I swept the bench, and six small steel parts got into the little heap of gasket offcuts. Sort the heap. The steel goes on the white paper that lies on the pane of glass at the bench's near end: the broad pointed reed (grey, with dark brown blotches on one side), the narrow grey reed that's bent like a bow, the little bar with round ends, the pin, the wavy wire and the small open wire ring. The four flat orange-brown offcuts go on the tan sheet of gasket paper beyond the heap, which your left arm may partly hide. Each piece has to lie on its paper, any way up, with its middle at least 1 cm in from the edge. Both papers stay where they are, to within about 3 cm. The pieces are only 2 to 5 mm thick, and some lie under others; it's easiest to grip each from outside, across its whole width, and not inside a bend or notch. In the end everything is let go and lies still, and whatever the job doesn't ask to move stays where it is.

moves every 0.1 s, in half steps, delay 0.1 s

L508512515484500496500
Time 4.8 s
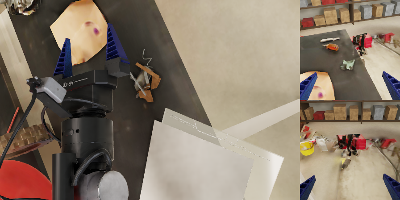C626 R466651299449528581585500553104e537640189 L365647255474524593597504526103e404644133

L517524532467500489500
L520512540465500488500
L516510538464498490500e425498594
L513514532464498490500e410486593
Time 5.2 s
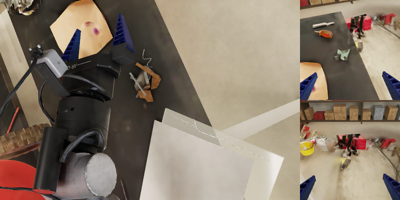C626 R466651299449528581585500553104e537640189 L368653260476550583596502526103e399645147

L513512527464502492500
L511512522463500489500
L508508520463500489500e441460598
L504508514463500489500e438450587
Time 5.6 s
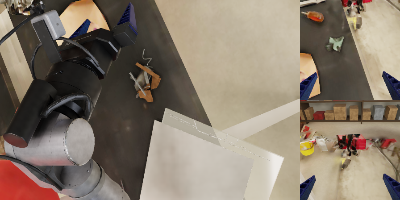C626 R466651299449528581585500553104e537640189 L371656264482573566597501525103e387640167

L500508509464500492500
L501506503463498489500
L501504498463498489500e455434569
L498500495463498489500e415406550
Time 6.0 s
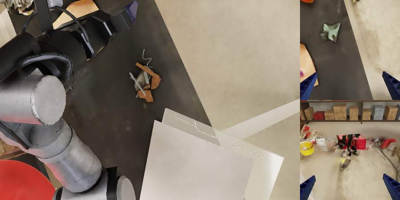C626 R466651299449528581585500553104e537640189 L373658264489589544597500525103e377628182

L489500487461498493500
L484498483461498493500
L489498483464500490500
L486498488478498495500
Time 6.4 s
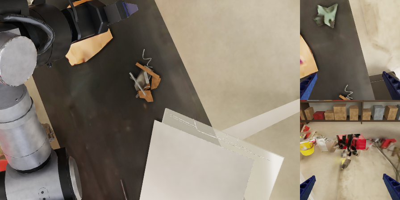C626 R466651299449528581585500553104e537640189 L371658261496598518597499525103e366612191

L490498488483498498500
L494498486481500497500e489458517
L490494485481498497500
L489494487484498496500
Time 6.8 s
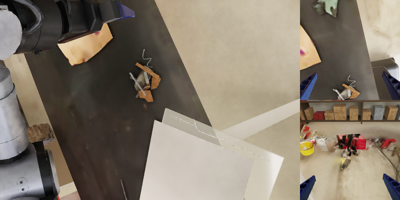C626 R466651299449528581585500553104e537640189 L370658258499600505597500526103e364604196

L494496490488500498500
L493498496494500499500
hold
hold
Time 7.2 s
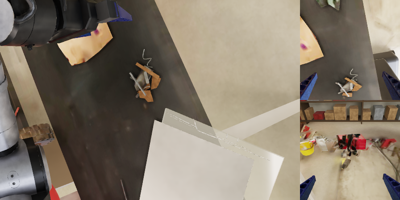C626 R466651299449528581585500553104e537640189 L369658257500600500597500526103e364600198

hold
Le484474496
Le472448492
L494500499e473434495
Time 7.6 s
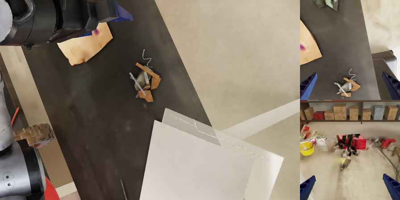C626 R466651299449528581585500553104e537640189 L370658257502600500597498526103e362595197

L495500497e480430496
L492500498e487428500
L492500498e495426504
L492500498e503428506
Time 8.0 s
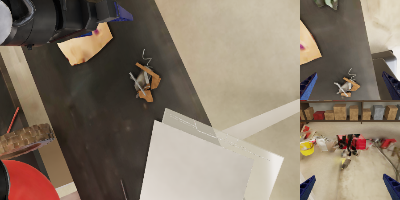C626 R466651299449528581585500553104e537640189 L371658257502600500597498526103e359581197

L489498499e511428508
L491498500e519430512
L489498499e516452508
L489498499
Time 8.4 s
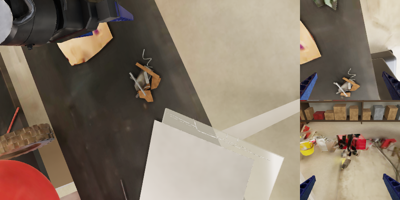C626 R466651299449528581585500553104e537640189 L370658257501600500596499527103e361569198

hold
hold
hold
L511510479500508500460
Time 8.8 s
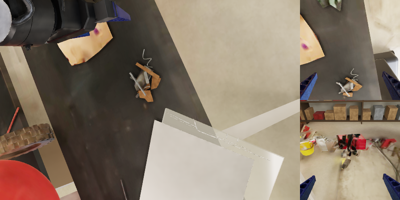C626 R466651299449528581585500553104e537640189 L369658257500600500596500526103e360567198

L520520458500518500460
L525532445499520502460
L524536450497516501460
L519534456498512499470
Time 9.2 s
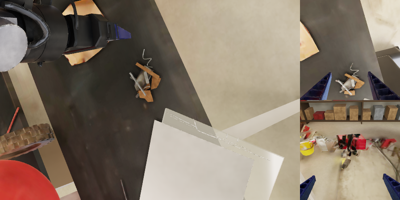C626 R466651299449528581585500553104e537640189 L374663249500600500599500514043e358566194

L509518475500506500486
L506518480498508499500
L507520483498510499500e490520493
L506524480498508499500e489522490
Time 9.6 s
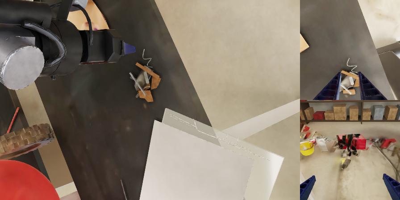C626 R466651299449528581585500553104e537640189 L375667244500600500600500507029e356567192

L508518484500506500500
L506512489500506500500
L504512488500506500500
L501514489500508500500
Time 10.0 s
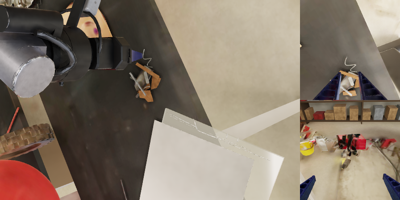C626 R466651299449528581585500553104e537640189 L376669243500600501600500503029e355569191

L502516488498510499500
L504516488498510499500
L502510492
L503504495
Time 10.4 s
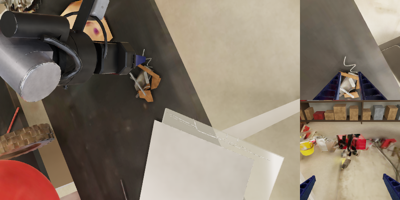C626 R466651299449528581585500553104e537640189 L377671241500600500600500497029e354570191

hold
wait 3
L498514499
L498524499
L498526499500502500500
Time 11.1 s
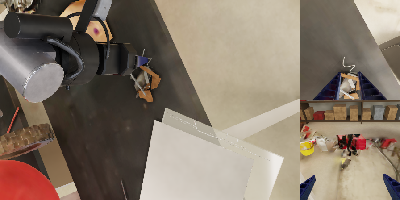C626 R466651299449528581585500553104e537640189 L377674241500600500600500497029e355571191

L498524499
L498518499
L498514499
L499510502
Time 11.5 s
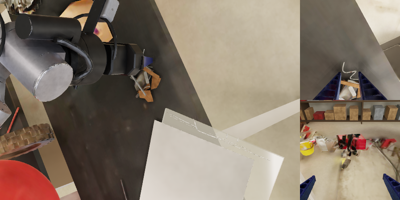C626 R466651299449528581585500553104e537640189 L377677241500600500600500496029e355573192

L500508500
L500506500500500500495e497514496
L500506500500500500495e497514496
L501506498500500500493
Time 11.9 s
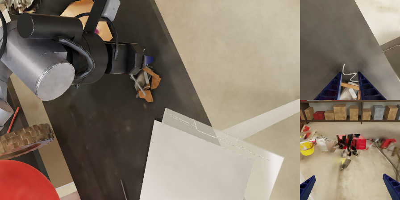C626 R466651299449528581585500553104e537640189 L377678241500600500600500495025e355575192

L499506497500500500493
L500504496498500499493
L498504495498500499493
L498504495500500500495
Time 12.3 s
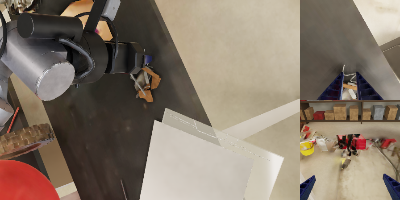C626 R466651299449528581585500553104e537640189 L377678241500600500600500495021e354575192

L498504495500500500495
L498496495498498499506
L498486495
L499466497
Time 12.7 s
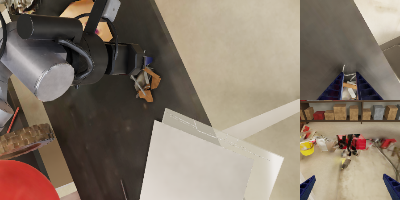C626 R466651299449528581585500553104e537640189 L377676240501600499600499496021e354573191

L504450500
L513448489
L518452478
L513472484
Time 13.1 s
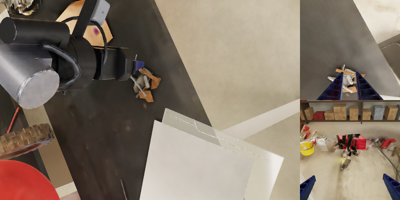C626 R466651299449528581585500553104e537640189 L379667237501600500600499496021e353570189

L504488497
hold
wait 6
L511498474499498502500
L523498449496494503500
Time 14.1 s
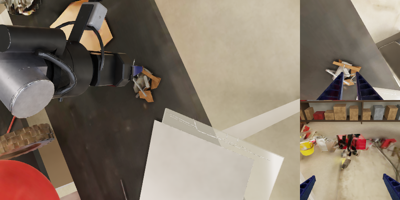C626 R466651299449528581585500553104e537640189 L381666234500600499600500498021e352567186

L530498434496496503500
L529498432496496503500
L522500450
L522502450497498501500
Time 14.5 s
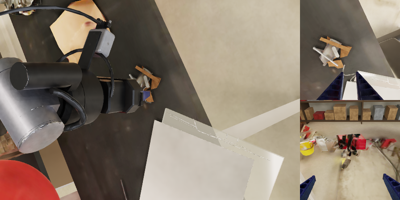C626 R466651299449528581585500553104e537640189 L385665223499600497600502501021e350565183

L525504441496494503500
L522504450
L521508452497498501500
L522510450496496503500
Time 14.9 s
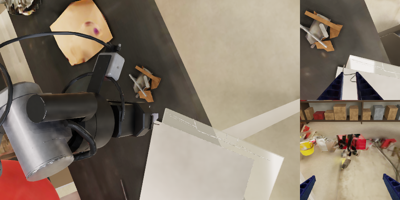C626 R466651299449528581585500553104e537640189 L389666214497600496600503505021e349565181

L523512449
L516518461497498501500
L512522468497496501500
L512520473496496500500
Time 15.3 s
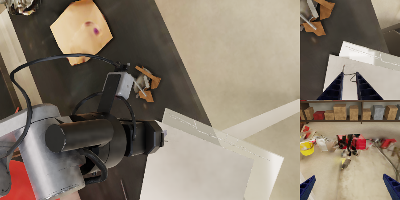C626 R466651299449528581585500553104e537640189 L392669206496600494600505508021e349566181

L510514481e497524501
L507514488497498501500e496524503
L506516489
L505516491497498501500
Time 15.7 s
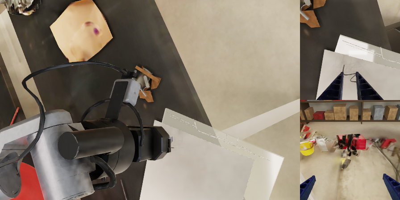C626 R466651299449528581585500553104e537640189 L394672204495600493599505509021e349570182

L505514491497496501500
L503514495
L502516496
L502512496497500501514
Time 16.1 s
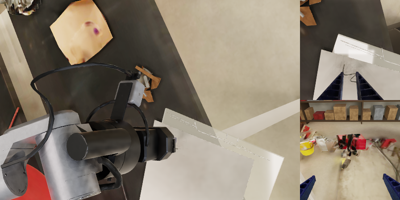C626 R466651299449528581585500553104e537640189 L394674203495600492599506511021e349571183

L501506498497500501511
L501502498498498499506
hold
hold
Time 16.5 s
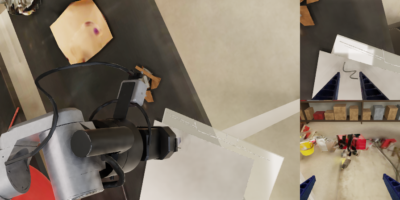C626 R466651299449528581585500553104e537640189 L394674203495599491599506511032e349571183

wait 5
L498488504502492501500
L496476507503482499500
L479464527504474500500
L462458546507470499500
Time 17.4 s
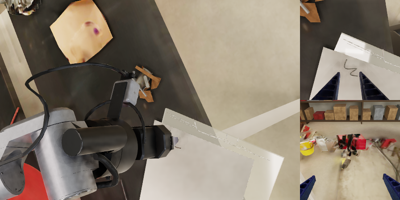C626 R466651299449528581585500553104e537640189 L392670205497600492597505526032e348569180

L450472560506470501495
L450488560504474500495
L454494553504478500493
L452500552504478500493
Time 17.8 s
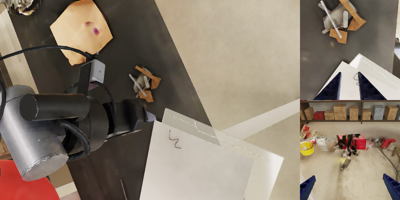C626 R466651299449528581585500553104e537640189 L383667215498600494591504541026e347567177

L454508548504478500493
L460510542504480500493
L473506529502488501493
L481506524502486501493
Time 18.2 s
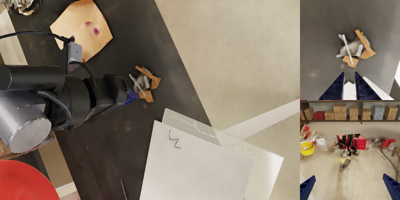C626 R466651299449528581585500553104e537640189 L375668224499600497585503553016e347568177

L484508521503484499494
L483508518501486498500
L487506516501488498500
L491504513502490501500
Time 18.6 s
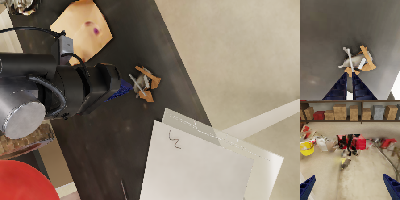C626 R466651299449528581585500553104e537640189 L371669228500600498579501562010e347569178

L494504511502488501500
L494506511503486499500
L493506510503484499500
L491506509501484498500
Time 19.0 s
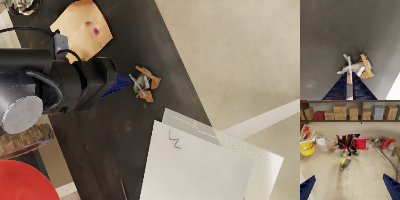C626 R466651299449528581585500553104e537640189 L370670230500600500573500568010e347570178

L494504506500490500500
hold
hold
hold
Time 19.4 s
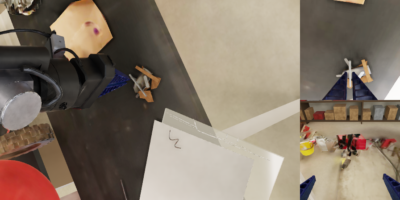C626 R466651299449528581585500553104e537640189 L369671230500600500570500572010e347570178

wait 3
L499506502
L498514504
L496520503
L498524499
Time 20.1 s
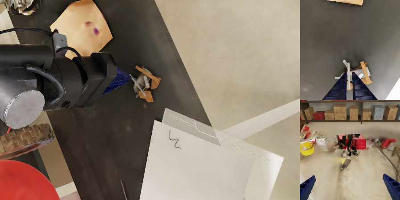C626 R466651299449528581585500553104e537640189 L369673231500600500570500572010e348571179

L498520499
L498514499
L498510499
L498508499
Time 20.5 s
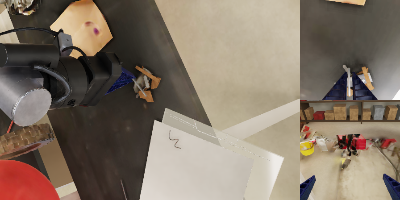C626 R466651299449528581585500553104e537640189 L369676231500600500570500572010e348572180

L498504499500502500495
L500502500500502500495
L501502498500500500495
hold
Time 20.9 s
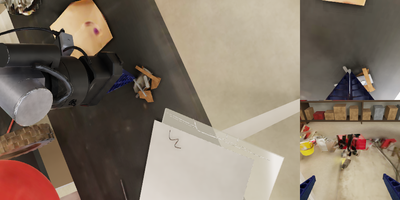C626 R466651299449528581585500553104e537640189 L369676231500600500570500571003e348573180

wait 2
L498502499500500500506
L498492499
L498484499
L504468497
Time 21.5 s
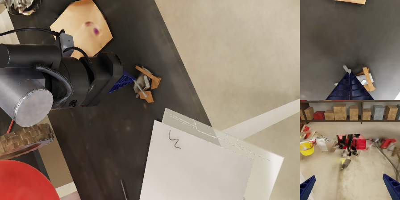C626 R466651299449528581585500553104e537640189 L369675230500600499570501571003e348572179

L508456498
L515456492
L521462486
L516480491
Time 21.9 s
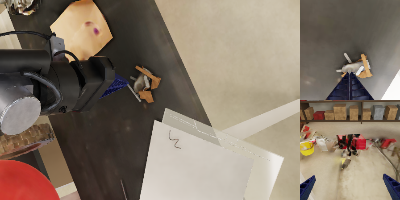C626 R466651299449528581585500553104e537640189 L372667228500600500570501571003e347568178

L505492498
hold
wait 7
L523498483498496499500
L544498464497494501500
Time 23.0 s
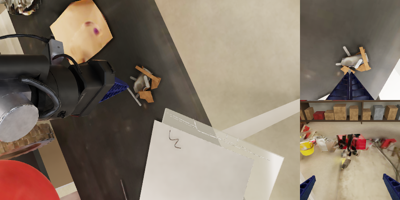C626 R466651299449528581585500553104e537640189 L375666226500600499568501573003e347567177

L555498452496496503500
L556498450496496503500
L544500460
L544502460497498501500
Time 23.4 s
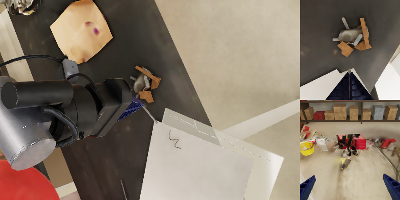C626 R466651299449528581585500553104e537640189 L384666218498600498566503575003e347566177

L551502455496496503500
L548502460
L547508459496500500500
L547514459496496503500
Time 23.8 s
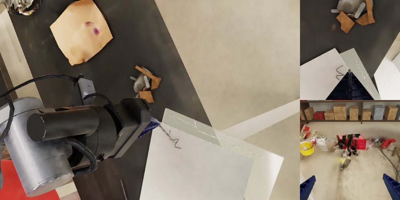C626 R466651299449528581585500553104e537640189 L394666210497600496564505577003e348566179

L544514460496498503500
L527508476
L518512483497498501500
L518518483497496501500
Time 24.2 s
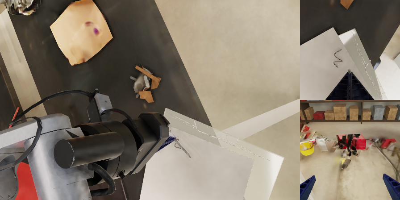C626 R466651299449528581585500553104e537640189 L400668206496600495562507579003e350568183

L518520478496498500500
L513516484
L510514489497498501500
L509516491497496501500
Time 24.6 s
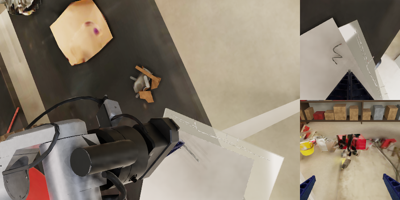C626 R466651299449528581585500553104e537640189 L403671203495600493560508580003e351571186

L506516492497496501500
L504514493
L504514497497498501500
L504516497
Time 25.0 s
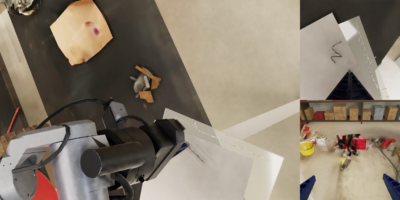C626 R466651299449528581585500553104e537640189 L403673202495600492559510580003e351572187

L501512498498498499514
L500506496498498499509
hold
hold
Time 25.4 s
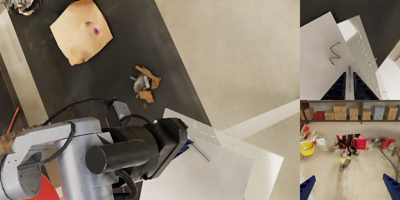C626 R466651299449528581585500553104e537640189 L404675202495599491558510581012e352573188

hold
hold
hold
hold
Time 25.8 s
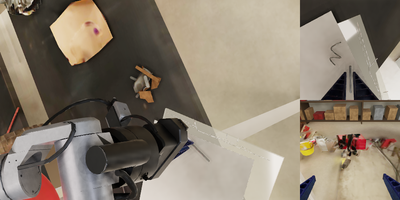C626 R466651299449528581585500553104e537640189 L404675201495599490558511581012e351572187

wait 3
L499488506
L497476510503498499500
L478466533507496499500
L466462543505496498500
L471472541504496500500
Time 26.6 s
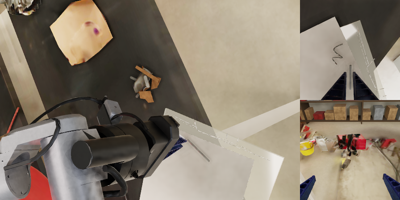C626 R466651299449528581585500553104e537640189 L399669207497600492555508583012e350569184

L468484544504496500500
L456490549503496499500
L455492551504494500500
L458498550505494498500
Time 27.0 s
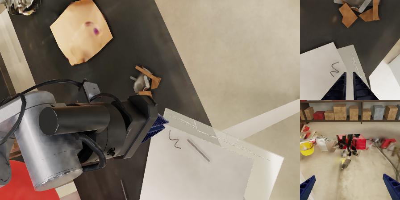C626 R466651299449528581585500553104e537640189 L392667214497600493553507584012e349568181

L453500554505496498500
L456502549503494499500
L459506548503494499500
L460510546503496499500
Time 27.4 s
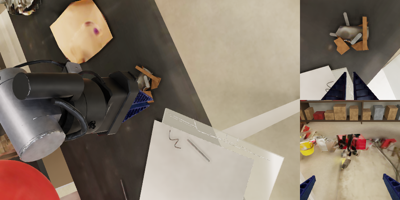C626 R466651299449528581585500553104e537640189 L383668224498600495551505586012e349568181

L463508544503496499500
L478504529
L483504523503498499500
L484506521503498499500
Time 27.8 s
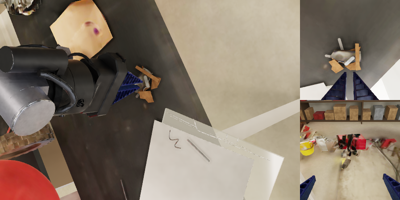C626 R466651299449528581585500553104e537640189 L378669230499600497549504587012e349570182

L484506521503498499500
L488504519503498499500
L491504513
L493504512503498499500
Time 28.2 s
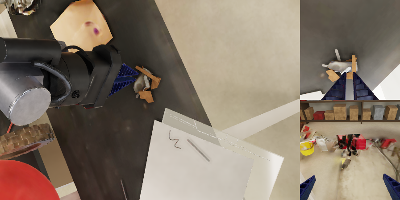C626 R466651299449528581585500553104e537640189 L374670233499600498547502588012e349571183

L493504512
L493502512503498499500
L493502512504498497500
L498502508
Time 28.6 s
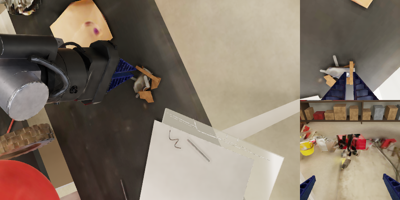C626 R466651299449528581585500553104e537640189 L373671235500600500545500589012e349571183

L498500504
hold
hold
L501506503
L499514502
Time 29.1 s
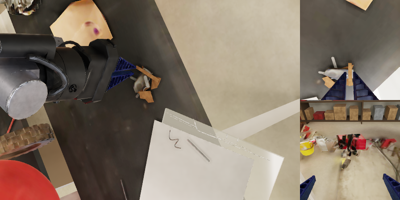C626 R466651299449528581585500553104e537640189 L373671236500600500545500589012e349572183

L500518500
L500520500
L502516501
L501514498
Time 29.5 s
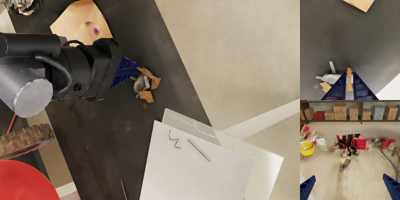C626 R466651299449528581585500553104e537640189 L372675236500600500545499589012e349573183

L500510500
L501508498
L502504501500500500495
L503502499500500500495
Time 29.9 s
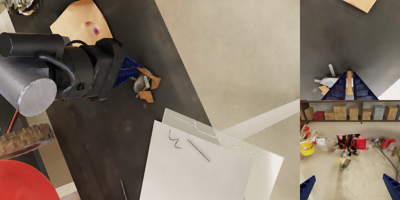C626 R466651299449528581585500553104e537640189 L372676236500600501545499589008e349574184

L503502499500500500495
L501502498497500501495
L501502498497500501495
hold
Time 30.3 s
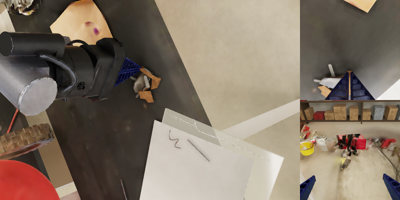C626 R466651299449528581585500553104e537640189 L372676236500600500544500590005e349574184

hold
L500492500500500500506
L500482500
L496466503
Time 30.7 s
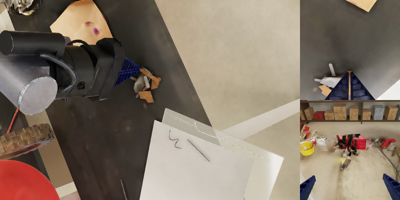C626 R466651299449528581585500553104e537640189 L372675236500600499544501590005e349573184

L492454507
L482456513
L475462518
L481478515
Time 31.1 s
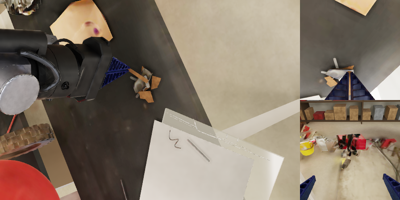C626 R466651299449528581585500553104e537640189 L369668237500600499545501589005e349571182

L494490508
L499496502
L499496502
L499496502
L499496502
L499496502
hold
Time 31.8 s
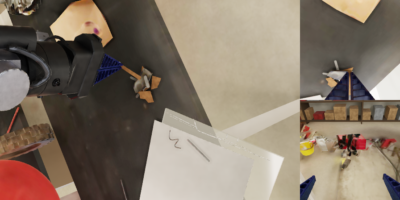C626 R466651299449528581585500553104e537640189 L368666238500600500544500590005e349570183

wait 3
L479496518502516501500
L456494536503530504500
L443494547504528505500
L443496547503524504500
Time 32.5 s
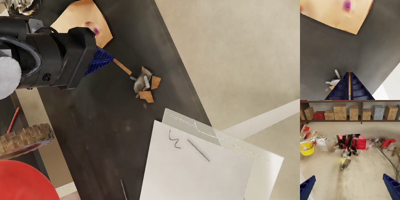C626 R466651299449528581585500553104e537640189 L362665244498600502559499580005e350571185

L446500542501520503500
L449506541503520504500
L447512540503520504500
L452514536501516503500
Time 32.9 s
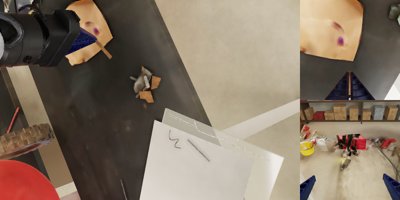C626 R466651299449528581585500553104e537640189 L351665253497600504573500569005e353574190

L468510522499508502500
L478514516501512503500
L482520513501520503500
L483522511501518503500
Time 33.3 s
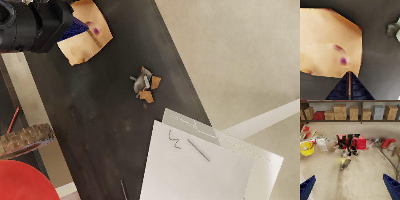C626 R466651299449528581585500553104e537640189 L345668257495600505581501559005e356578194

L486516509502512501500
L492516507502514501500
L495518504501516503500
L498520504501518503500
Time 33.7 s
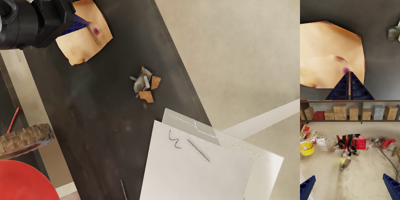C626 R466651299449528581585500553104e537640189 L343670259495600507586501550005e357580195

L497516501501516503500
L498518499501512503500
L499518497501510503500
L498514495
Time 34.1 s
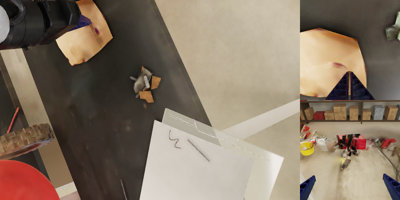C626 R466651299449528581585500553104e537640189 L343673259494599509591502542005e357581196

L499508497498500499514
L498504499498500499513
L499504497500500500509
L501504498
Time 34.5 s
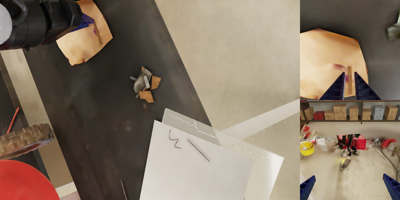C626 R466651299449528581585500553104e537640189 L343673259494599509591502541017e357581196

L499504497
L499504497
L499504497
L499504497
L499504497
L499504497
L496504498
L496504498
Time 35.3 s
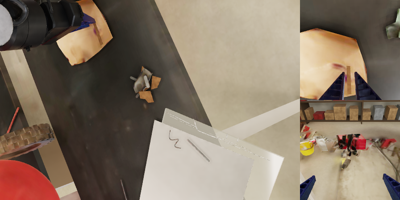C626 R466651299449528581585500553104e537640189 L343673259494599509591502541017e357581195

L499504497
L501504498
L499504497
L499504497
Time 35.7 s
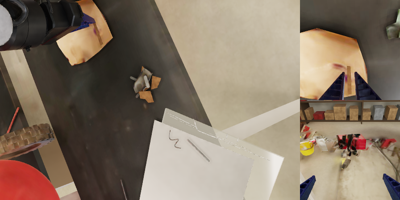C626 R466651299449528581585500553104e537640189 L343673259494599509591502541017e357581195

L499504497
L499504497
L496504498
L496504498
L501492494498500499500
L506480489496504498500
L524468476
L543466466498506499500
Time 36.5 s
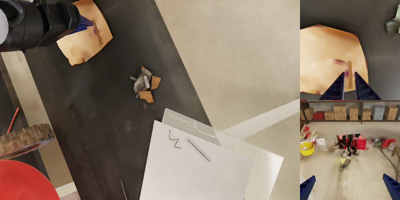C626 R466651299449528581585500553104e537640189 L345670256494600507591502541017e356579193

L537478472496508498500
L539490469496506498495
L548494457498504499495
L547496459498506499500
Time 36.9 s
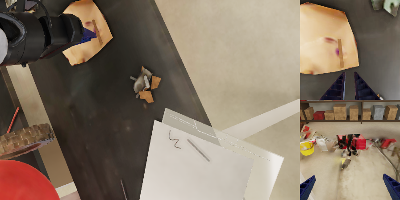C626 R466651299449528581585500553104e537640189 L353666249496600506593502537013e352574188

L548502460496506498500
L552506457496506498500
L548508460496506498500
L546510461
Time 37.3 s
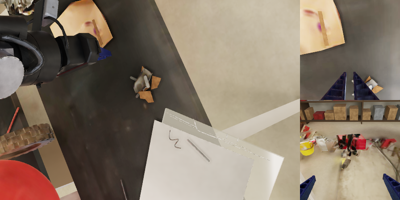C626 R466651299449528581585500553104e537640189 L364667240497600504594501533013e349571183

L546512461498504499500
L544514464496506498500
L527510476
L519510481498502499500
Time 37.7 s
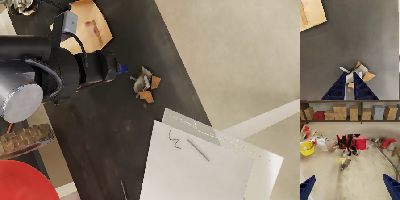C626 R466651299449528581585500553104e537640189 L371668235498600502595501531013e349570181

L519510481498504499500
L520512479
L516510483
L511508488498502499500
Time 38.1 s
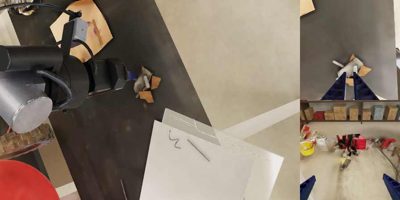C626 R466651299449528581585500553104e537640189 L375670232498600502596501529013e348571181

L510508489
L511508488496502498500
L512508486496502498500
L511508488496504498500
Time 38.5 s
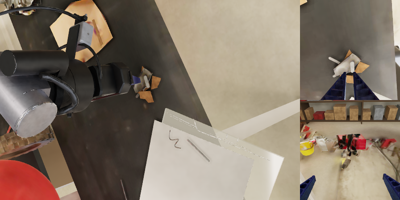C626 R466651299449528581585500553104e537640189 L376670230499600501596500527013e348571181

L507508490
L505506496
L502504496
L501504498
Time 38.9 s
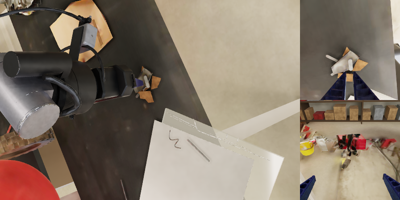C626 R466651299449528581585500553104e537640189 L377671229500600500597500526013e348571181

L501504498
L501504498
L501504498
L501504498
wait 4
L501506498500496504500
L504514497498490508500
L505516496495490509500
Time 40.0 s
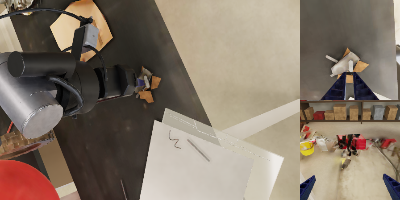C626 R466651299449528581585500553104e537640189 L378673229497600499595503530013e349572183

L501514498498492508500
L499510502500496504500
L500510500
L499508502
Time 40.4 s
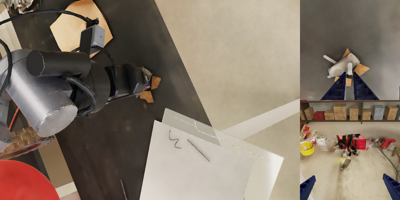C626 R466651299449528581585500553104e537640189 L378676228494600498594506533013e350573185

L498506499
L500502500499500502495
L500502500499500502495
L502502501500500500495
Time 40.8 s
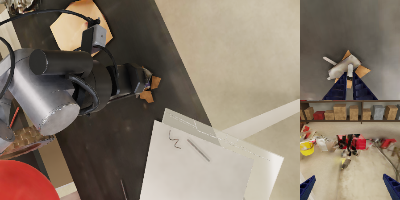C626 R466651299449528581585500553104e537640189 L377676228493600497594507533008e350574185

L502502501501500498495
L502502501501500498495
L502502501500500500495
L501502498500500500495
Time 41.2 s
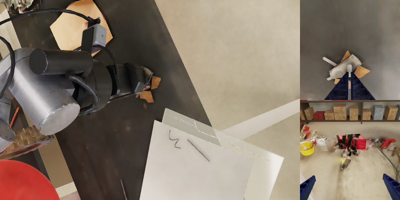C626 R466651299449528581585500553104e537640189 L378676229494600497594507533006e350574186

L501502498500500500495
L501492498500500500506
L501484498
L504468497
L505456498
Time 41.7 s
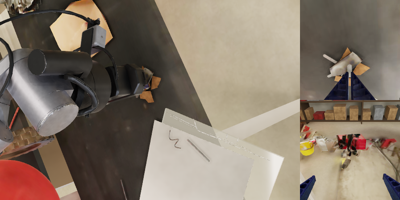C626 R466651299449528581585500553104e537640189 L378674228494600497594507533006e350572185

L514456491
L520462483
L515478490
L505490498
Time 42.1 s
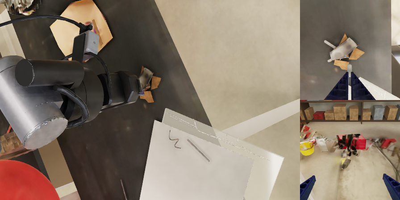C626 R466651299449528581585500553104e537640189 L381667225494600497594507533006e350569183

L499496502
L499496502
L499496502
L499496502
L499496502
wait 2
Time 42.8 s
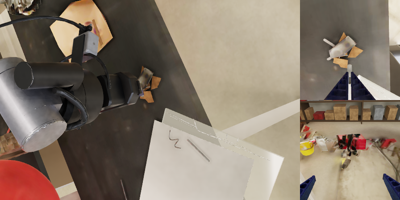C626 R466651299449528581585500553104e537640189 L381667225493600497594507533006e350568183

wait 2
L514498478498512499500
L529496454496524498500
L539498439496530498500
L540498437496528498500
L529500454496520498500
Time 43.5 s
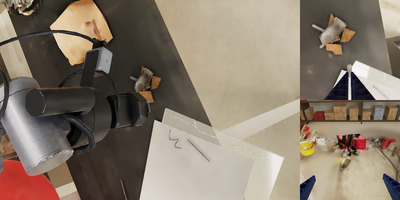C626 R466651299449528581585500553104e537640189 L388666215494600496599506515006e349567181

L528502456496520498500
L533502445496524498500
L529502454496518498500
L526508455496518500500
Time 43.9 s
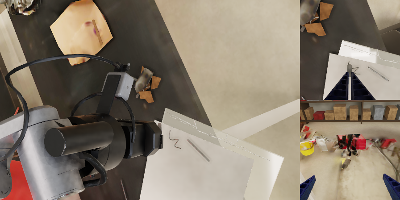C626 R466651299449528581585500553104e537640189 L394666206495600495600505502006e349567181

L529512454496522500500
L530512452495522497500
L521518464495520497500
L518522471495518497500
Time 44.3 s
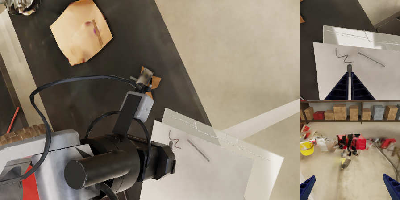C626 R466651299449528581585500553104e537640189 L399668198495600494599505487006e350569183

L516520474496516498500
L512514481498512499500
L509514487496514498500
L505514491496516498500
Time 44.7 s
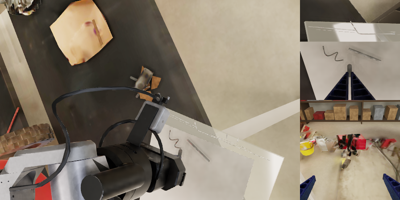C626 R466651299449528581585500553104e537640189 L401671195495600493597503477006e350571185

L504516493496516498500
L504514493496514498500
L503516495496510498500
L502516496498506499500
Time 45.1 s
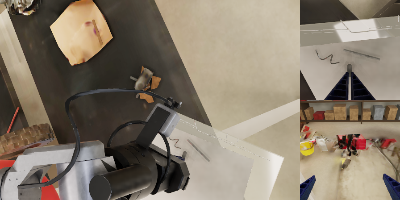C626 R466651299449528581585500553104e537640189 L401674194495600491595502468006e351573186

L502512496498502499514e500520500
L502506496498502499511e498516499
L503502499500500500507
hold
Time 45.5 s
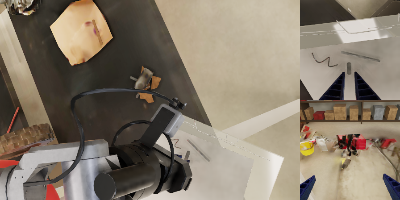C626 R466651299449528581585500553104e537640189 L401675194495599491594502467017e351575186

hold
hold
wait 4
L497486505500502500500
L495474509501504498500
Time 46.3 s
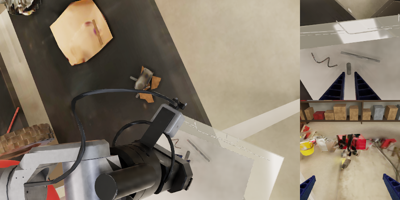C626 R466651299449528581585500553104e537640189 L402674193495599490594501466017e350574185

L480466533505506498500
L469464549505506498500
L474474545
L470486548504502500512
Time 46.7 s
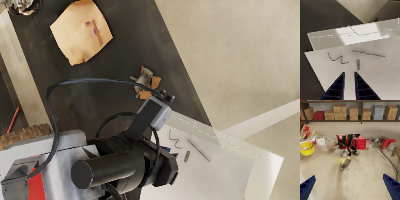C626 R466651299449528581585500553104e537640189 L397668200496600493593501463017e349570182

L463492553503504499512
L463492553503502499507
L462496555504502497500
L459502560505502498500
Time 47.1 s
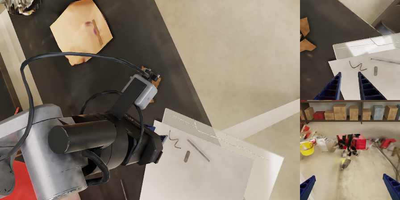C626 R466651299449528581585500553104e537640189 L391667210497600494591500458028e349568181

L461502552
L463506548503502499500
L465510549504504497500
L467510546
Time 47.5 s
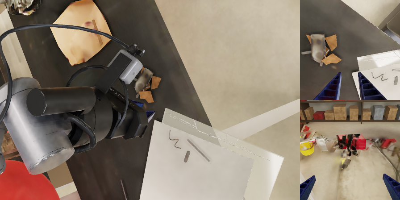C626 R466651299449528581585500553104e537640189 L383668220498600497590501456028e349569181

L481506528501500498500
L485506524501502498500
L485508524501504498500
L483506523
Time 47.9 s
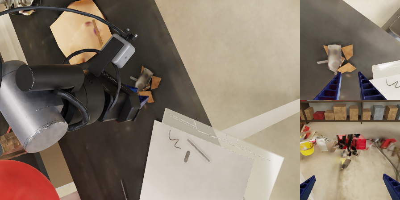C626 R466651299449528581585500553104e537640189 L379670226499600497589500455028e349570182

L488504519503502499500
L491504513
L492504511
L491504513503502499500
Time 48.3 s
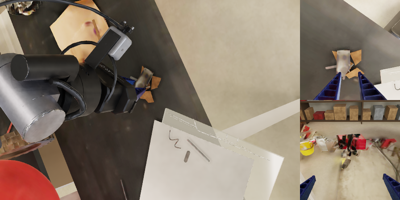C626 R466651299449528581585500553104e537640189 L377671229499600498589500454028e349571182

L493504514504504497500
L491504513
L492502507
L496500503
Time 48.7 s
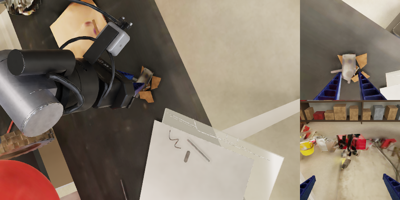C626 R466651299449528581585500553104e537640189 L376671231500600500588500452028e349571183

hold
hold
L501508503
L501516503500502500500
L500520500
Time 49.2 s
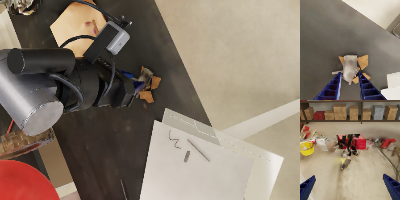C626 R466651299449528581585500553104e537640189 L376673231500600500588500452028e349572183

L498520499
L498518499
L498514499
L498510499
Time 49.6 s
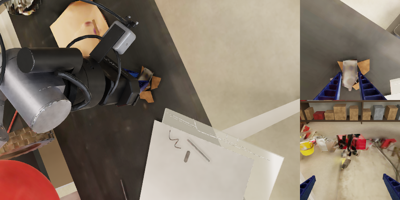C626 R466651299449528581585500553104e537640189 L376676231500600500587500451028e349574184

L500508500
L500504500500500500495
L498502499500500500495
L498502499500500500493
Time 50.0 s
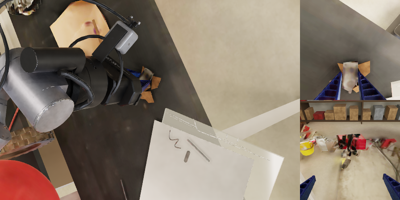C626 R466651299449528581585500553104e537640189 L376677231500600500587500451024e350574184

L498502499500500500493
L498502499500500500493
L498500499500500500495
L498500499500500500495
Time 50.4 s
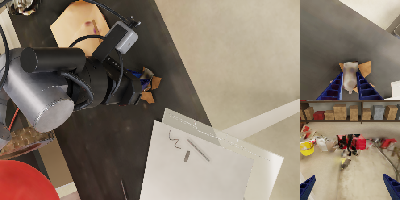C626 R466651299449528581585500553104e537640189 L376677231500600500587500451023e350574184

L498492499500500500506
L499484497
L504466497
L506452497
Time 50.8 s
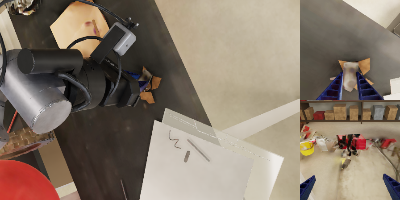C626 R466651299449528581585500553104e537640189 L376674230500600500587499451023e349573183

L514454491
L522460484
L515476490
L504490500
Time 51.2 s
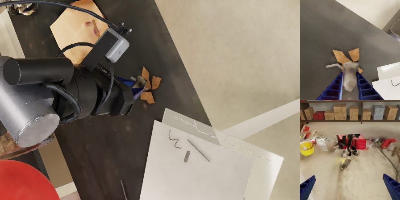C626 R466651299449528581585500553104e537640189 L379667228501600500587500451023e349569181

L499496502
hold
hold
hold
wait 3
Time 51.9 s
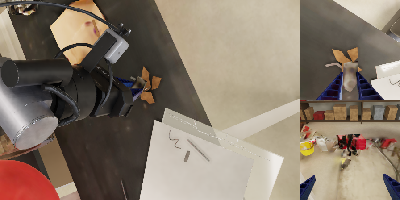C626 R466651299449528581585500553104e537640189 L379666228500600500587500451023e349568181

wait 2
L523498483499494502500
L546498465496490503500
L559498457496492503500
L560500455496492503500
L550500461
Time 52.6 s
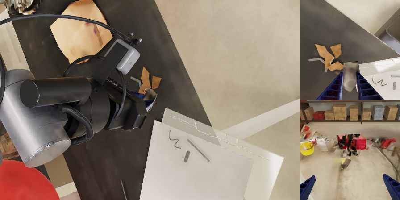C626 R466651299449528581585500553104e537640189 L391666220498600498591501459023e350568183

L549500463497496501500
L554500458497492501500
L549500463497496501500
L549502463497496501500
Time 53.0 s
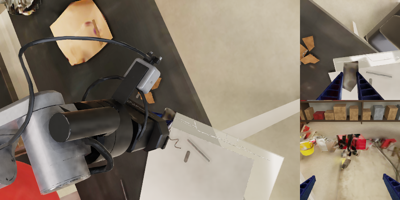C626 R466651299449528581585500553104e537640189 L399665213498600496593501464023e352568187

L556504459496494503500
L549504463497496501500
L548508464499494502500
L551512464499492502500
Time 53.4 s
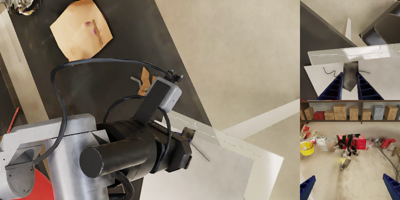C626 R466651299449528581585500553104e537640189 L409666206496600495596502471023e356570193

L546512463497496501500
L525508479
L518512483497498501500
L521518482497494501500
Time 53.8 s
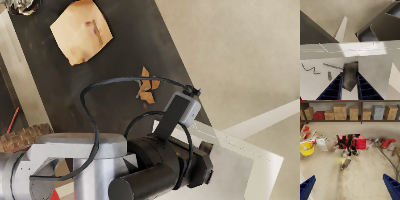C626 R466651299449528581585500553104e537640189 L416668201496600494596502474023e360573199

L522518480497494501500
L515512485
L508512489497496501500
L506516492496494503500
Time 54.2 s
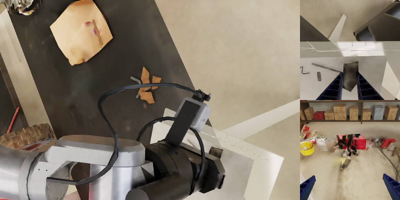C626 R466651299449528581585500553104e537640189 L419671198495600493597503478023e363576202

L506516492496494503500
L506514494497494501500
L503514495
L504516497
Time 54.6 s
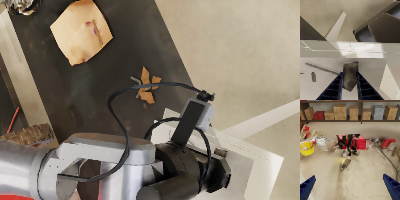C626 R466651299449528581585500553104e537640189 L420673198495599491598504481023e364578203

L504510497498500499514
L502506496498500499512
L501502498500500500507
hold
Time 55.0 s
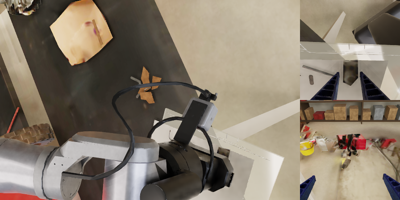C626 R466651299449528581585500553104e537640189 L420675198495599491598503481034e364579203

hold
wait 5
L497488501500496500500
L494476503501494498500
L473466522504490497500
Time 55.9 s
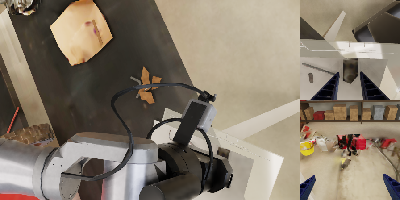C626 R466651299449528581585500553104e537640189 L418672198496599491599503484034e362577200

L455464533505488498500
L464476529504492500500
L460486529503494499500
L446492535503492499500
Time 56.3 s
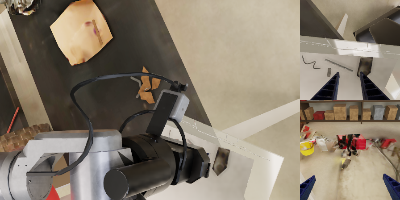C626 R466651299449528581585500553104e537640189 L411668202497600492599502488034e357572194

L435492542505488498500
L463496523503492499500
L460502524503492499500
L447504531503492499500
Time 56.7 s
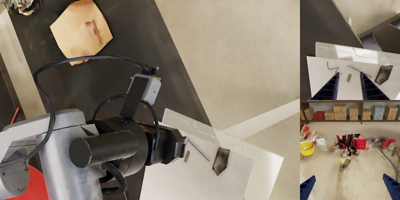C626 R466651299449528581585500553104e537640189 L402667208498600495600502493034e352570187

L433506537503488499500
L461504522501494498500
L459506521502492501500
L452510527503492499500
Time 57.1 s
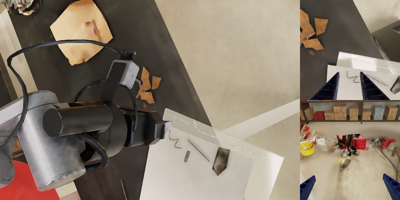C626 R466651299449528581585500553104e537640189 L392668214498600496600502498034e349569181

L446510530503490499500
L459508521503492499500
L468508517503492499500
L472508515501492498500
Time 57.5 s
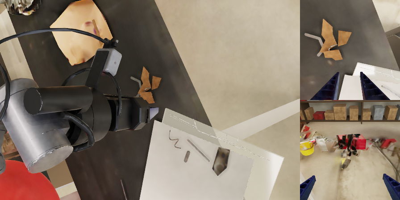C626 R466651299449528581585500553104e537640189 L383670219499600497600501504034e347570178

L475506514501492498500
L480504512502494501500
L485504508
L487504507503496499500
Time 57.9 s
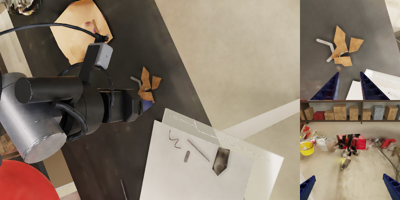C626 R466651299449528581585500553104e537640189 L380671220499600498600501507034e347570178

L486504509503494499500
L484504509503492499500
L485504508503492499500
L489502503
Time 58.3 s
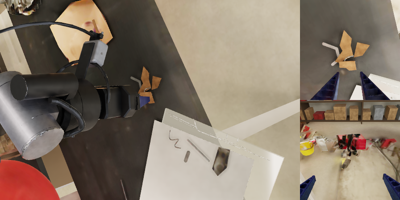C626 R466651299449528581585500553104e537640189 L377672222500600500599500512034e346570177

L495500502
hold
hold
hold
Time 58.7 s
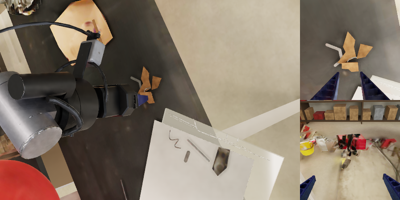C626 R466651299449528581585500553104e537640189 L377672222500600500599500512034e346571176

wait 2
L501508498
L503514495500498500500
L503520495
L504520497
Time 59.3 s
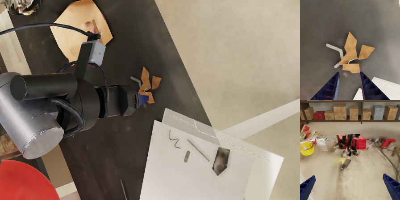C626 R466651299449528581585500553104e537640189 L377674221500600500599500513034e346571176

L503518499
L503514499
L503510499
L500506500
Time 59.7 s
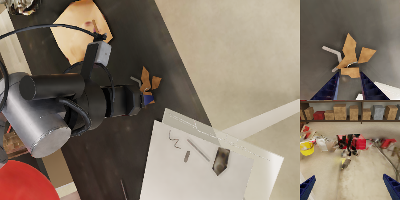C626 R466651299449528581585500553104e537640189 L377677221500600500599500513034e346573177

L500504500500498500495
L502502501500498500495
L503502499500500500493
L503500499500500500493
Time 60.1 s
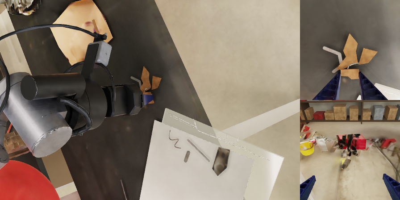C626 R466651299449528581585500553104e537640189 L377677221500600500599500514028e346573177

L503500499500500500493
L503500499500500500495
L502500501500500500495
L502492501500500500506
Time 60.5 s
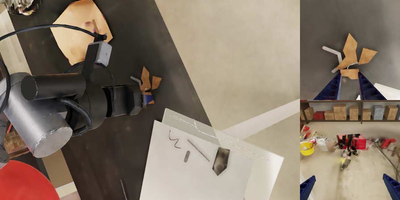C626 R466651299449528581585500553104e537640189 L377677221500600500599500514028e346573177

L500482500
L497464505
L495454509
L486454518
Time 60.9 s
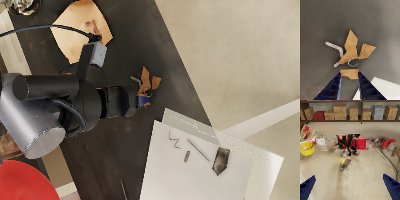C626 R466651299449528581585500553104e537640189 L376672221500600500599500515028e346571176

L477458522
L482476517
L493490510
L502498501
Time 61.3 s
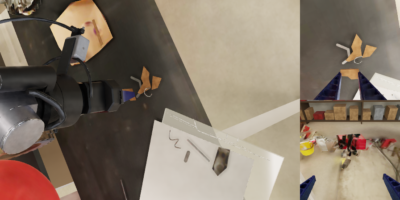C626 R466651299449528581585500553104e537640189 L374667224500600500599500515028e346568175

hold
L477496517500488500500
L454496532500474500500
L439496542502470501500
L440498541500472500500
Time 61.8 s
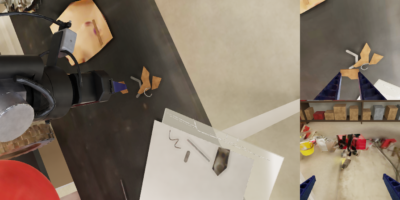C626 R466651299449528581585500553104e537640189 L366666229500600500596500528028e346569176

L447498535500478500500
L446500537500478500500
L444502538499476502500
L447502535499478502500
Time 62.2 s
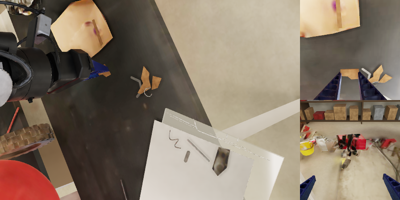C626 R466651299449528581585500553104e537640189 L354666236500600500590500544028e348571179

L447506535500478500500
L447512535500476500500
L451512533500478500500
L472506519500488500500
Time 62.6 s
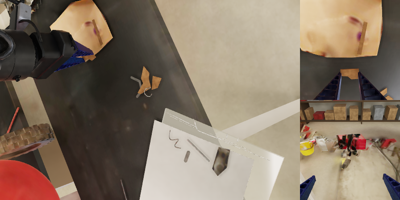C626 R466651299449528581585500553104e537640189 L344668243500600500582500557028e350575185

L479510514500484500500
L484518514500480500500
L482518513500482500500
L487512511500488500500
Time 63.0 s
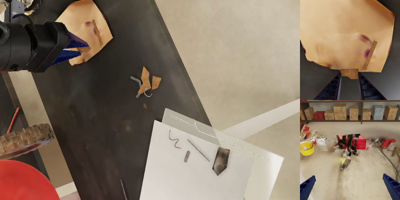C626 R466651299449528581585500553104e537640189 L339671246500600500574500567028e352578189

L492512507500486500500
L497514505500482500500
L498514504500482500500
L500512504500486500500
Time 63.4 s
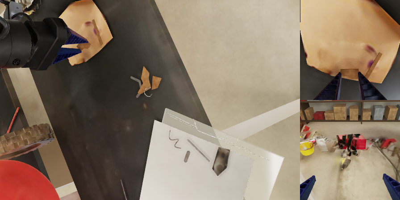C626 R466651299449528581585500553104e537640189 L338673247500600500566500575028e353580190

L499514502500490500500
L501516503500492500500
L502510501498496499514
L502504501498500499511
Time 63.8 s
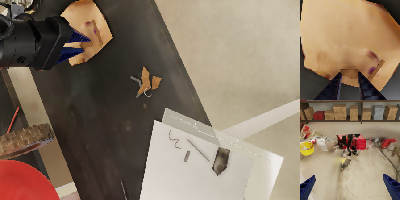C626 R466651299449528581585500553104e537640189 L338675247500600500562500579035e354582191

L502500501500500500507
hold
hold
hold
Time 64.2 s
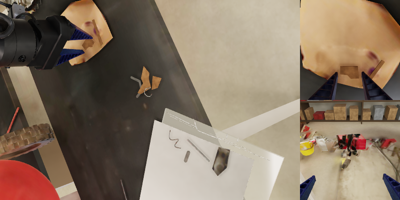C626 R466651299449528581585500553104e537640189 L338675247500600500562500579039e354582191

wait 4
L504486497500492500500
L507472495500484500500
L531464489500478500500
L553464481500476500500
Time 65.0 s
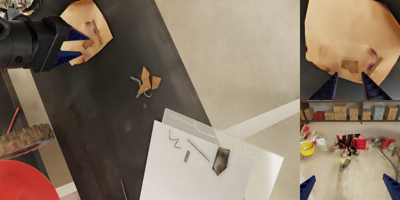C626 R466651299449528581585500553104e537640189 L342670245500600500549500587039e352578188

L544476485500486500500
L548488482500488500495
L558494476500482500495
L563494475500484500493
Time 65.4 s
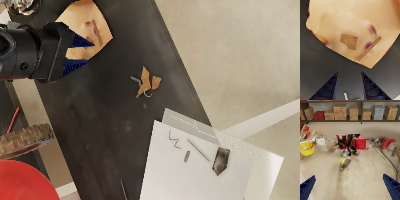C626 R466651299449528581585500553104e537640189 L351667242500600500539500592035e349573183

L563498475500484500495
L569502473498482499500
L564504473498484499500
L561506474500484500500
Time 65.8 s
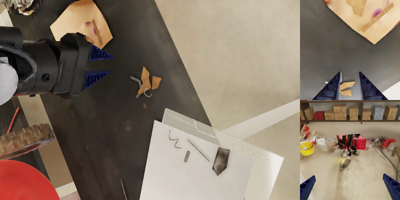C626 R466651299449528581585500553104e537640189 L365668236500600500523500597030e348570180

L559508475500482500500
L555510477501486498500
L537506486500490500500
L530506486500488500500
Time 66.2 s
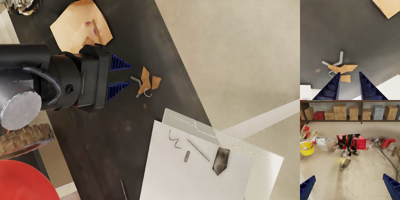C626 R466651299449528581585500553104e537640189 L374670232500600500512500599030e348569179

L528506490500486500500
L526506489498488499500
L520506492500492500500
L516504495500494500500
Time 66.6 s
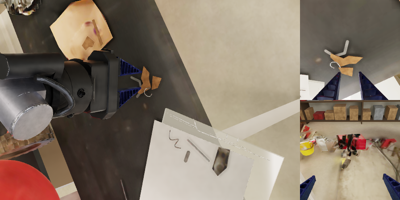C626 R466651299449528581585500553104e537640189 L378671231500600500504500600030e348569180

L514504494500490500500
L514504494500486500500
L517504493500486500500
L516504495500488500500
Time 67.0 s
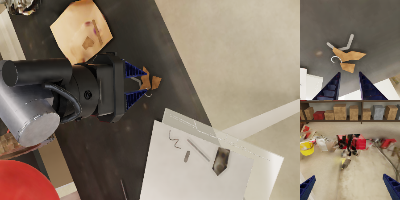C626 R466651299449528581585500553104e537640189 L381671229500600500492500600030e348569180

L511502497
L503502499
hold
hold
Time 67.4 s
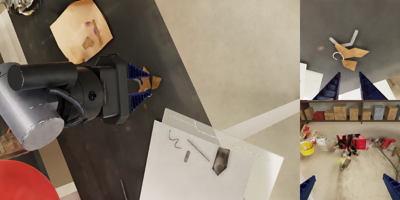C626 R466651299449528581585500553104e537640189 L382672229500600501491499600030e348570180

L502512501
L502522501
L502526496
L499524497
L501520498
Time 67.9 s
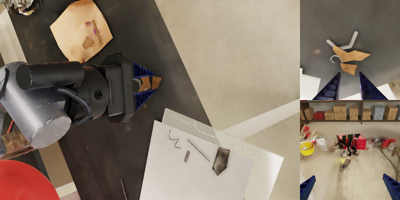C626 R466651299449528581585500553104e537640189 L382676229500600501491499600030e348572181

L501514498
L501510498
L499508497
L501506498498498499495
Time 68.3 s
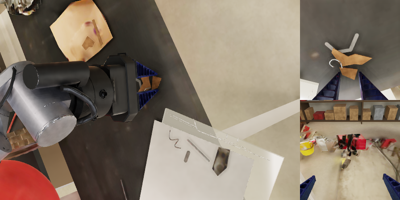C626 R466651299449528581585500553104e537640189 L382678229500600501491499600030e349573182

L501504498498498499495
L500504500500500500493
L501504498500500500493
L499502497500500500493
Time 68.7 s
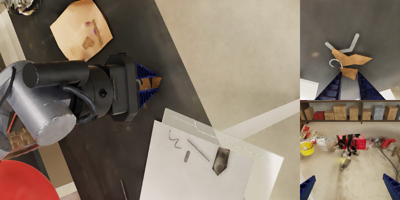C626 R466651299449528581585500553104e537640189 L382678229500600500491500600024e349573182

L499502497500500500493
L499502497500500500495
L499502497498500499495
L504494497498500499506
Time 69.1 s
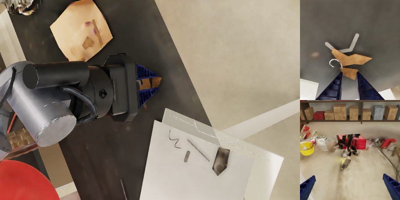C626 R466651299449528581585500553104e537640189 L382678229501600500491500600024e348572182

L507486499
L505470503
L500462504
L492460507
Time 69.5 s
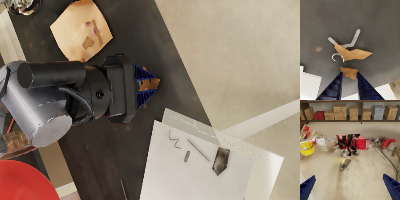C626 R466651299449528581585500553104e537640189 L383673229501600500490501600024e348570181

L487462507
L478466511
L472472515
L481484510
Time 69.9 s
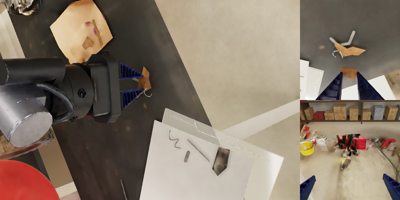C626 R466651299449528581585500553104e537640189 L379666231501600500491500600024e348568179

L493494505
hold
hold
L475496514501512503500
L451496528503524504500
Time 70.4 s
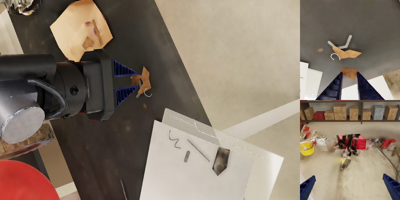C626 R466651299449528581585500553104e537640189 L376666232500600500495500600024e348567179

L439496538503524504500
L438498535501522503500
L449500527501516503500
L449500527501514503500
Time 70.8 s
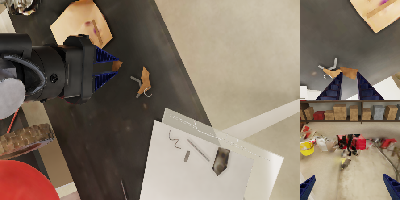C626 R466651299449528581585500553104e537640189 L364665239498600502512498599024e348568180

L445502532501520503500
L450500530501514503500
L451504528501514503500
L445506532501520503500
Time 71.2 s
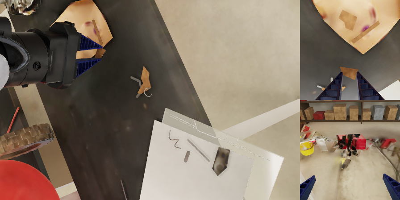C626 R466651299449528581585500553104e537640189 L354665245496600503525498597024e350571183

L450506526502516501500
L449508527502516501500
L448512529501518503500
L452514527501514503500
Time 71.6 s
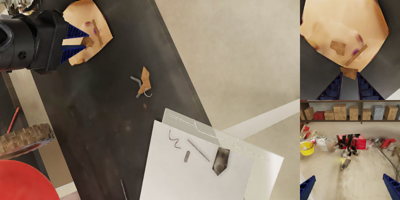C626 R466651299449528581585500553104e537640189 L342667252495600505541497591024e352575188

L476508512
L480512508502508501500
L481516510502514501500
L480518512501514503500
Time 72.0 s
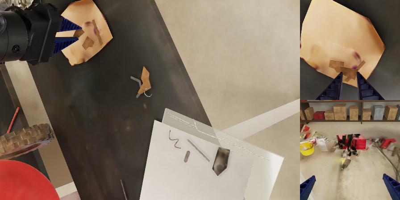C626 R466651299449528581585500553104e537640189 L338669254494600506547497588024e354578191

L486514509499510502500
L491514504500512500500
L494514503502514501500
L495516504502514501500
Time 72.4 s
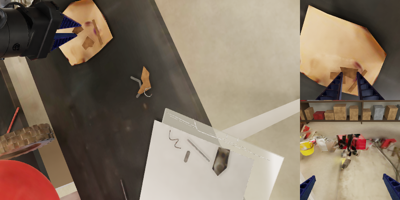C626 R466651299449528581585500553104e537640189 L335671255494600508555497583024e355580193

L498514504499512502500
L499514502
L500514500
L499512497500502500514
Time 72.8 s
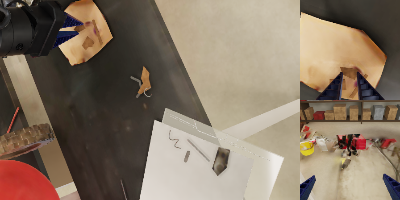C626 R466651299449528581585500553104e537640189 L335673256494599508559497581024e356582194

L499506497500502500511
L501504498500500500506
hold
hold
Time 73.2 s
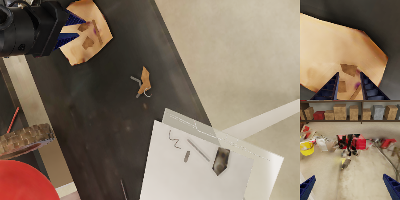C626 R466651299449528581585500553104e537640189 L335674256494599508560497580034e356582193

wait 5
L505488496500502500500
L506476492498504499500
L528466481498508499500
L547464471499508497500
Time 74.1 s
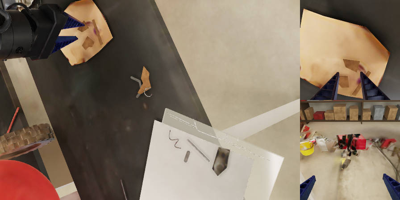C626 R466651299449528581585500553104e537640189 L337671253494600507561498579034e354579190

L542474477499508497500
L543484475498508499495
L553490465496506498495
L550492470496506498494
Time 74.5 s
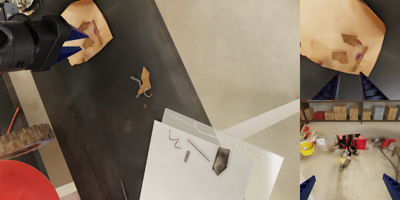C626 R466651299449528581585500553104e537640189 L346667247496600506564498577030e350574184

L550496470498508499500
L555498464498508499500
L549498467499508497500
L548500469499508497500
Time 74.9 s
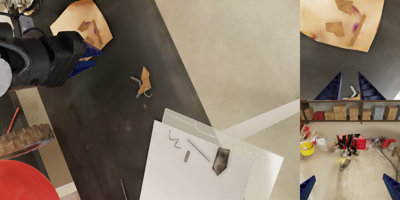C626 R466651299449528581585500553104e537640189 L356667240497600504567499574027e348571180

L553504465498506499500
L548504469498506499500
L545506470498506499500
L545508470498506499500
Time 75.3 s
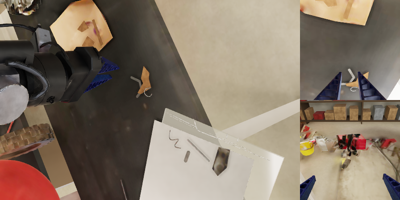C626 R466651299449528581585500553104e537640189 L366669232498600503570499572027e347570177

L547508471496508498500
L527504483
L521504486
L521504486500504500500
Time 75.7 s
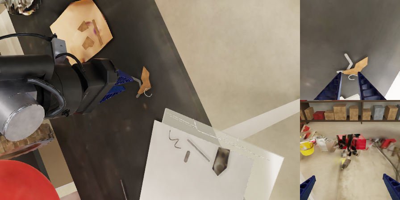C626 R466651299449528581585500553104e537640189 L372670228498600502572500570027e346570177

L522504484498506499500
L517504489
L514504491
L514504494499504497500
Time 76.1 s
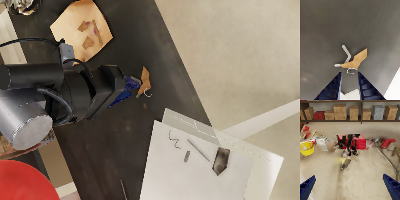C626 R466651299449528581585500553104e537640189 L375670226499600501573500569027e346570176

L514504491499506497500
L514504491498506499500
L514504491
L509504496
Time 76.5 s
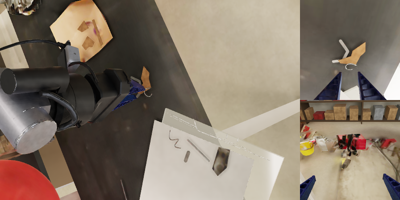C626 R466651299449528581585500553104e537640189 L377671224500600501575500567027e346570176

L505502498
hold
hold
L502508501498500499500
L502518501498498499500
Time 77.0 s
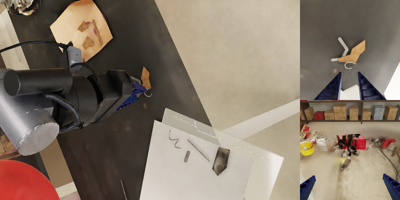C626 R466651299449528581585500553104e537640189 L378672224500600500575500566027e347570177

L500522500500496500500
L500522500500496500500
L502516501
L500512500
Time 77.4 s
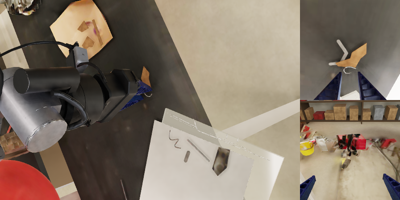C626 R466651299449528581585500553104e537640189 L378676224500600500573500568027e347572178

L500508500
L500508500
L499504502500500500495
L499502502500498500495
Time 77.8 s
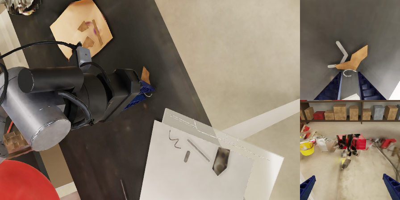C626 R466651299449528581585500553104e537640189 L378677224500600500573500568025e347573178

L499500502500500500493
L500500500500500500493
L502500501500500500493
L502500501500500500493
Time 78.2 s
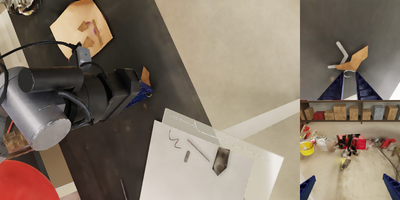C626 R466651299449528581585500553104e537640189 L378677224500600500573500569020e347573178

L500500500500500500495
L500500500500500500495
L502490501500500500506
L502482501
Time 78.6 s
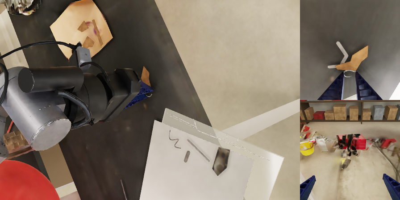C626 R466651299449528581585500553104e537640189 L378677224500600499573500569020e347572178

L502464501
L505452498
L515452492
L523456487
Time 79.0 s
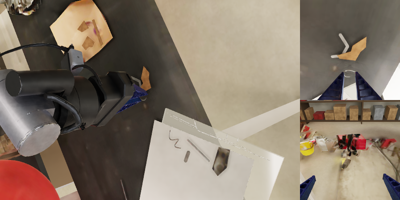C626 R466651299449528581585500553104e537640189 L380669223500600500572500569020e346569176

L516474491
L504490500
hold
hold
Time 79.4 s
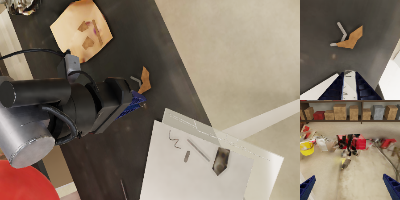C626 R466651299449528581585500553104e537640189 L382666221500600500573500569020e346567175

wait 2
L510496476497516501500
L520494449493530501500
L528496434491534500500
L528498431493530501500
L523500444495524502500
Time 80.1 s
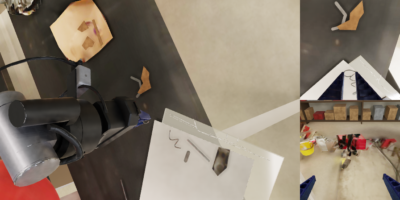C626 R466651299449528581585500553104e537640189 L386666210499600495586503552020e346566173

L523504444495524502500
L524508442495524502500
L523510444494522499500
L513508466496512500500
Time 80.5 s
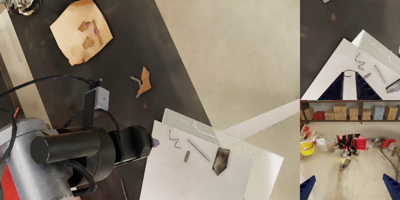C626 R466651299449528581585500553104e537640189 L390667199497600492593506537020e346567173

L510514476496516500500
L510518476496520500500
L511520474493520501500
L509514480495514502500
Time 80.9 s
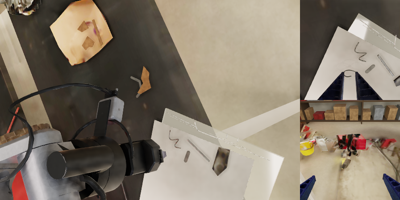C626 R466651299449528581585500553104e537640189 L392670195495599490597507525020e346569175

L505514487496516500500
L503514490496520500500
L504516493495520502500
L504514493496516500500
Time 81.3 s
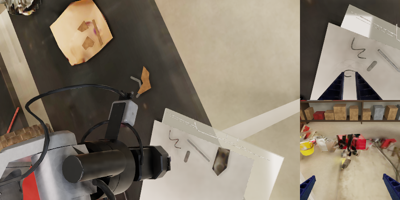C626 R466651299449528581585500553104e537640189 L393672193493599488599508512020e347571178

L503514495496512500500
L502514496496510500500
L501510498497506501514e501516503
L499504497500502500511e497512496
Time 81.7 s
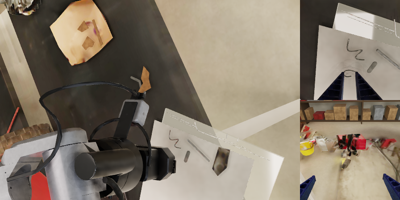C626 R466651299449528581585500553104e537640189 L393674193492599487599509506027e348573180

L503502499500500500506
hold
hold
hold
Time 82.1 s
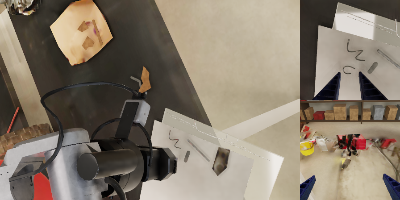C626 R466651299449528581585500553104e537640189 L393675193492599487599509506030e348573180

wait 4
L500488504501502498500
L500474509502504496500
L488464535506506497500
L480464555506506497500
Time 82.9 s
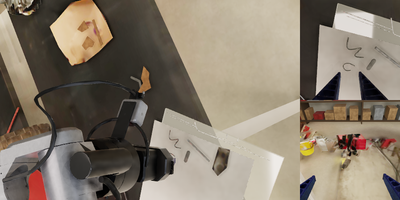C626 R466651299449528581585500553104e537640189 L393671195494599487600507503030e347571179

L481474549505502498500
L477486551505502498495
L471492559505506498495
L475494555507502499495
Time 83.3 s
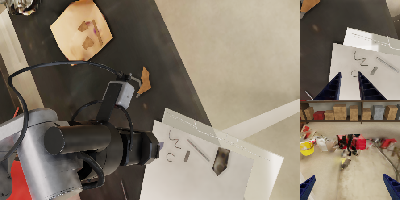C626 R466651299449528581585500553104e537640189 L388667205495599490600505500026e347568178

L476498553505502498500
L474502561504506497500
L475502555
L477506551505504498500
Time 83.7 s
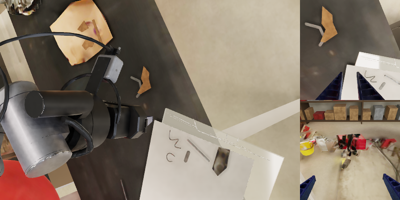C626 R466651299449528581585500553104e537640189 L383667216496600493600504498024e348569180

L477510551505504498500
L478512550504502497500
L487506529
L490506524503502499500
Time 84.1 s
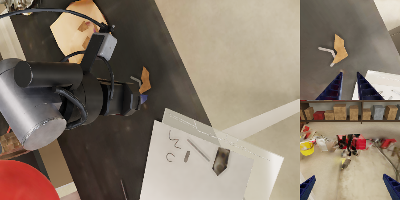C626 R466651299449528581585500553104e537640189 L379669225497600496600503495024e349570182

L491508522504504497500
L490508524
L490506519503502499500
L494504515
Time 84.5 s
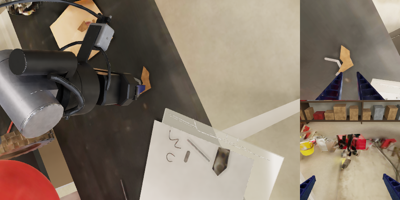C626 R466651299449528581585500553104e537640189 L377670229498600498600502493024e349571183

L495504513503504499500
L497504514
L494504515504504497500
L494504515504504497500
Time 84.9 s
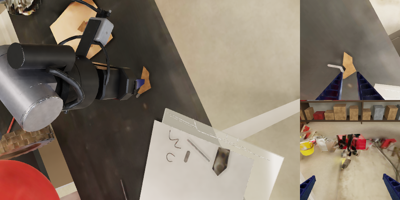C626 R466651299449528581585500553104e537640189 L377671232499600499600501491024e350572184

L494504506
hold
hold
hold
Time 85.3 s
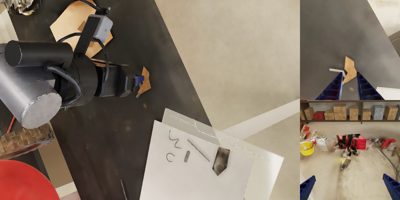C626 R466651299449528581585500553104e537640189 L376672232500600500600500490024e349573184

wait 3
L500510500
L499522497500498500500
L500526496498496499500
L499522497
L500516500
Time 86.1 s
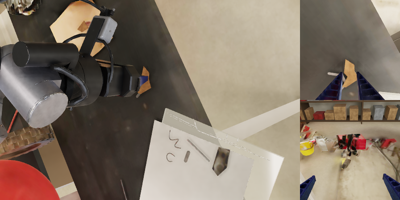C626 R466651299449528581585500553104e537640189 L376676232500600500600500491024e350575184

L500514500
L502510501
L502508501
L502504501500498500495
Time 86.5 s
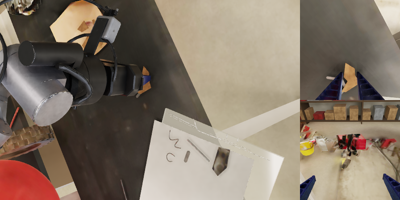C626 R466651299449528581585500553104e537640189 L376678232500600500600500492024e350576184

L502504501500498500495
L502504501500500500493
L503504499500500500493
L501504498500500500493
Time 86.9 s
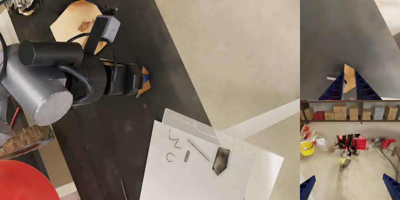C626 R466651299449528581585500553104e537640189 L376678232500600500600500492018e350576185

L501504498500500500495
L501504498500500500495
L501496498500500500506
L501486498
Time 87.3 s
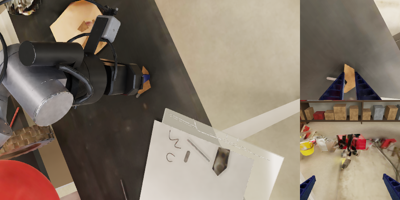C626 R466651299449528581585500553104e537640189 L376678232500600500600500492018e350575184

L497466501
L494450508
L483448516
L474452520
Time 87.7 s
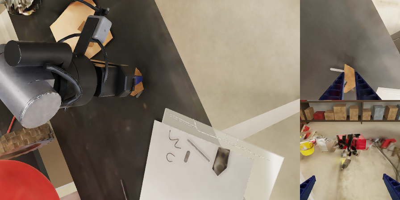C626 R466651299449528581585500553104e537640189 L375670232500600499600500491018e349572183

L479470514
L494488508
hold
hold
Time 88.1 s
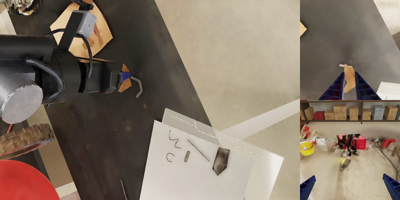C626 R466651299449528581585500553104e537640189 L371666234500600500600500492018e349570182

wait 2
L473496508502496501500
L446494517504492502500
L427494522504490502500
L428496521502492501500
L425496522504492502500
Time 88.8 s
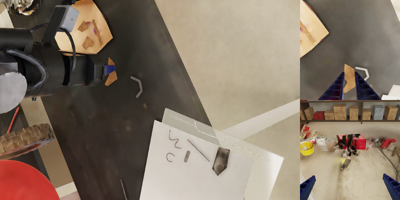C626 R466651299449528581585500553104e537640189 L360665238499600502600501496018e348570181

L451498512502494501500
L451502512502494501500
L439502517502496501500
L426502520503494504500
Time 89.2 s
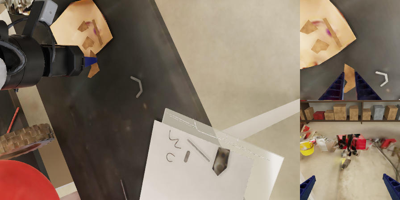C626 R466651299449528581585500553104e537640189 L349665241498600503600502499018e348572181

L452502513502494501500
L455508512502494501500
L447514515502494501500
L441514514502494501500
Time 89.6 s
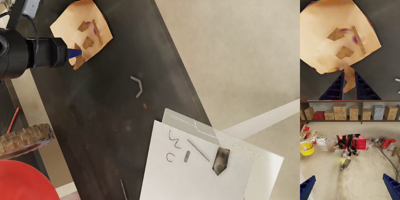C626 R466651299449528581585500553104e537640189 L336666245497600505600503503018e349574184

L461508509
L471512507502494501500
L476518507504494502500
L475518505504494502500
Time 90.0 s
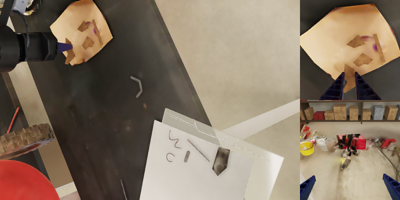C626 R466651299449528581585500553104e537640189 L331668247496600507600504506018e350577186

L482514504
L489514503502496501500
L492514502
L491516500501496503500
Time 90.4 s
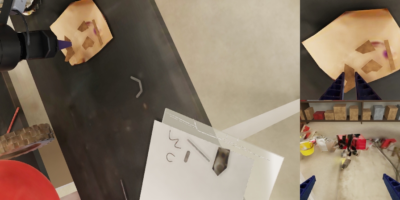C626 R466651299449528581585500553104e537640189 L328671248495600508600505509018e351579186

L493514501
L496514498500498500500
L496516498
L498512499
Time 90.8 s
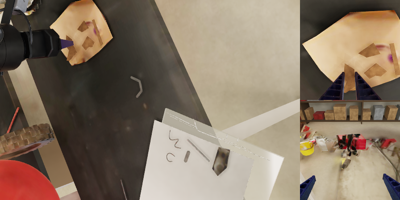C626 R466651299449528581585500553104e537640189 L327673248494599508599505510018e351580187

L500506500500498500514
L500502500500498500511
L499502497500500500506
hold
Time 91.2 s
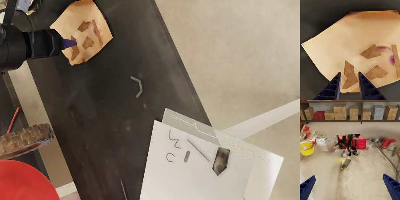C626 R466651299449528581585500553104e537640189 L327674248494599508599505511029e351581187

hold
hold
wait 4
L504488497500510500500
L509474496497520501500
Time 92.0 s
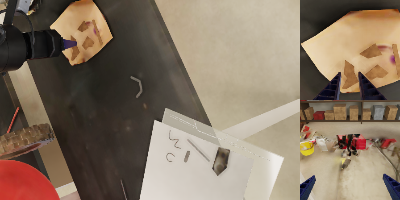C626 R466651299449528581585500553104e537640189 L327674247494600508600505508029e351580186

L532464487497526501500
L552462482498530499500
L542474484496522498500
L548486482496520498519
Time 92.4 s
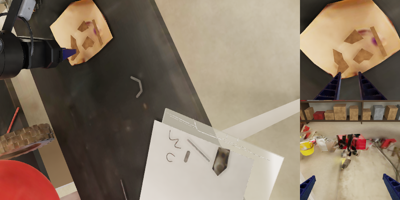C626 R466651299449528581585500553104e537640189 L335667244496600507599505490029e348575181

L559492475498524499519
L563494475498524499512
L562498476498524499500
L566502474498526499500
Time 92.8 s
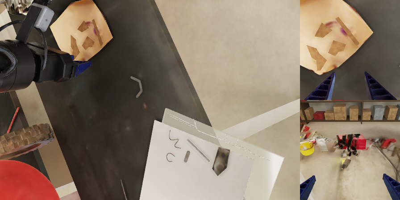C626 R466651299449528581585500553104e537640189 L346667238497600506597504474048e347572177

L563504475496524498500
L563506475496524498500
L558510476497522501500
L552510478497520501500
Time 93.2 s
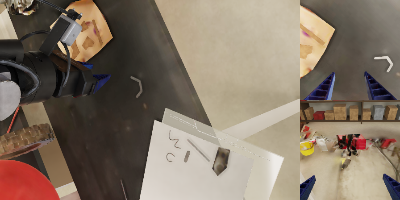C626 R466651299449528581585500553104e537640189 L358668233498600504591503458048e346571176

L537506486498514499500
L531506489498516499500
L527508492498518499500
L527508492498518499500
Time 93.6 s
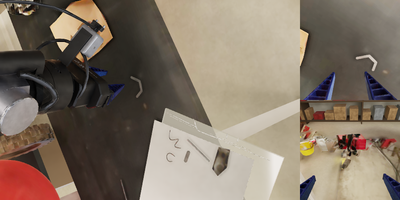C626 R466651299449528581585500553104e537640189 L365670230499600502585502448048e346571176

L520506492498514499500
L517504493498510499500
L514504494498512499500
L514506494498518499500
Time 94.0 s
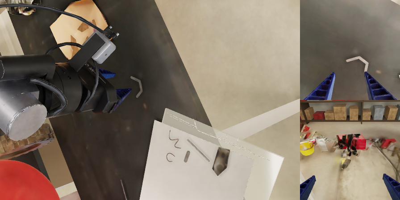C626 R466651299449528581585500553104e537640189 L368671229500600502580501440048e346571176

L514506494498518499500
L515506492497518501500
L511504497497510501500
L505502498
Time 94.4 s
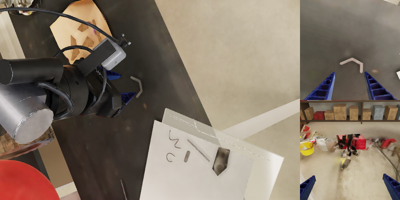C626 R466651299449528581585500553104e537640189 L370672227500600500573500432048e347572177

hold
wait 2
L499510502500504500500
L499520502500506500500
L501526498500506500500
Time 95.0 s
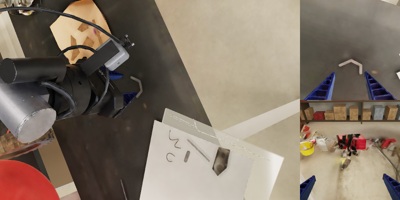C626 R466651299449528581585500553104e537640189 L370673228500600500572500430048e347572178

L501524498
L501518498
L500514500
L500510500
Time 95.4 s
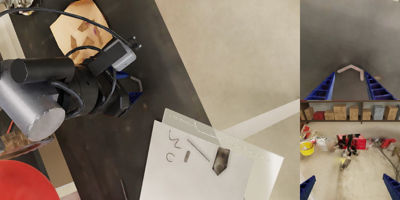C626 R466651299449528581585500553104e537640189 L370677228500600500570500429048e347574179

L501508498
L501506498500502500495
L501504498500502500495
L500504500500500500493
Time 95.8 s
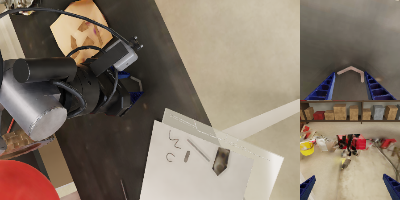C626 R466651299449528581585500553104e537640189 L370678227500600500570500428044e347575179

L500504500500500500493
L498504499500500500493
L498504499500500500493
L498504499500500500495
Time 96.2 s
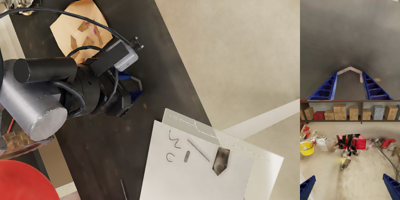C626 R466651299449528581585500553104e537640189 L370678228500600500570500428041e347575179

L498504499500500500495
L498496499500500500506
L498486499
L502466496
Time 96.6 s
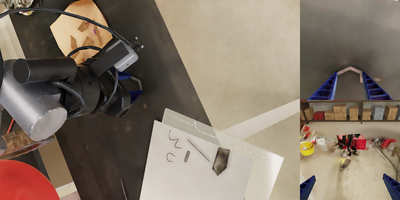C626 R466651299449528581585500553104e537640189 L370677227500600500570500428041e347574178

L507452499
L517448493
L525452486
L518472491
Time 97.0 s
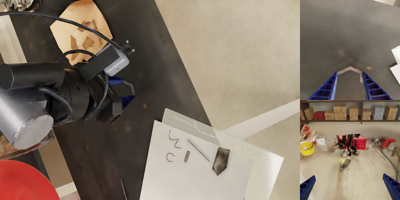C626 R466651299449528581585500553104e537640189 L373667225500600500570500428041e346570176

L505490498
hold
hold
L517496477497498501500
L533494454494498503500
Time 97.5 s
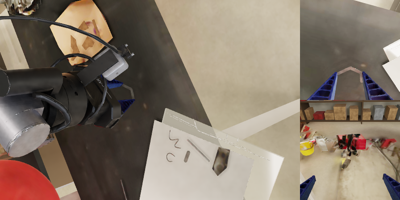C626 R466651299449528581585500553104e537640189 L375666223500600499571500429041e346568176

L542496443491502504500
L543496441493502505500
L534496452495502502500
L534498452495504502500
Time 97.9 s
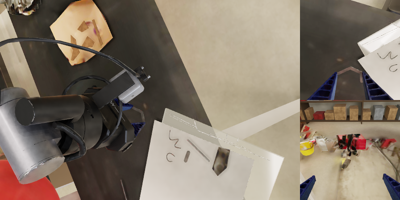C626 R466651299449528581585500553104e537640189 L383665212497600494570498429041e347568176

L537498447494500503500
L536498453494502503500
L534500452495502504500
L538504445494502503500
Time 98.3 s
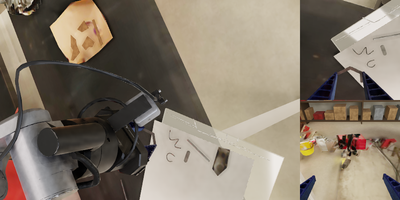C626 R466651299449528581585500553104e537640189 L389665203494599491571498430041e347568178

L534504452495502502500
L533508454495502502500
L535510451494502503500
L533512450494502503500
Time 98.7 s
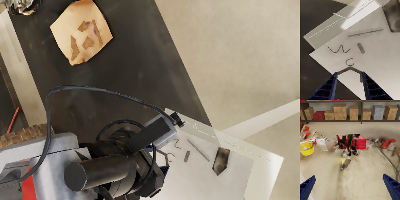C626 R466651299449528581585500553104e537640189 L396666193492599487571496429041e349570182

L525516461495502502500
L519518469493502501500
L515516476495500502500
L511512483
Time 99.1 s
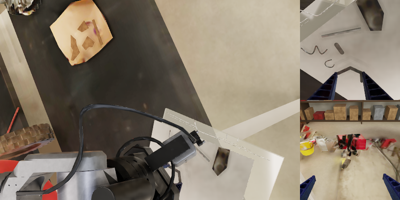C626 R466651299449528581585500553104e537640189 L400669187490598483570495429041e352574187

L507512488495500502500
L505512491494500503500
L504514493494500503500
L504512493
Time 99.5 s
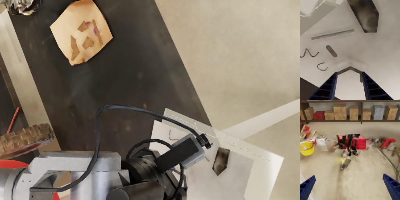C626 R466651299449528581585500553104e537640189 L402672185488597480570494429041e353577190

L503512495
L502514496
L501510498499500502514
L501504498499500502511
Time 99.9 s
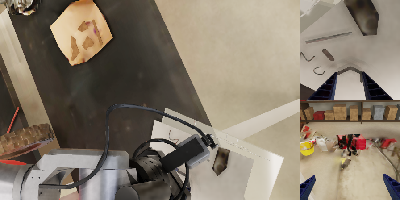C626 R466651299449528581585500553104e537640189 L402674184488597479570494429045e354579192

L500502500500500500506
hold
hold
hold
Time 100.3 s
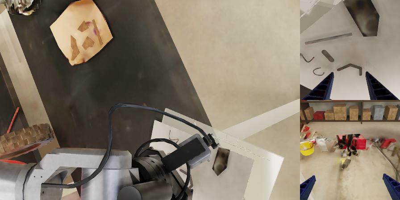C626 R466651299449528581585500553104e537640189 L402674184488597479570493429051e354578192

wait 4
L503486504
L504472505
L503456515
L501446519
L498442526
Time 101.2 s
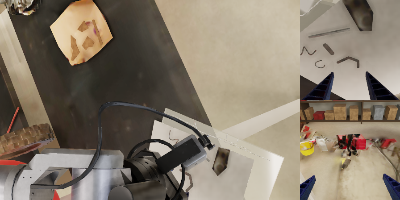C626 R466651299449528581585500553104e537640189 L402666185488597478571493430051e354574191

L494444528
L489452530
L486456531
L490474519
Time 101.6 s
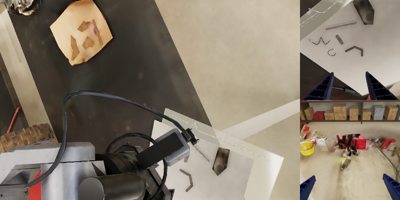C626 R466651299449528581585500553104e537640189 L400656191488597479570493429051e354567189

L497492510
hold
hold
hold
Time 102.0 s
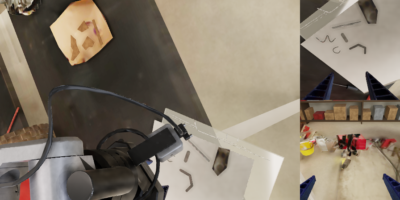C626 R466651299449528581585500553104e537640189 L400655191488597479570493429051e353565188

hold
hold
hold
hold
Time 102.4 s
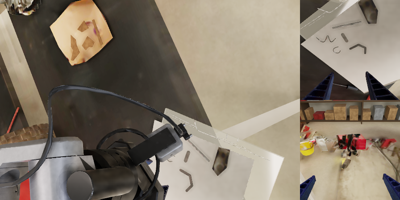C626 R466651299449528581585500553104e537640189 L400655191488597479570494429051e353565188

hold
hold
hold
hold
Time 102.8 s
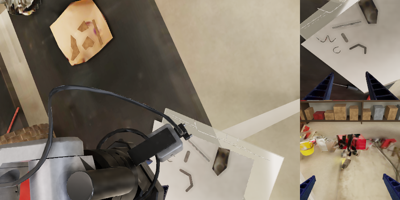C626 R466651299449528581585500553104e537640189 L400655191488597479570494429051e353565188

hold
hold
hold
hold
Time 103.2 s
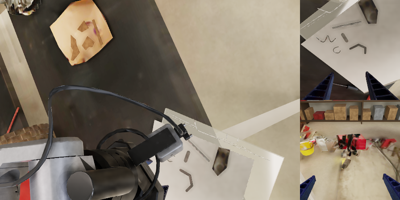C626 R466651299449528581585500553104e537640189 L400655191488597479570494429051e353565188

done
